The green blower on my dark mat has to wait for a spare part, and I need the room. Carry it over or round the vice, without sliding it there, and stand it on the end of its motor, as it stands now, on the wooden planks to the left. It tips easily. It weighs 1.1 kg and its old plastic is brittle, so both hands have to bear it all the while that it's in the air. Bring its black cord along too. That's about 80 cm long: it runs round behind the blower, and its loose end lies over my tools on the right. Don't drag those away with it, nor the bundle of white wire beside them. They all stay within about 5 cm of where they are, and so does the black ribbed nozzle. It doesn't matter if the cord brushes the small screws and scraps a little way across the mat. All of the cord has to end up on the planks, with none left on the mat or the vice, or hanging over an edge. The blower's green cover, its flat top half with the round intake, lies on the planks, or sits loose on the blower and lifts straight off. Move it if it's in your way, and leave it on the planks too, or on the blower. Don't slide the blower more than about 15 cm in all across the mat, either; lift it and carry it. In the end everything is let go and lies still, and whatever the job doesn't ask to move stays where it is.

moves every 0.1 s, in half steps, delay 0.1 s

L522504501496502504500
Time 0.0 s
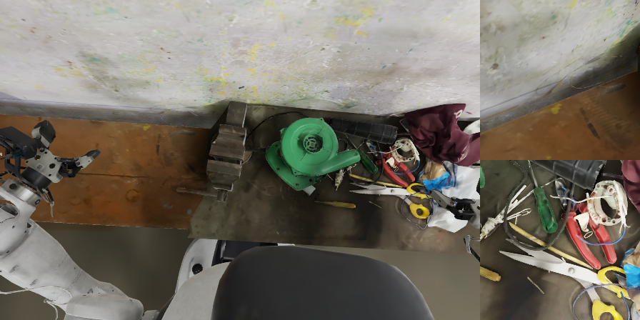C579 R625676275475559577596503528121e614676162 L404665299547526584588499452120e420692193

L542508501494506508500
L564512500491510511500e484488469
L572516500487510513500e474482462
L576516499487512515500
L576514499489512513500
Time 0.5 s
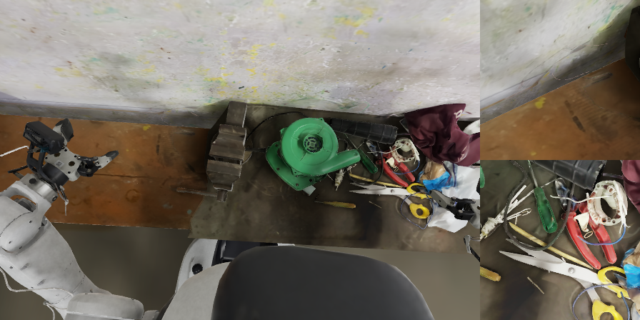C579 R625676275475559577596503528121e614676162 L418668300549537579584502446120e417690189

L576514499487510513500e465480484
L578514501487510515500e451470483
L554510497493510512500
L554508497493510510500
L562512500489508511500e459478512
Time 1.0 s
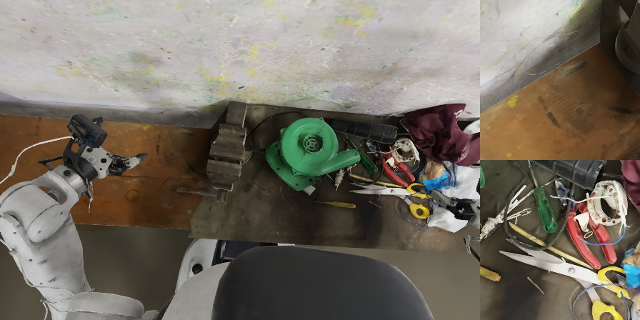C579 R625676275475559577596503528121e614676162 L433671301550548572580505441120e411686187

L578512501489512513500e445470521
L552510497493510510500
L552508499493510510500
L564508502489508513500
L578510499489512515500e442460559
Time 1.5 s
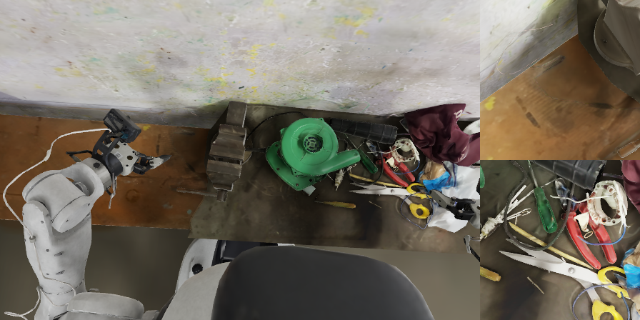C579 R625676275475559577596503528121e614676162 L449675301549560563575506435120e401681194

L554504499495510510500e446456537
L550508499493510510500
L562512500489510511500
L572512500489512515500e466454592
L548506503493508512500e466452566
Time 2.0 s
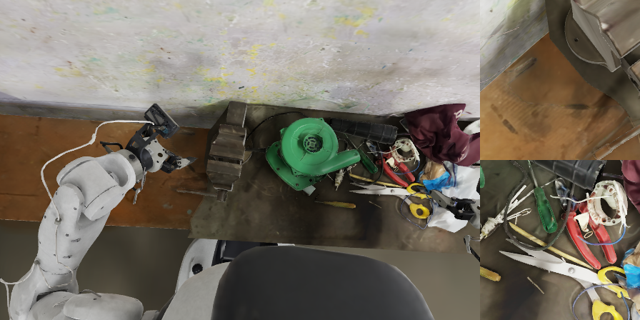C579 R625676275475559577596503528121e614676162 L464677301548569554570507429120e393674207

L548508503493508512500
L562512504491508511500
L574510503491510513500e520482597
L552504501494508508500e506470568
L546504503496508508500
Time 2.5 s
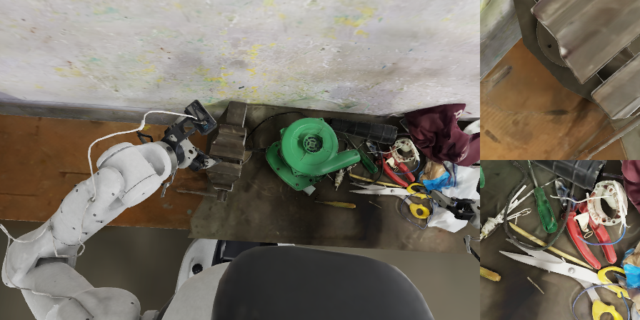C579 R625676275475559577596503528121e614676162 L479680301545577545564508424120e393668228

L558510506493506510500
L576510503491508509500e553496583
L552504503496506506500e524478560
L548506505496506506479
L562510506496504506479
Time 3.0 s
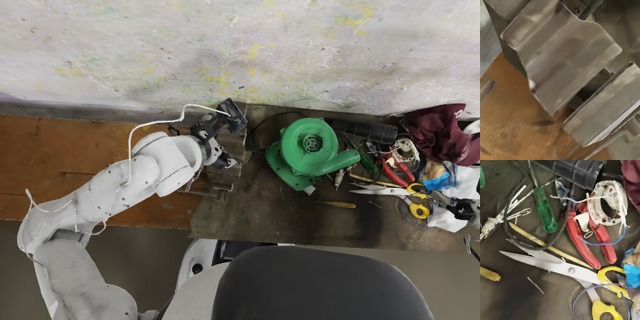C579 R625676275475559577596503528121e614676162 L494683302541583538559508420113e402665244

L574510505494506506487e556488564
L550506503496504504500e527472546
L548504509500502504500
L562506508500504504500
L574510505498504504500
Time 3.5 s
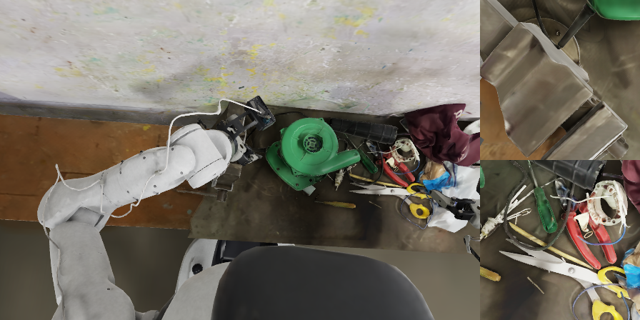C579 R625676275475559577596503528121e614676162 L509685303539585534556507417100e413663255

L548506503e528470536
L548506503e524464536
L557506516502500500500
L575508511
L550506505e533476524
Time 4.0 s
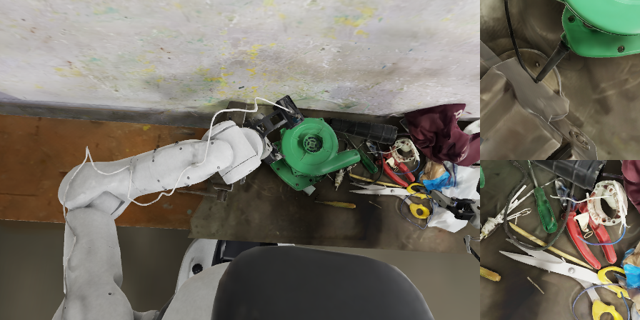C579 R625676275475559577596503528121e614676162 L525687305539586533556506417100e424659263

L550506505e530468526
L557506514504500500500
L573508511
L550506507
L544504507e531472516
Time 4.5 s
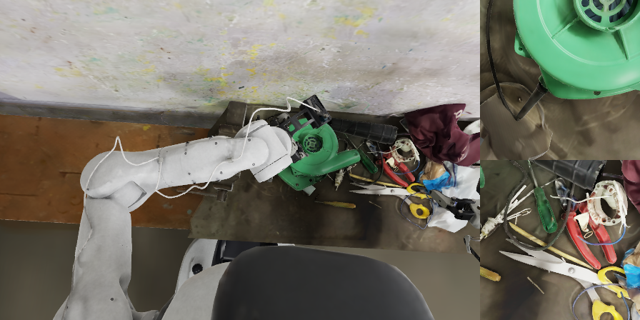C579 R625676275475559577596503528121e614676162 L538689306540585533555507417100e436655268

L546504509e531468518
L544502509504502500500
L536504506
L530504506
L520502505e513480509
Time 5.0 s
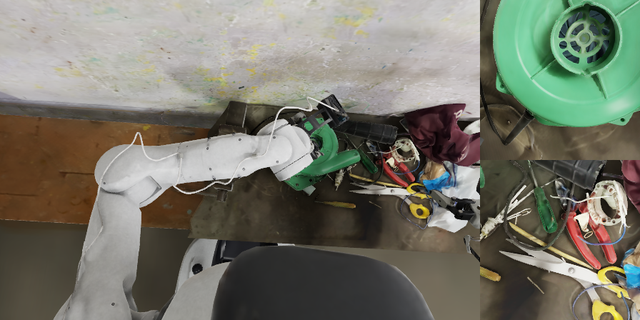C579 R625676275475559577596503528121e614676162 L547690307541585534555507417100e443652271

L516500503e509478509
L514500507
L516500503
L514500503500500498500
L514500503
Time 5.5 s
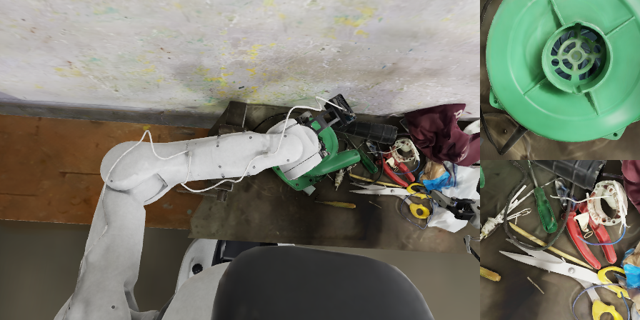C579 R625676275475559577596503528121e614676162 L551691308541585534555507417100e447649272

L514502503e510484505
L512502501e508480506
L504498504
hold
hold
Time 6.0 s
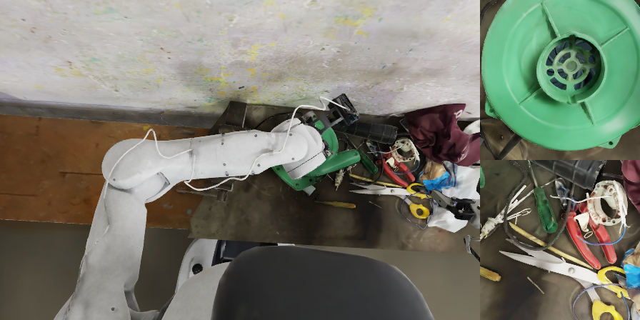C579 R625676275475559577596503528121e614676162 L553691308541585534555507417100e448647272

hold
L504516502500500502484
L506532502498498504484
L506546500498498504490
L506548500498500504500
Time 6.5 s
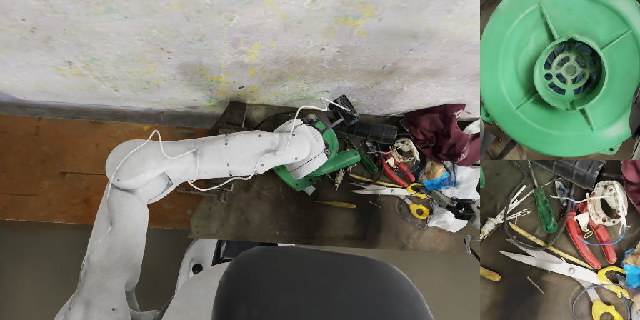C579 R625676275475559577596503528121e614676162 L554695308540585533555507417086e450648272

L504544500
L504524500498500502500
L502520500
L500520500
L500524500
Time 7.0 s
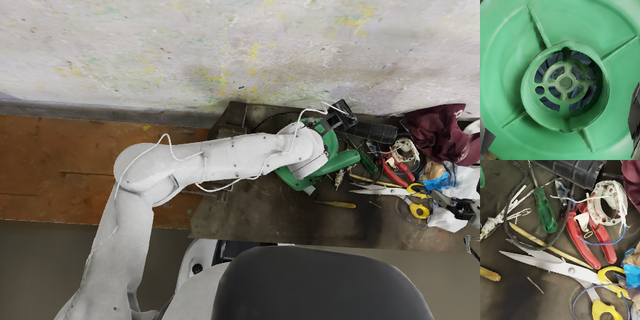C579 R625676275475559577596503528121e614676162 L555702309538586532555507417085e452651271

L500518500
L500516500
L500514500
L500516500
L500514498
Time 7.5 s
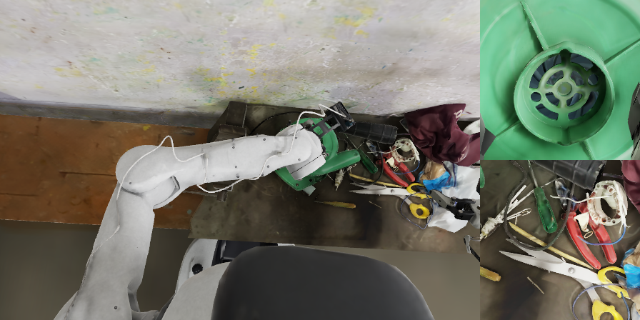C579 R625676275475559577596503528121e614676162 L555706309538587532555506417085e452653270

L500512498
L500506500
hold
hold
hold
L500502500500500502460
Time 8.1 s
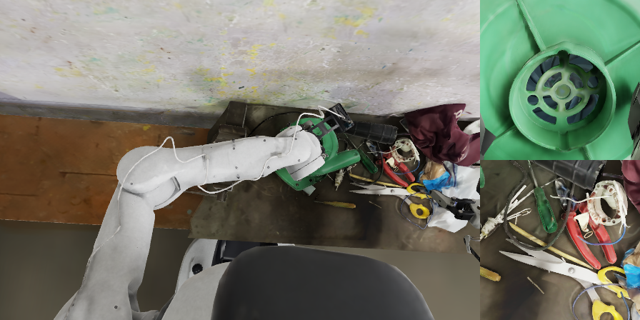C579 R625676275475559577596503528121e614676162 L555708309538587532555506417085e452653270

L500500500500500502460
L500500500500500502467
L496500502500498502476
L496500502500498502476
L496500502500500500476
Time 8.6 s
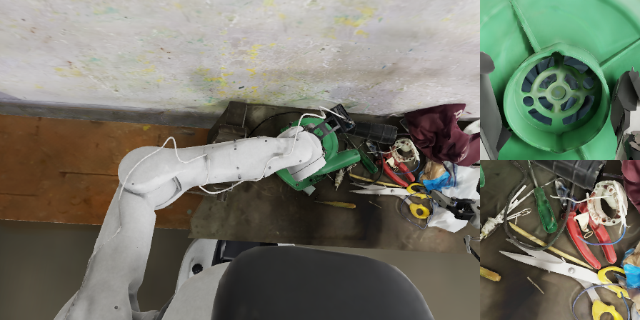C579 R625676275475559577596503528121e614676162 L556708308538587532555507417064e453653270

L498492502
L498482502
L500470500
L504456500
L508440500
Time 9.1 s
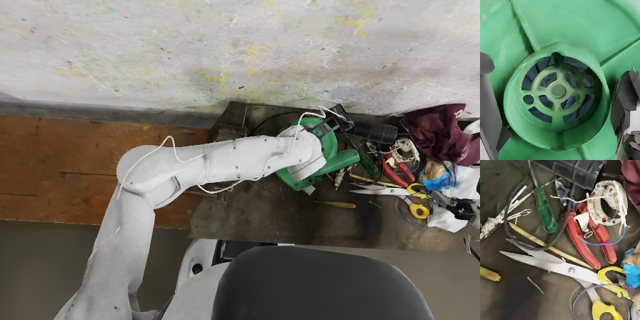C579 R625676275475559577596503528121e614676162 L554706307536588531555507417064e452652270

L510430499
L512446501
L512468503
L510482503
L510482501
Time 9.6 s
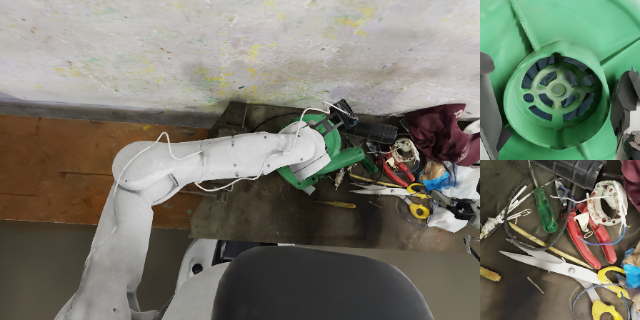C579 R625676275475559577596503528121e614676162 L554699307536588531555507417064e452649272

L510482501
L508486500
L506492500
L504496500
L504496500
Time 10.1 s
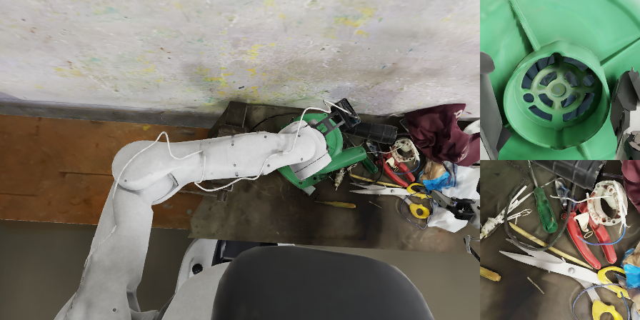C579 R625676275475559577596503528121e614676162 L555697307537587532555507417064e452648272

L504496500
hold
hold
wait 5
L500522502
L500538504
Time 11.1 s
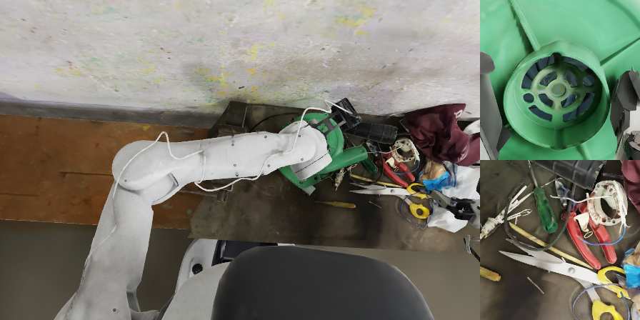C579 R625676275475559577596503528121e614676162 L555697307538587532555507417064e452649272

L496550502
L494542500
L496534502
L496528502
L496526500
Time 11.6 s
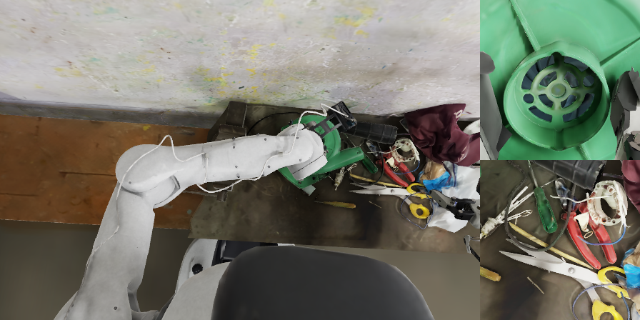C579 R625676275475559577596503528121e614676162 L555705309538587532555507417064e452652270

L496520498
L496518498
L498516500
L496514500498496502490
L498510500498492502490
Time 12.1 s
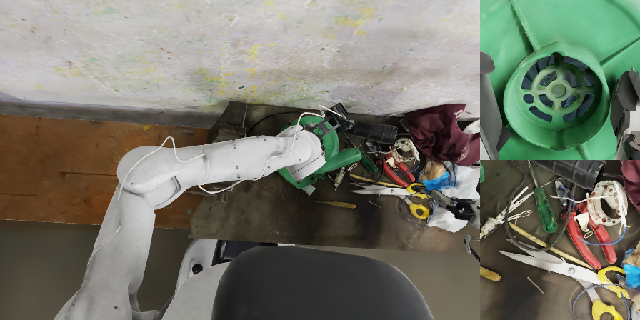C579 R625676275475559577596503528121e614676162 L555707309538587532556506417064e453653270

L498508500500482502490
L498508500500474502490
L498512496498468502490
L498512496496464504490
L496510498496466504490
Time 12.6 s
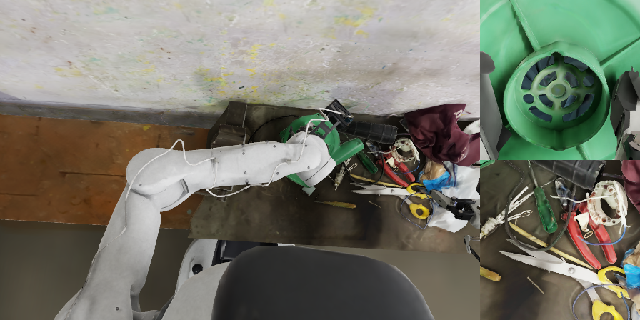C579 R625676275475559577596503528121e614676162 L555707310531586540572506431064e457654269

L498508500498468502490
L496508502500470502490
L496508500500476504490
L496508498498484504490
L496506500498488502490e515510491
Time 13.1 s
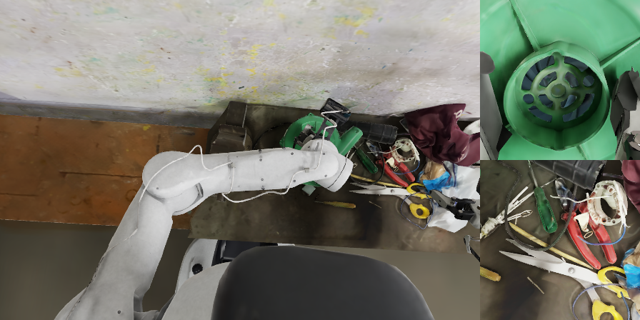C579 R625676275475559577596503528121e614676162 L555708311519587546588506452064e465653267

L494506500500494502490e506512492
L496510496
L496510494
L496508496
L496506496
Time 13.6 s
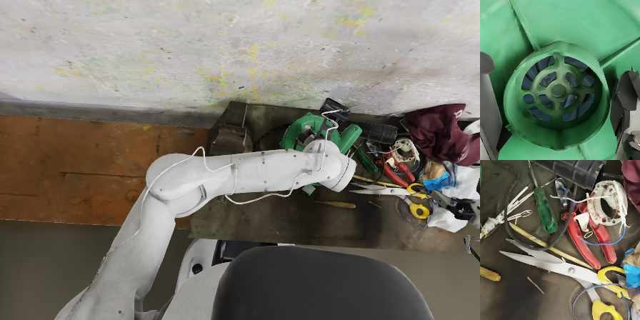C579 R625676275475559577596503528121e614675162 L555707312517586547589507455064e466654266

L496506496
L498506496
L498506498
L498506498
L498506498
L498506498
L498504498
L498504498
L498504498
L498504498
L498504498
L498504498
L498504498
L498504498
L500504500496500502490
L502504504494500504490
Re511476483 L502504506492498504490
Re513470479 L502504506492498504490
R500504496 L502504504494498504490
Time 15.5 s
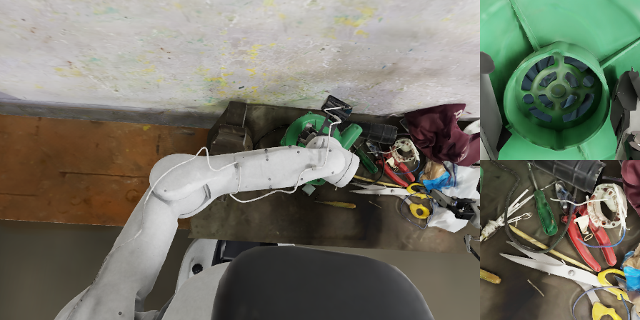C579 R626676275476559577596503528121e615674160 L556708313515588544589507455064e469653266

L500504502494498504490
L498504500496500502521
Re509484491 L498502500498500500521
Re507484490 L498502500498500500518
L498496506
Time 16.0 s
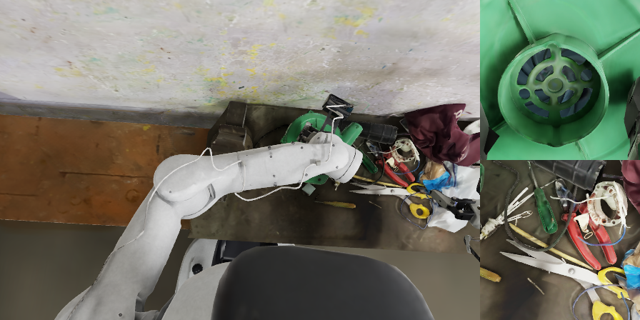C579 R625676275475559577596503528121e616672159 L556709313514590541589507455082e470653266

L498496506
L498494506
L500494504
L498474498504502500500
L496456492504504502500
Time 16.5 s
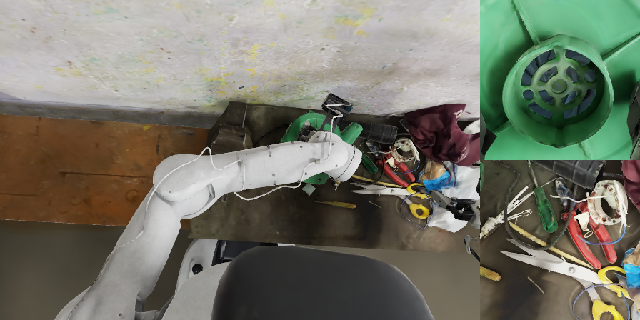C579 R625677275475559577596503528121e616671158 L556708313514590541589507455084e470652266

L491442485510512507500
L483438479515518509500
Re506484492 L477460477521526511500
Re507482490 L475484478523530513500
L473500476521530517500e469466516
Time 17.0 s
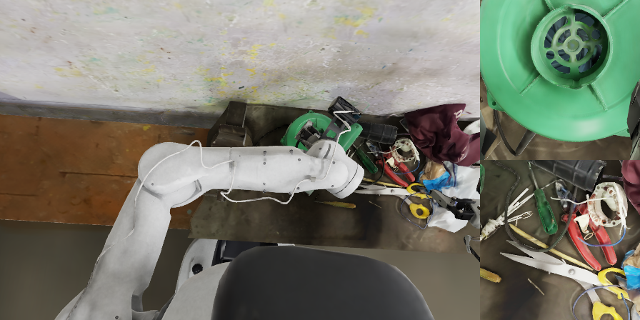C579 R625676275475559577596503528121e617670158 L553697308515586550581519444084e464644271

L473498476523530517500e473462516
R494506506500502506460 L473494480525532516500
R487512509497504514460 L473496478523532515500
R479522517495508524471 L475498478523530515500
R475528520494512530491 L475498476523530513500
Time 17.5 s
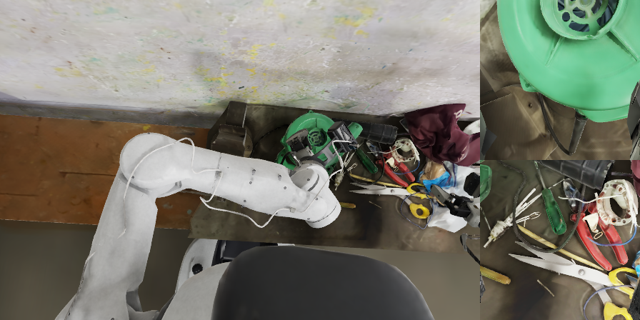C579 R623679277473558577596513525082e617669158 L546696301518576562558543431084e457636274

R469534522494512532500 L475498476523532513500
R468534524494512534500 L473498476523532515500e484460507
R468534524492512534500 L473498476523530515500e488458505
R469534522492512534500 L473496478523530515500
R469534522494512534500 L475500476521530515500
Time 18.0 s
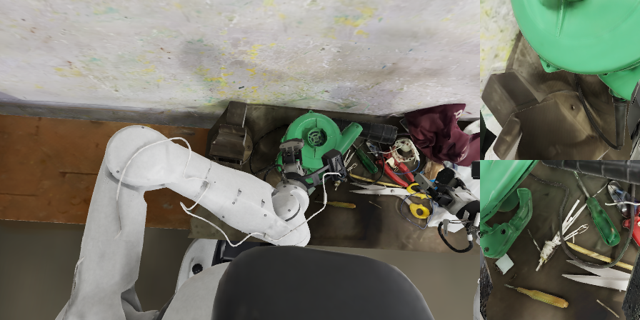C579 R615687282464554576590542512081e617671160 L540696293527565571532563429084e453629275

R470536524494514534500 L475500476521530515500
R470536524492514534500 L477510477523532515485
R471534522492514534500 L479518479523532515485
R471534522494514534500 L481534477521530517490e502504500
R470536524494514534500 L487542477521530517500e504520500
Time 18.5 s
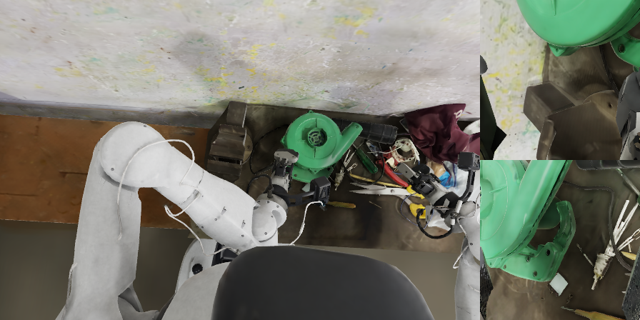C579 R606696288458546578573568499081e615676163 L536698287539554575505580440070e453624275

R470536524492514536500 L485558477519528517500
R473536522492514536500 L489564477519528517500
R473536522492514534500 L491568479521530517500
R472536524492514534500 L493568482521530517500e496558498
R472534524494514532500 L493568484519528517500e480568497
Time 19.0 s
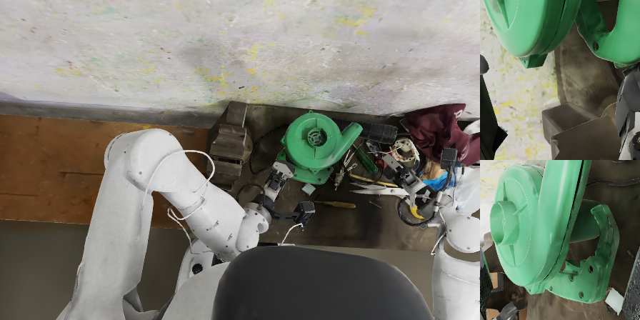C579 R599703293454539580551585488081e610682167 L534711282551546573482588456070e457628275

R477532521494512528500 L483566487515520513500
R485526513495510522500 L491546489511516511500
R491520509495510518500 L495536490509514509500e486534495
R493518510495508514500 L501530490510516507500e476536497
R494518508497506512500 L492532494508510506500
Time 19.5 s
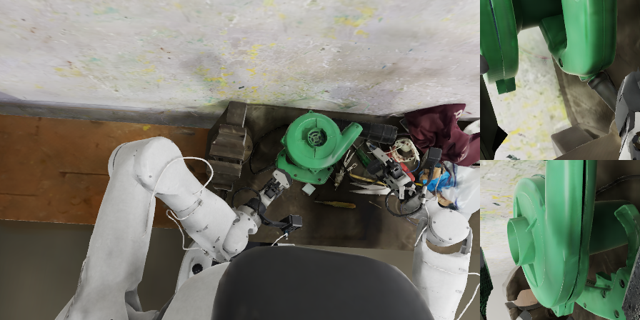C579 R593709298453532582530593481081e604688170 L532723278559542569467590473070e455639274

R496516506497506510500 L496524494506508506500
R498514504498506508500 L498520494506508504500
R502512504498504506500 L500514494504508502500e484518497
R502512502498504506500 L498514496502506504500e478518497
R502510502498504506500 L496512498502504502500
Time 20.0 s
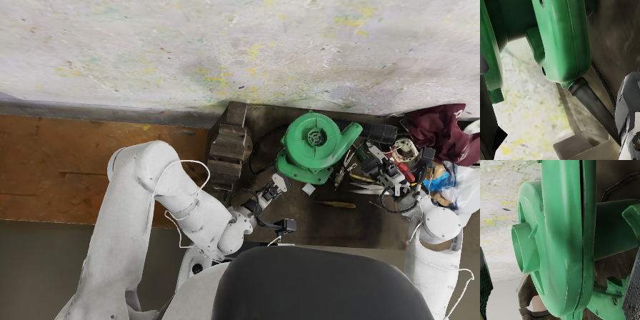C579 R590711299452529583522595479081e601690171 L531728277562541567462590480070e452644273

R502512502496504506500 L500510496504504502500
R502512502496506504500 L498514496504504504500
R502510502498504504500 L500512496502506502500
R502508498 L500508496e488510497
R506506498 L500504496e488510497
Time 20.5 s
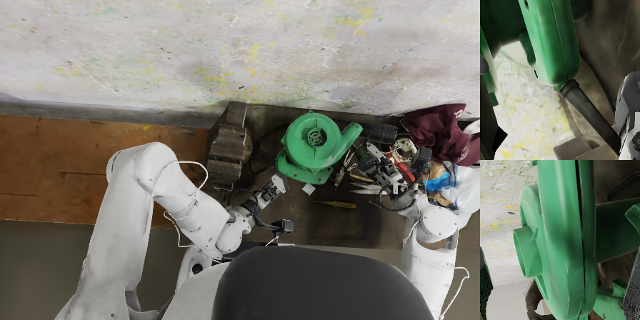C579 R589712300453528583518596478081e600691172 L531730276563541566460590483070e451645273

R506506498
R506506498
R506506496
R504506496
R504504498
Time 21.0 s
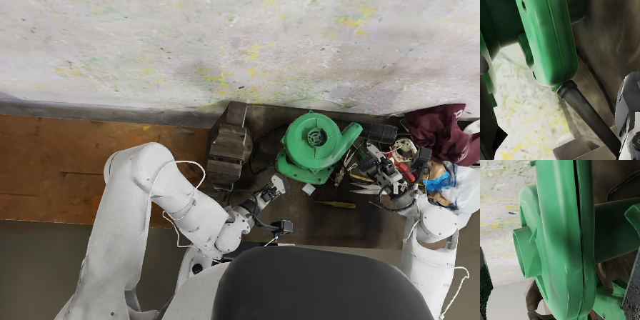C579 R590713300453528583517596477081e601691171 L531731276564541565460590483070e450646272

hold
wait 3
Re524484493
Re549466489
R496504498e559456490
R496504498e559452494
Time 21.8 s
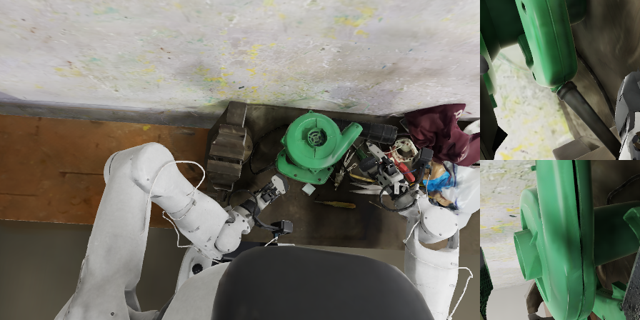C579 R590713300453528584517596477081e605687170 L531731276564541565459590483070e450646272

Re564446498
Re568438500
R500504498e570432506
R502504498e568428510
R502504498e567424516
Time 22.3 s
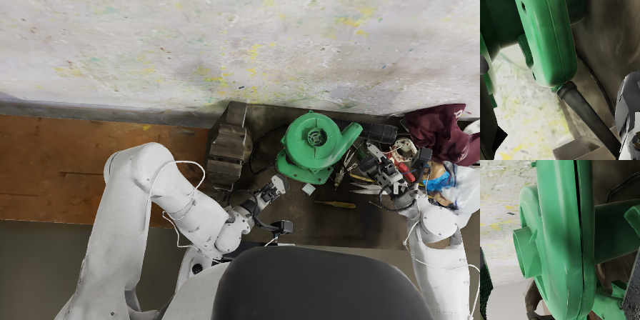C579 R590713300453528583518596478081e618676171 L531731276564541565459590483070e450646272

R504504498e563422522
R504506498e560420528
R504504498e556418534
R506504498
R508502500
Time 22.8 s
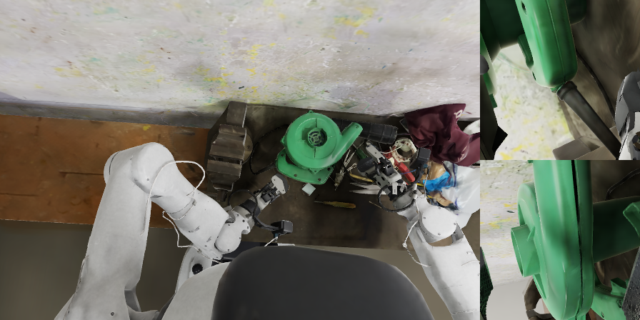C579 R589713300452529583519596477081e628664175 L531731276564541565459590483070e450646272

R508498500
R508498500
R504502500
hold
hold
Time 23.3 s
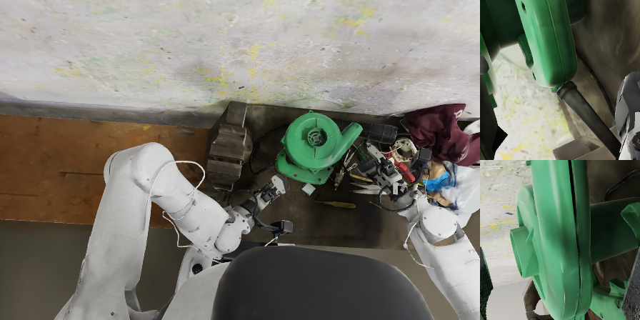C579 R590713300453529583518596477081e630661176 L531731276564541565459590483070e450646272

R504498500
hold
hold
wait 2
R495502518500500500495
R490504533500500500495
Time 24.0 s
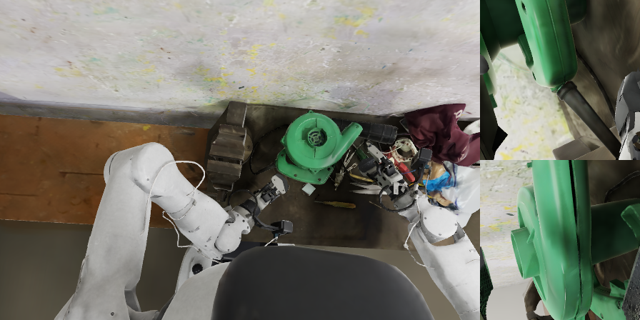C579 R590714301453529584518596476080e629662178 L531731276564541565459590483070e450647272

R483502551 L517502513
R480504561 L537504524500498500500
R479502555 L542506531e508518495
R481502541 L539510524e504520492
R487500523 L519510519
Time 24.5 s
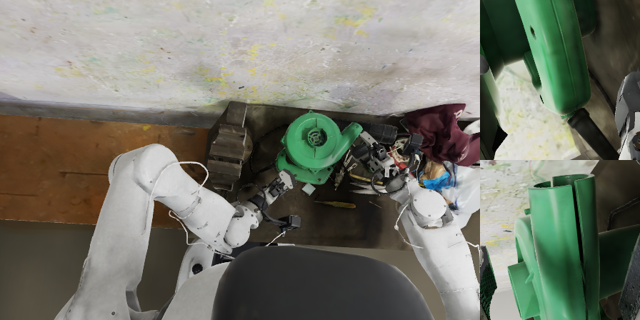C579 R586716311453529584518596477077e626671184 L537732281563541566459590483070e451648272

R489502519 L517508515
R489504519 L519508513
R487504519 L517508515
R489502515 L513506511
R491502511 L512506507
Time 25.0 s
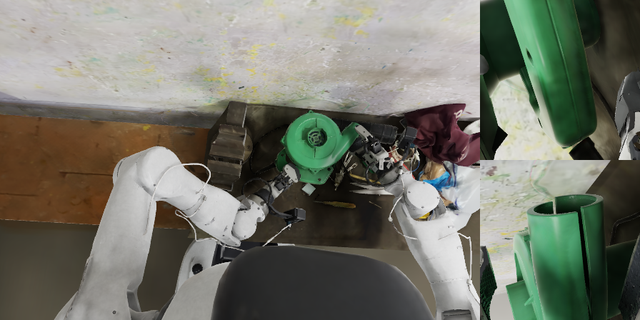C579 R584717316453529584517596477077e623675188 L541734285563541566460590483070e453650271

R491502509 L512506505
R491502509 L510504505
R493500510 L510504505
R494500508 L510504505
R494500508 L510504505
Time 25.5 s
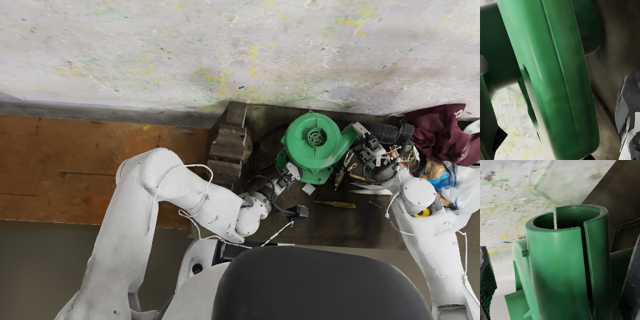C579 R583718319453529584517596477077e622677191 L543735287563541566460590483070e454651270

R494502506 L508502502
R496500504 L504502500
L502502496
L502500496
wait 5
R500504500500498500484 L500500500500500500460
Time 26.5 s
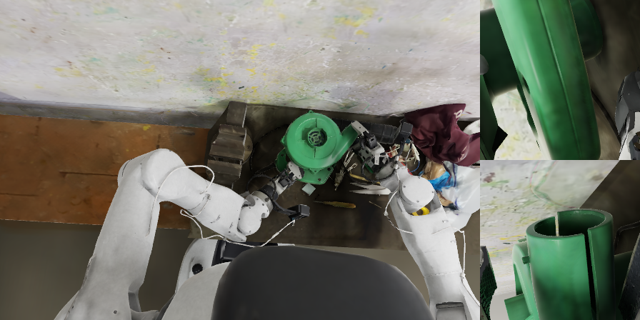C579 R582718319453529584517596477077e621677191 L544736288563541566460590483070e454651270

R502508498500498500484 L500500500502500500460
R502506498500500500460 L500500500502500500460
R500500500500500500460 L500500500500500500460
R496492502502500500460 L498502502500500500460
R496488504504500500460 L498502502500500502460
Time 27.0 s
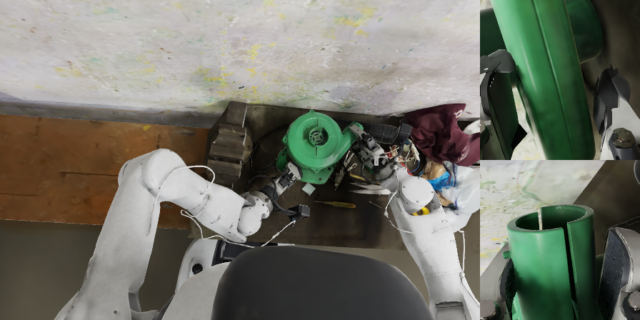C579 R583721319453530583518595475048e621677191 L544736287563541566460590483043e454651270

R496488502504500502460
R496488502504500502460
R496476502 L498490500
R496464502 L498476500
R496440504 L500454502
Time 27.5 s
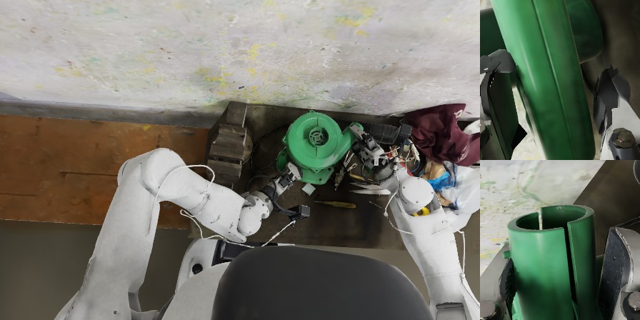C579 R583719318454531583518595475048e622676191 L544734287563541566459590483043e454649271

R496424506 L500438504
R496420506 L500436504
R496426504 L500442502
R496452502 L500466500e484486505
R496472502 L500488500e488502501
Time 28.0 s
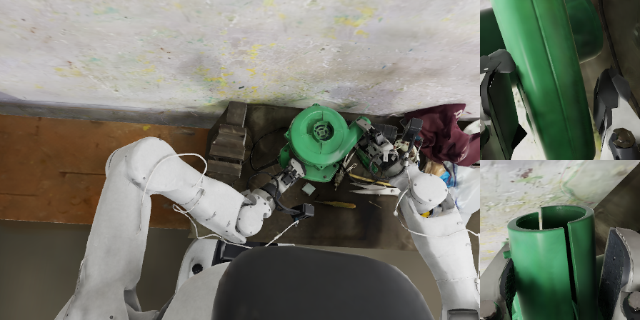C579 R583706319454530583518595476048e625672190 L544721288563541566459590483043e451642274

R494486502
R494486502
R494486504
R494486504
R496486502
R496486502
R496488502
R496488502
R496488502
R496488502
R496490502
R496490502
R496490502
R496490502
R496490502
R494490502
R496490502
R496468502 L498480500
R494448502 L498460500
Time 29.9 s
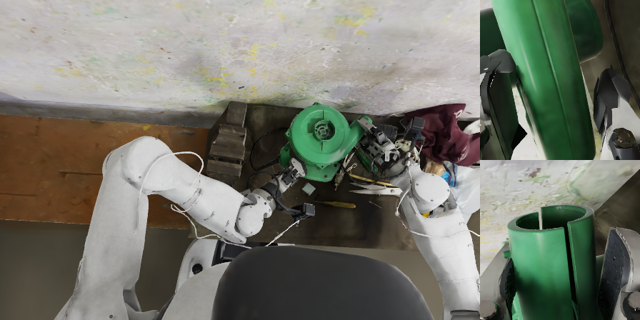C579 R583705319454530583518595475048e626671190 L544720287563541566459590483043e449639274

R496414504 L500426502
R496394502 L500404500
R490376503 L494388502e454440505
R484372505 L488386503e444442501
R459380508 L464396506
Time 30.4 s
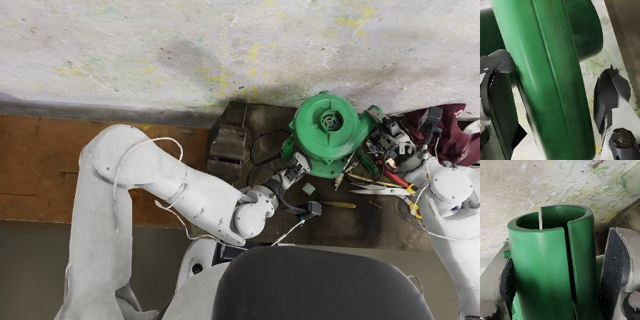C579 R581682319454531583518595475048e629666191 L543697288563542566459590483043e440627275

R439388510 L443404509
R429422512 L431436512
R427448512 L429462512
R427468512 L427478510e412484469
R453476509 L455488507e441496476
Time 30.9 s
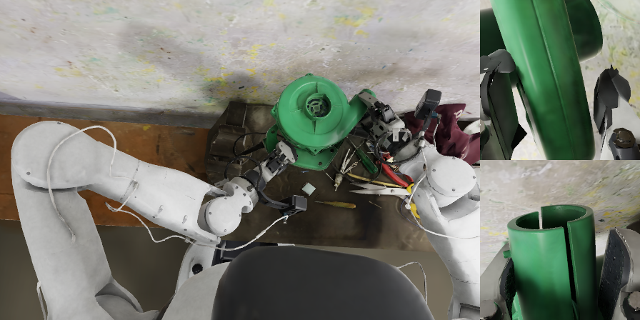C579 R567667321454530583518595476048e627669199 L529682290563541566459590483043e423615271

R451484509 L453496507
R437490510 L437500508
R423490511 L423500509
R451490507e488504531 L451502507
R451490507e488500533 L451502507e444504461
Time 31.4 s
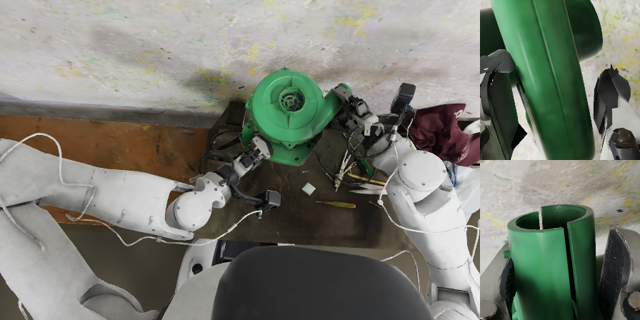C579 R552666323454530583518595476048e619675209 L514681292563541566459590483043e404613261

R437490510 L437500510e427508441
R423492511 L423502509
R449492509 L451502507
R449492509e482498537 L451502507
R437492512502502500490e475498545 L437502510
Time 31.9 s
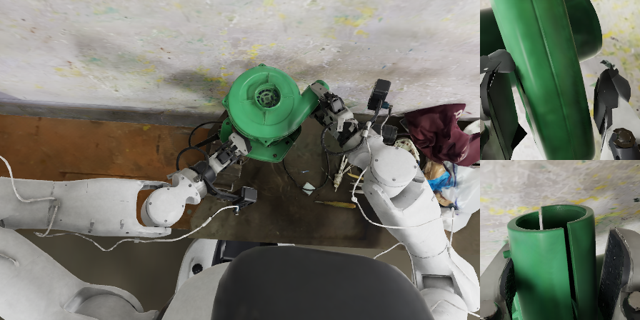C579 R539665325454530584518595476048e613678217 L500680294563541566460590483043e390615247

R423492513 L423502511
R449492509 L451502507e458520435
R451492509 L451502507500500500490e462526432
R437492510e467496544 L437502510
R423494513e461492552 L425502511
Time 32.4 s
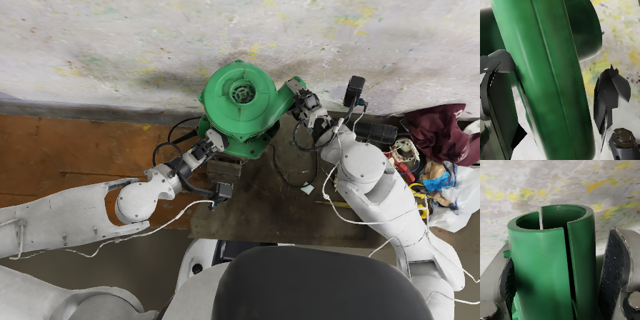C579 R524665327454530584518595476048e606679226 L485680296564541565460590484043e379619229

R451490511 L453500509
R451490511 L453500509
R437490512 L437500512
R423492513e451492547 L425500513
R451490511e476482535 L451500509
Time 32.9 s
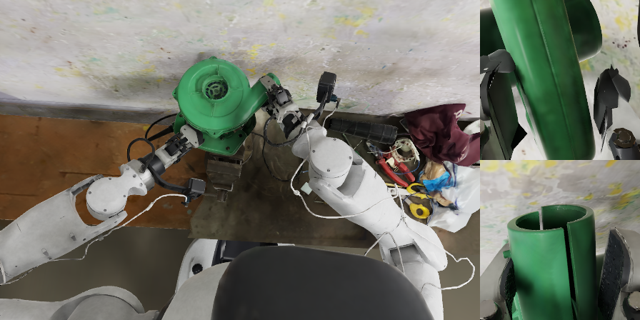C579 R511665329454530584518595476048e598679234 L472680298564541565460590483043e374627210

R449488511 L451498509
R435488512 L437498512e501508456
R423490513 L425500513500500500490e503502456
R451492509 L451500509
R449492509e468482528 L449500509
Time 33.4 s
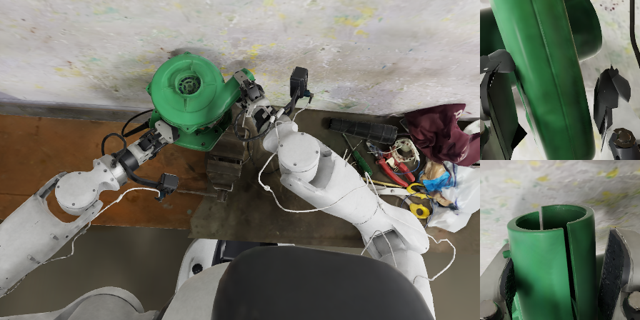C579 R496664331454530584518595476048e586677242 L457680300564541565460590483043e374632197

R437490512e456478533 L435500512
R423488513502502500490 L423498513
R451490509 L451498509
R451488509 L451498509e500492492
R437488510 L437496508e500488492
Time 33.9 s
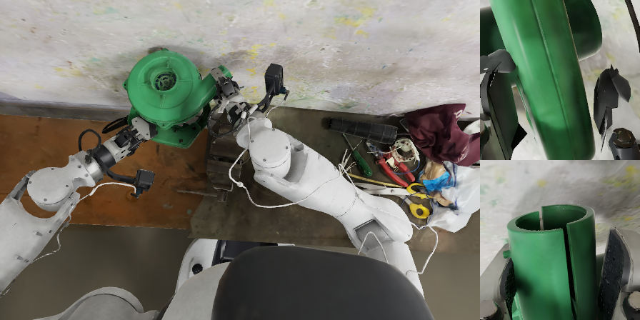C579 R483664333455530584518595475048e577674247 L444679302564541565460590483043e375633192

R423486511e438474524 L423496509
R451488507e463478518 L452498505
R454478499 L456488497
R440470494502498500490 L443480488
R426466491 L431476486
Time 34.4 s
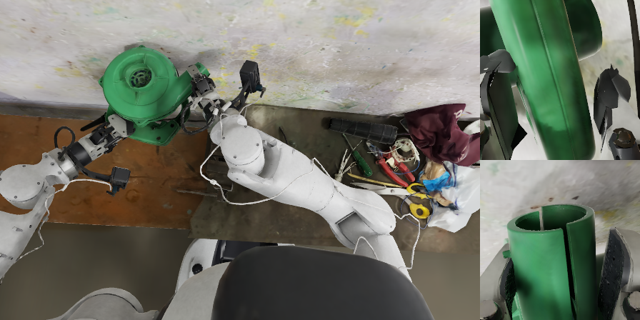C579 R469662333454530584518595475048e566670250 L430677303564541565460590483043e376632189

R456476497 L458486491
R453460483504498500490 L457470475502496502490e510492461
R434440466504494500490 L443448454500494502490e520492435
R423422455504492500490 L434432440502492502490
R429420454502492500490e447446517 L438430440502492502490
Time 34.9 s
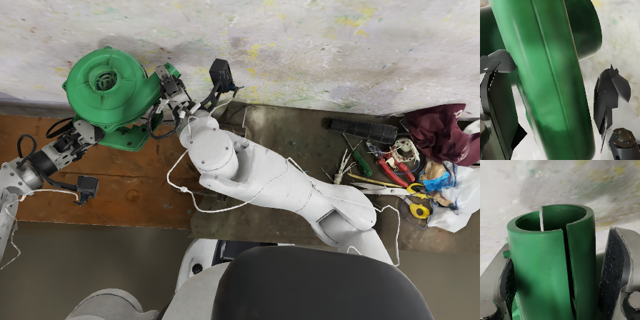C579 R452651326450530581519595477048e552664252 L415667294561541568461590481043e380632176

R431418452502494500490e451436517 L440428438502492502490
R431416454504494498490 L440428440502492504490
R429418452504494498490 L440430438502492504490e531476446
R429420452504492500490 L440430438502492502490e531470452
R433426454504492500490e461412508 L442434440502492504490
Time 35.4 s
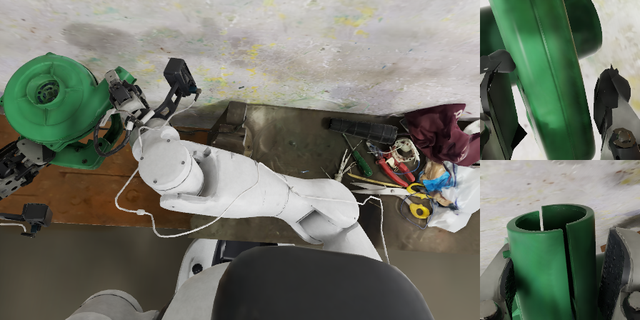C579 R434633313444530577521595478048e540649254 L400648278556540572463590478043e387631162

R437430456502494500490e489362521 L445438445502492504490
R454438469506496498490 L460452459
R469448480510498497490 L474468474502498502490
R484474493 L489488489
R494484502 L498496496e502488498
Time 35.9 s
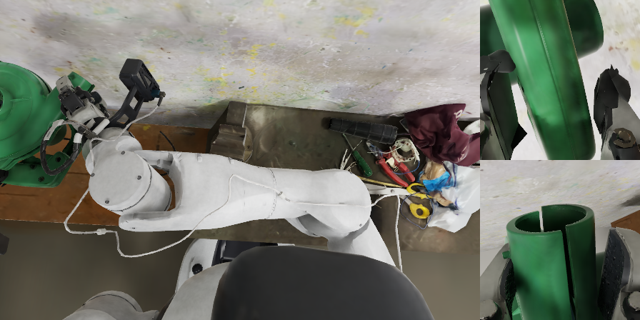C579 R424623306441530575521595478048e537629256 L391638269553540575464590477043e392628156

R500494506 L502502500e500488498
R500496506
R502496506
R502496506
R502496506
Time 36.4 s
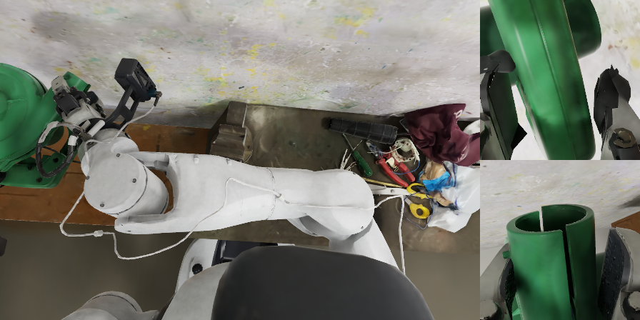C579 R424622305441529575522595480048e537626256 L391638269553540575464590477043e392627156

R502496504
R502498504
R502498504
R502498502
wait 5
R502516502 L502520500
R504534504 L504538500
R504562504 L506562500
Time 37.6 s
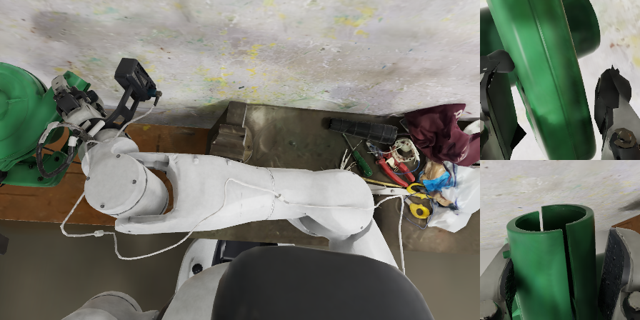C579 R424623306441529576522596481048e537627256 L391640270552540575462590478044e392627156

R504574504 L506574500
R504568502e516520507 L504568498e502496496
R504566502e516518505 L504566498e500492498
R504570502 L504572498
R504576502 L506576498
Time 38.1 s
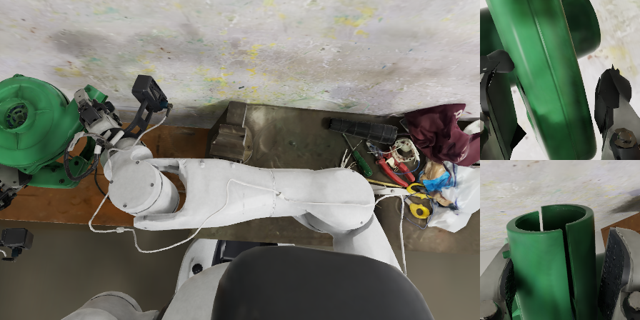C579 R425639307441529576522596481048e540633258 L392655271552540575462590479044e392628156

R506576504 L506576500
R504576504 L504576500
R504574502 L504574498e489496511
R504576502 L504576498e487494515
R504580502 L504580498
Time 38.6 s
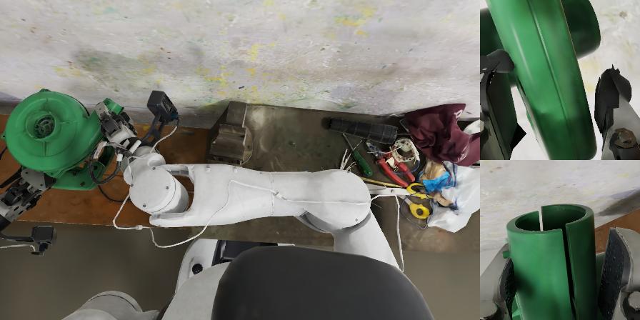C579 R426658308441528576522596481048e543642258 L393675271552540576462590479044e390630158

R504578502 L504578498
R504574502 L504574498
R504576502e503550488 L504576500
R504576502e503552486 L504576498e480502527
R502570500498502504490 L498566496498500500490e482498527
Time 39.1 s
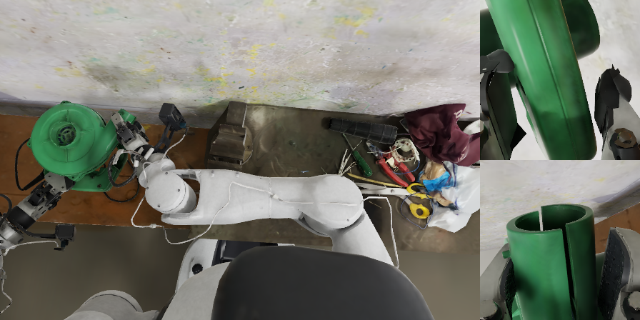C579 R427676309441528576522596481048e543650256 L394692272552540576462590479044e387632162

R496558496 L494556494498500502490
R494548496500500504490 L492546496
R496536496 L492536496498498502490
R496530496500500504490 L492530496
R496522496e497526488 L492522498
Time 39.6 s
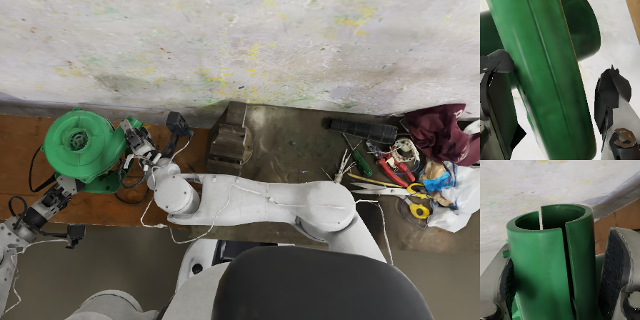C579 R427685309441526576520596482048e543656254 L394701272552541575460589479044e385633166

R496518494e497526486 L492520498498498502490
R496518494498500504490 L490516497
R494516494 L490516495
R494514494 L490516497500498500490
R494514494500500502490 L490516497
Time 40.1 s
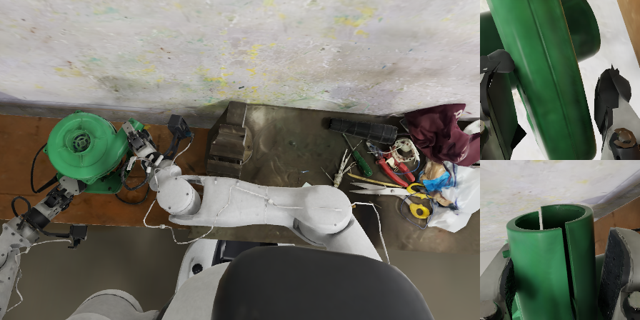C579 R427689308440525576518597482048e543660252 L393704272551541575459589480044e384634167

R492514494 L488516497500498502490
R492512494500500504490 L488514495
R494508494e497516490 L490510495
R496506494e498514492 L492508496e496492504
R498504494 L494506498
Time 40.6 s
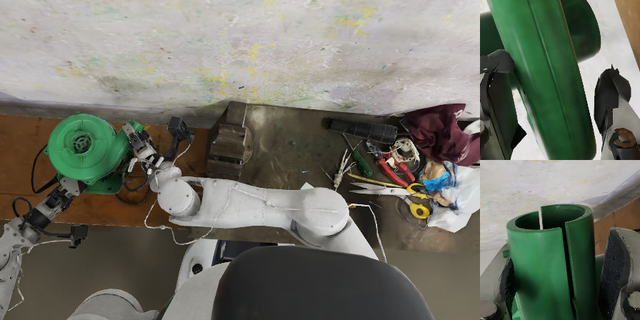C579 R426691308440524577516597483048e542662251 L392706272551541576457588481044e384635168

R496502494 L494506498
R496502494 L494506498
R496500494 L494504498
R496500496 L494502498
R496498496 L494502500
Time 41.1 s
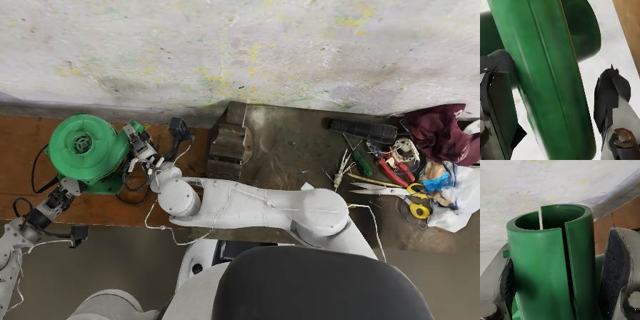C579 R426691308440524576516597482048e542663250 L392707271551541575458589480044e384635169

R498498498 L496502500
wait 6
R511504481500506500490 L502506492500506500490
R522510463500514500490 L507512482500512500490
R531518448500518500490 L512520475498518500490
R536520440500520500490 L514522473498522500490
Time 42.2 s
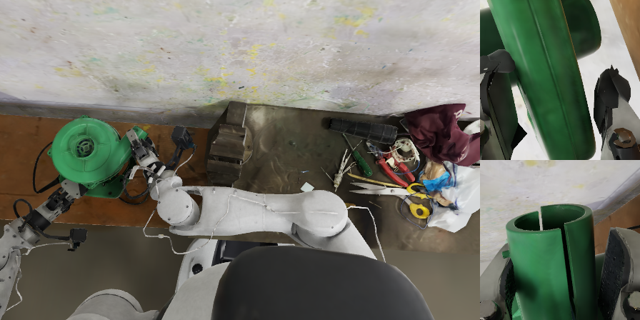C579 R430693302447524581514597480048e542666248 L393708268556541572457589484043e383635171

R536520440500520498490e500546468 L516522473498522502490
R534522440500520498490e494552460 L516524473498522502490
R536526438498522500490 L518524473498524500490
R534524440500522498490 L518524473498524500490
R518516461502512498490 L511516481498516500490e504524502
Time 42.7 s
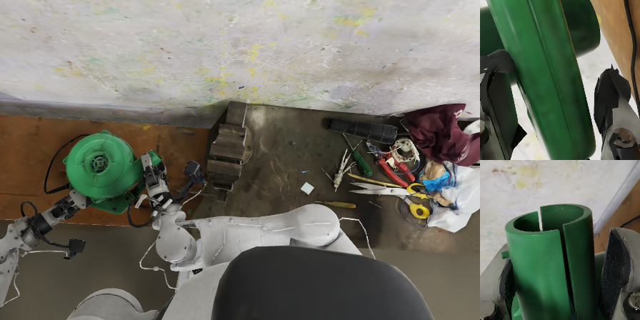C579 R438698288462525589510597477048e542675241 L396713262568541561454589491044e381636175

R509524479502506498490e499540458 L507526488498508500490e506536498
R507534488e503546452 L506536494502506500490
R507532490e499520478 L504526494e502522506
R504524492500502496490 L504522496
R502512496e494492506 L504512498e504516500
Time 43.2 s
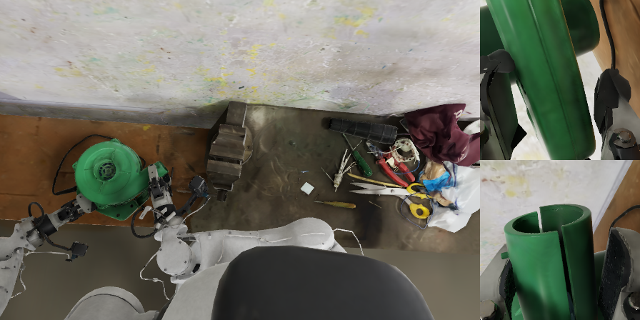C579 R441704284467525591508597476049e541681234 L397719260572541556454589493044e381642177

R502516494 L504516496500504502490
R502508496504500496490e494492506 L504510498e506516498
R502512496504502496490 L504514496e508524498
R500506496504500494490 L502510498
R500510498504500494490 L502512498
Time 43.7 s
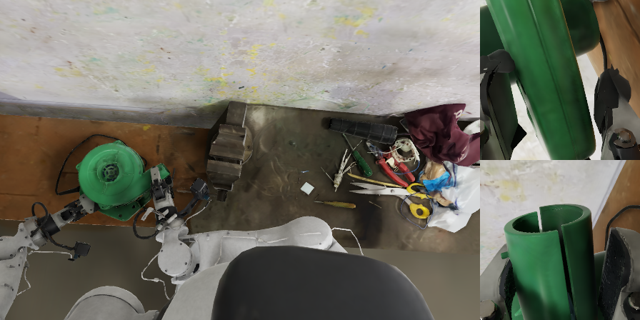C579 R441707283468525591507597476049e540681235 L397722260572542555453588493044e382646177

R500512498 L502514496
R498512498 L502514496e514534493
R500510498 L502512498e519538491
R500510498 L502510500
R500510500 L502508500
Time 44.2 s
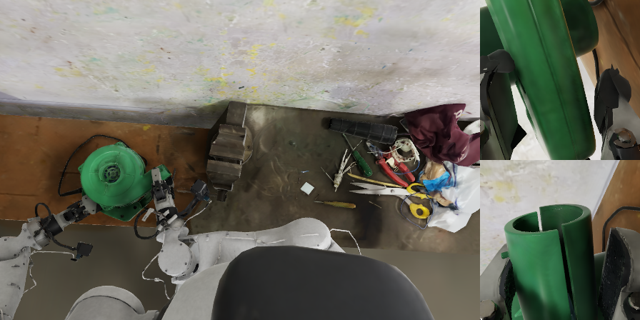C579 R441710283469525592508597476049e539681234 L397725260572542555453588493044e385651176

R500510498 L502510498
R500506498 L502506498e510520499
Le510518497
hold
hold
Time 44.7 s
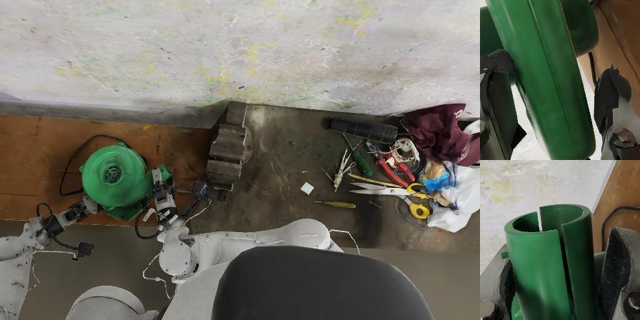C579 R441711283469525592508597476049e539681234 L397727260572542555454588493044e386654176

hold
hold
hold
hold
hold
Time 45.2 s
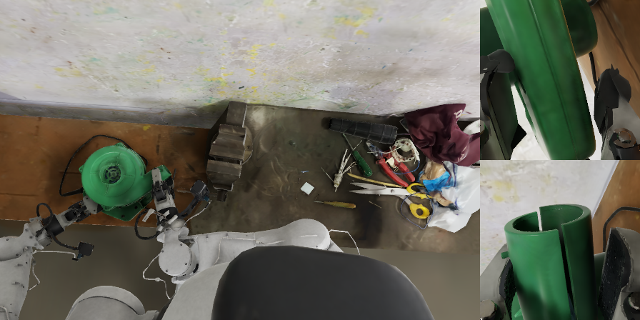C579 R441711283469524592509597477049e539681234 L397727260572542555453588493044e386654176

R490490503500494500490 L494486498500498500490
R479476509500490500490 L486472495500494500490
R463450518500484500490 L476448493502486498490
R452432525500480500490e500492508 L468432492502480498490
R450454539500478502490e502496506 L472454500502476500490
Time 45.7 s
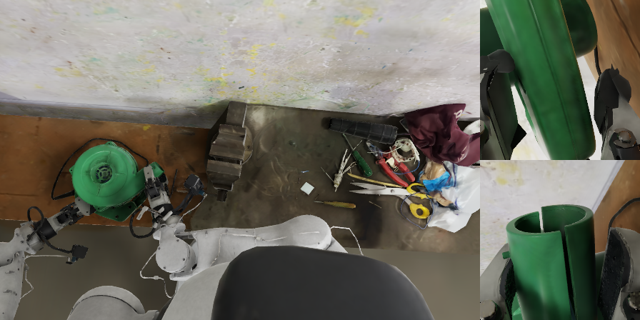C579 R435704285461524589512597479048e539679236 L393720258568542560454588490044e387651172

R455492545498478504490 L477486509502474500490
R474504530498486502490 L492502505502484498490
R486512527500492502490 L499512512502490498490
R490524529500492502490 L503524516502490500490
R492528528498492502490 L505528514502490498490
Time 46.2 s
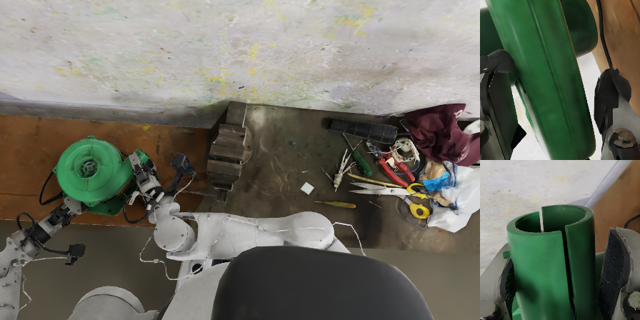C579 R427703292448524582515597481048e539678238 L389719260558542570455588483044e389649166

R493522522498494502490e500506494 L503522510502494498490
R495518518498494502490e500508492 L503518510502494498490
R497514514 L504512508
R497512510 L504510506
R497508510500498502490 L504508506500496500490
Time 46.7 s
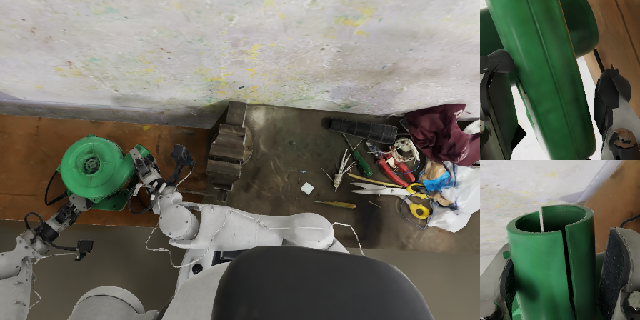C579 R425708296444524579517597482048e539678237 L389724262554542573457588481044e391653166

R499508510 L504506506
R497506510 L504506506
R497506510500498502490 L504506506502498498490
R499506510 L504506506
R500506508498498502490 L504506506502496498490
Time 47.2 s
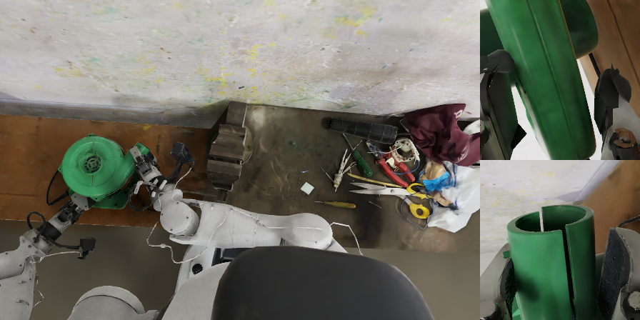C579 R425711298442524578517597483048e538678237 L389727263552542574457588480044e391654167

R500502506 L504502506
R500498504e502506494 L502498504
R500496504e502506494 L502496504
L502498504
L502498504
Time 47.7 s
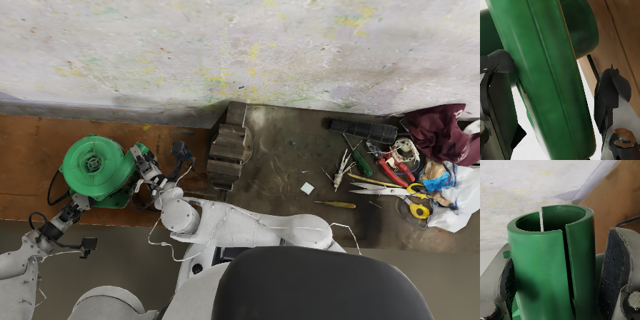C579 R425712299442525577517597482048e538678236 L390727263552542575457588480044e392655167

R500496502 L502498504
R500496500
R498496500
R498496498
hold
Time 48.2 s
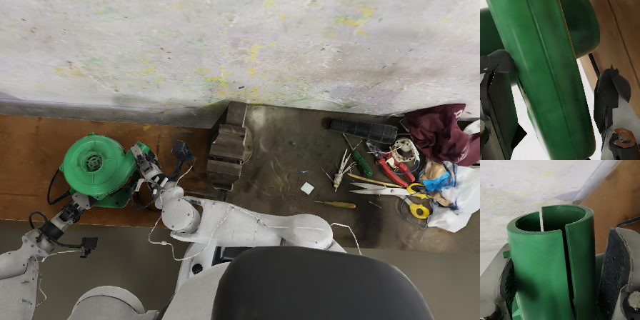C579 R425712299442525577517597482048e538678236 L390727263552541575458588481044e392655167

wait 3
R498506498 L500508500
R498514498 L500516500
R496518498 L498518498
R496516498 L498516498
R496514498 L498514498
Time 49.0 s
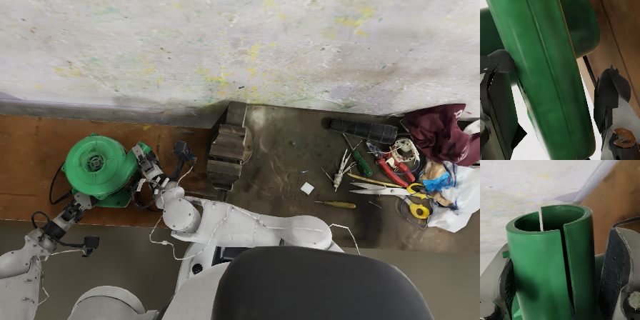C579 R425714300442524578516597482048e538679235 L390729264552541575458589481043e392657168

R498514496 L498512498
R498512496 L498512498
R496512496 L498512498
R496510496 L496510498
R496508496500498500528 L496506498498500502524
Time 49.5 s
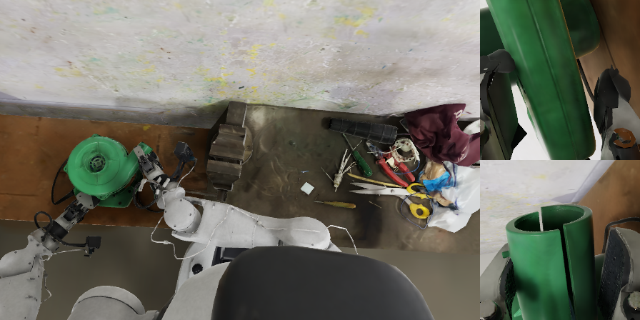C579 R425716300442524578516597482048e537679234 L390732264552541575458589481043e392658169

R496504496500498500528e499508490 L498504498498500502524
R498508496500498496524e498506492 L498502498500500500521
R512534501496502492506
R514536503497502490500
R510524503498500494500
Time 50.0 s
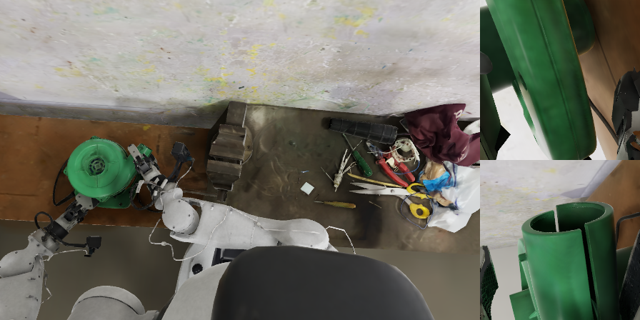C579 R423714299441522577514597483075e536680234 L390733263551542575458588480066e392658169

R506514500
R506512500
R504506500
R502504500
hold
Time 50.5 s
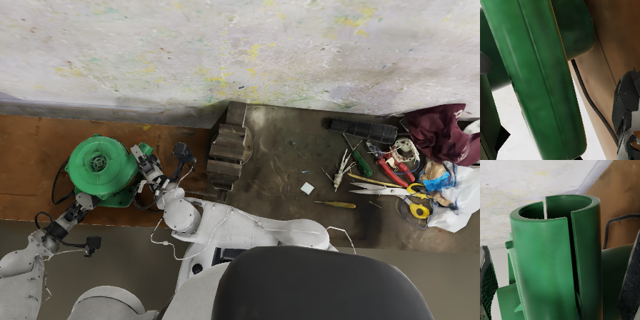C579 R424716299441523577515597482075e537680233 L390732263552541575458589480066e392658169

hold
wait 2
R502496496498498494500 L487490483
R507492490497498488500 L476482468
R511482491497498484500 L465476452
R511480489495496482500 L463470448498500504500
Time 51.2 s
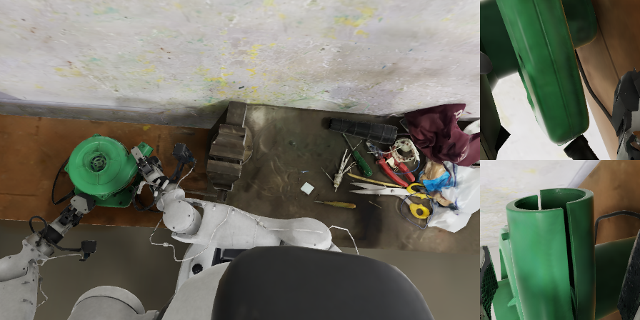C579 R425716297442529576522596481075e538680235 L387729260552540575458589481066e392656167

R513478489495494482500 L461470446
R513476489497494480500 L469454458492498505500
R513476491497496480500 L472444468487496509500
R511474489495496482500 L478432475489498509500e506440464
R506480494497496488500 L485456483494498506500e507464476
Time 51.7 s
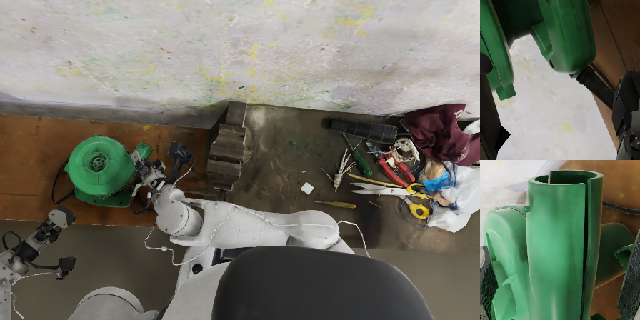C579 R429712293446545571543587478075e541677240 L378717249548548573454585474066e392643160

R508452504501492484500 L485442485491498509500
R511424509502488472500e498470526 L481418481485498513500
R513402513504488474540e496458532 L483426485489498511500
R514410507501488478540 L491454487492500507500
R514434507503492482528 L496474492494500504500e500464496
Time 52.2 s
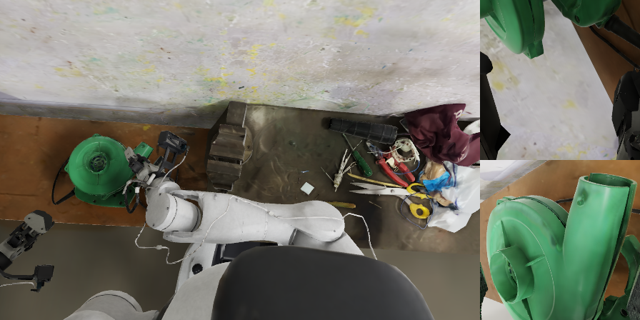C579 R432699293450556566561577482097e542671245 L374703246543557570449579467066e394632154

R524442499503490480509 L500486498e498476500
R543448491502486472500e527418556
R551446493504486472500e539376575
R552448503512488473500
R540462502509490481500
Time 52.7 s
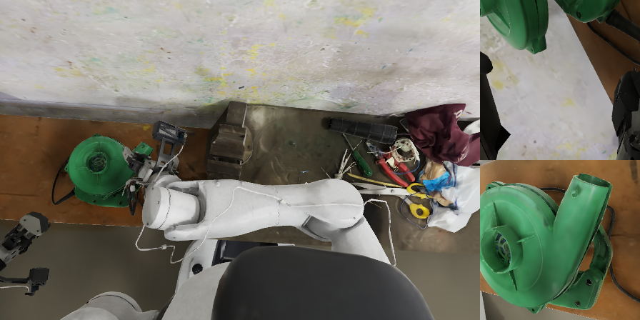C579 R441688291456567561578561489115e546654255 L374700244542559569448578465066e394628153

R532472498505492484500e519416523
R528478498503492484500e515418517
R524476501505494486500
R520480499505496490500
R516486497502496492500e506446504
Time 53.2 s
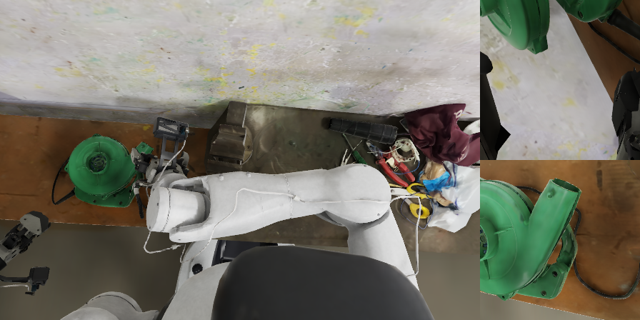C579 R449682290462571560587550496115e550635261 L374700245542559569448578465066e394628154

R512490499502496494500e504442502
R512488505504498494500
R510492501502498494500
R510492499e500450496
R510492499500498496500e498438494
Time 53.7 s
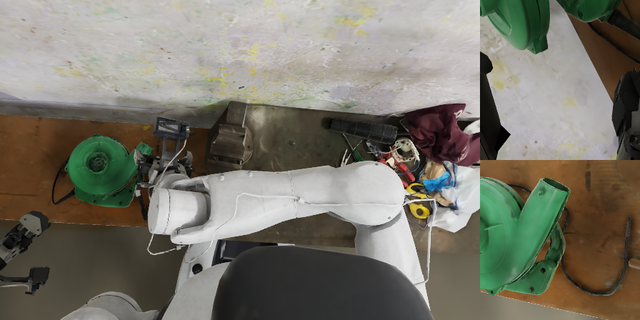C579 R451680289463572558588547498115e551626261 L374700245542559569448578465066e394628154

R512488505504498492500
R506492500
Re498484498
Re498488498
hold
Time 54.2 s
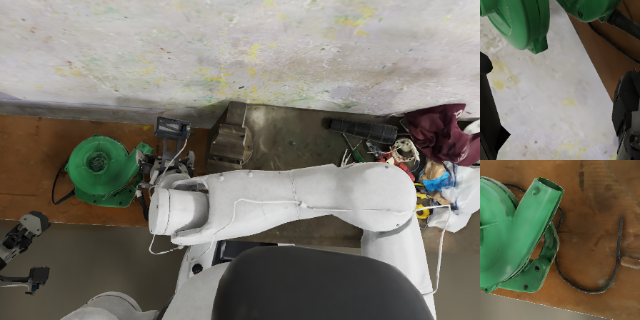C579 R453679289465573559590544499115e551619260 L374700245542559569448578465066e394628154

hold
hold
hold
hold
hold
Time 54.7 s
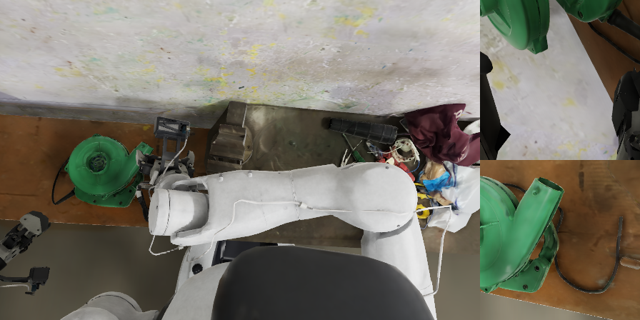C579 R453679289465573559590544499115e551618260 L374700245542559569448578465066e394628154

hold
hold
hold
hold
hold
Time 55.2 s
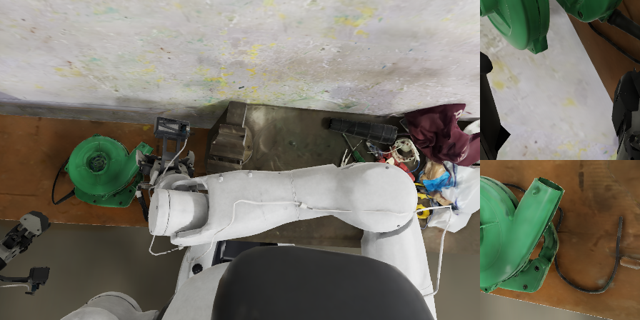C579 R453679289465573559590544499115e551618260 L374700245542559569448578465066e394628154

hold
hold
hold
hold
hold
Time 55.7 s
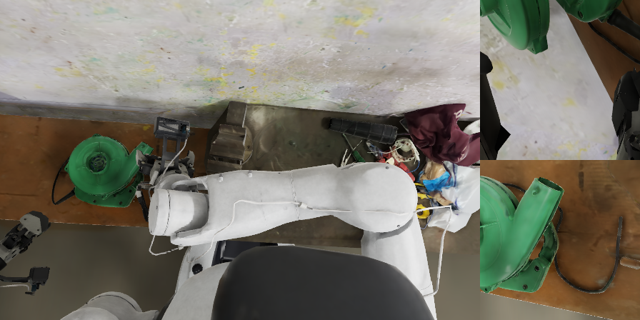C579 R453679289465573559590544499115e551618260 L374700245542559569448578465066e394628154

done
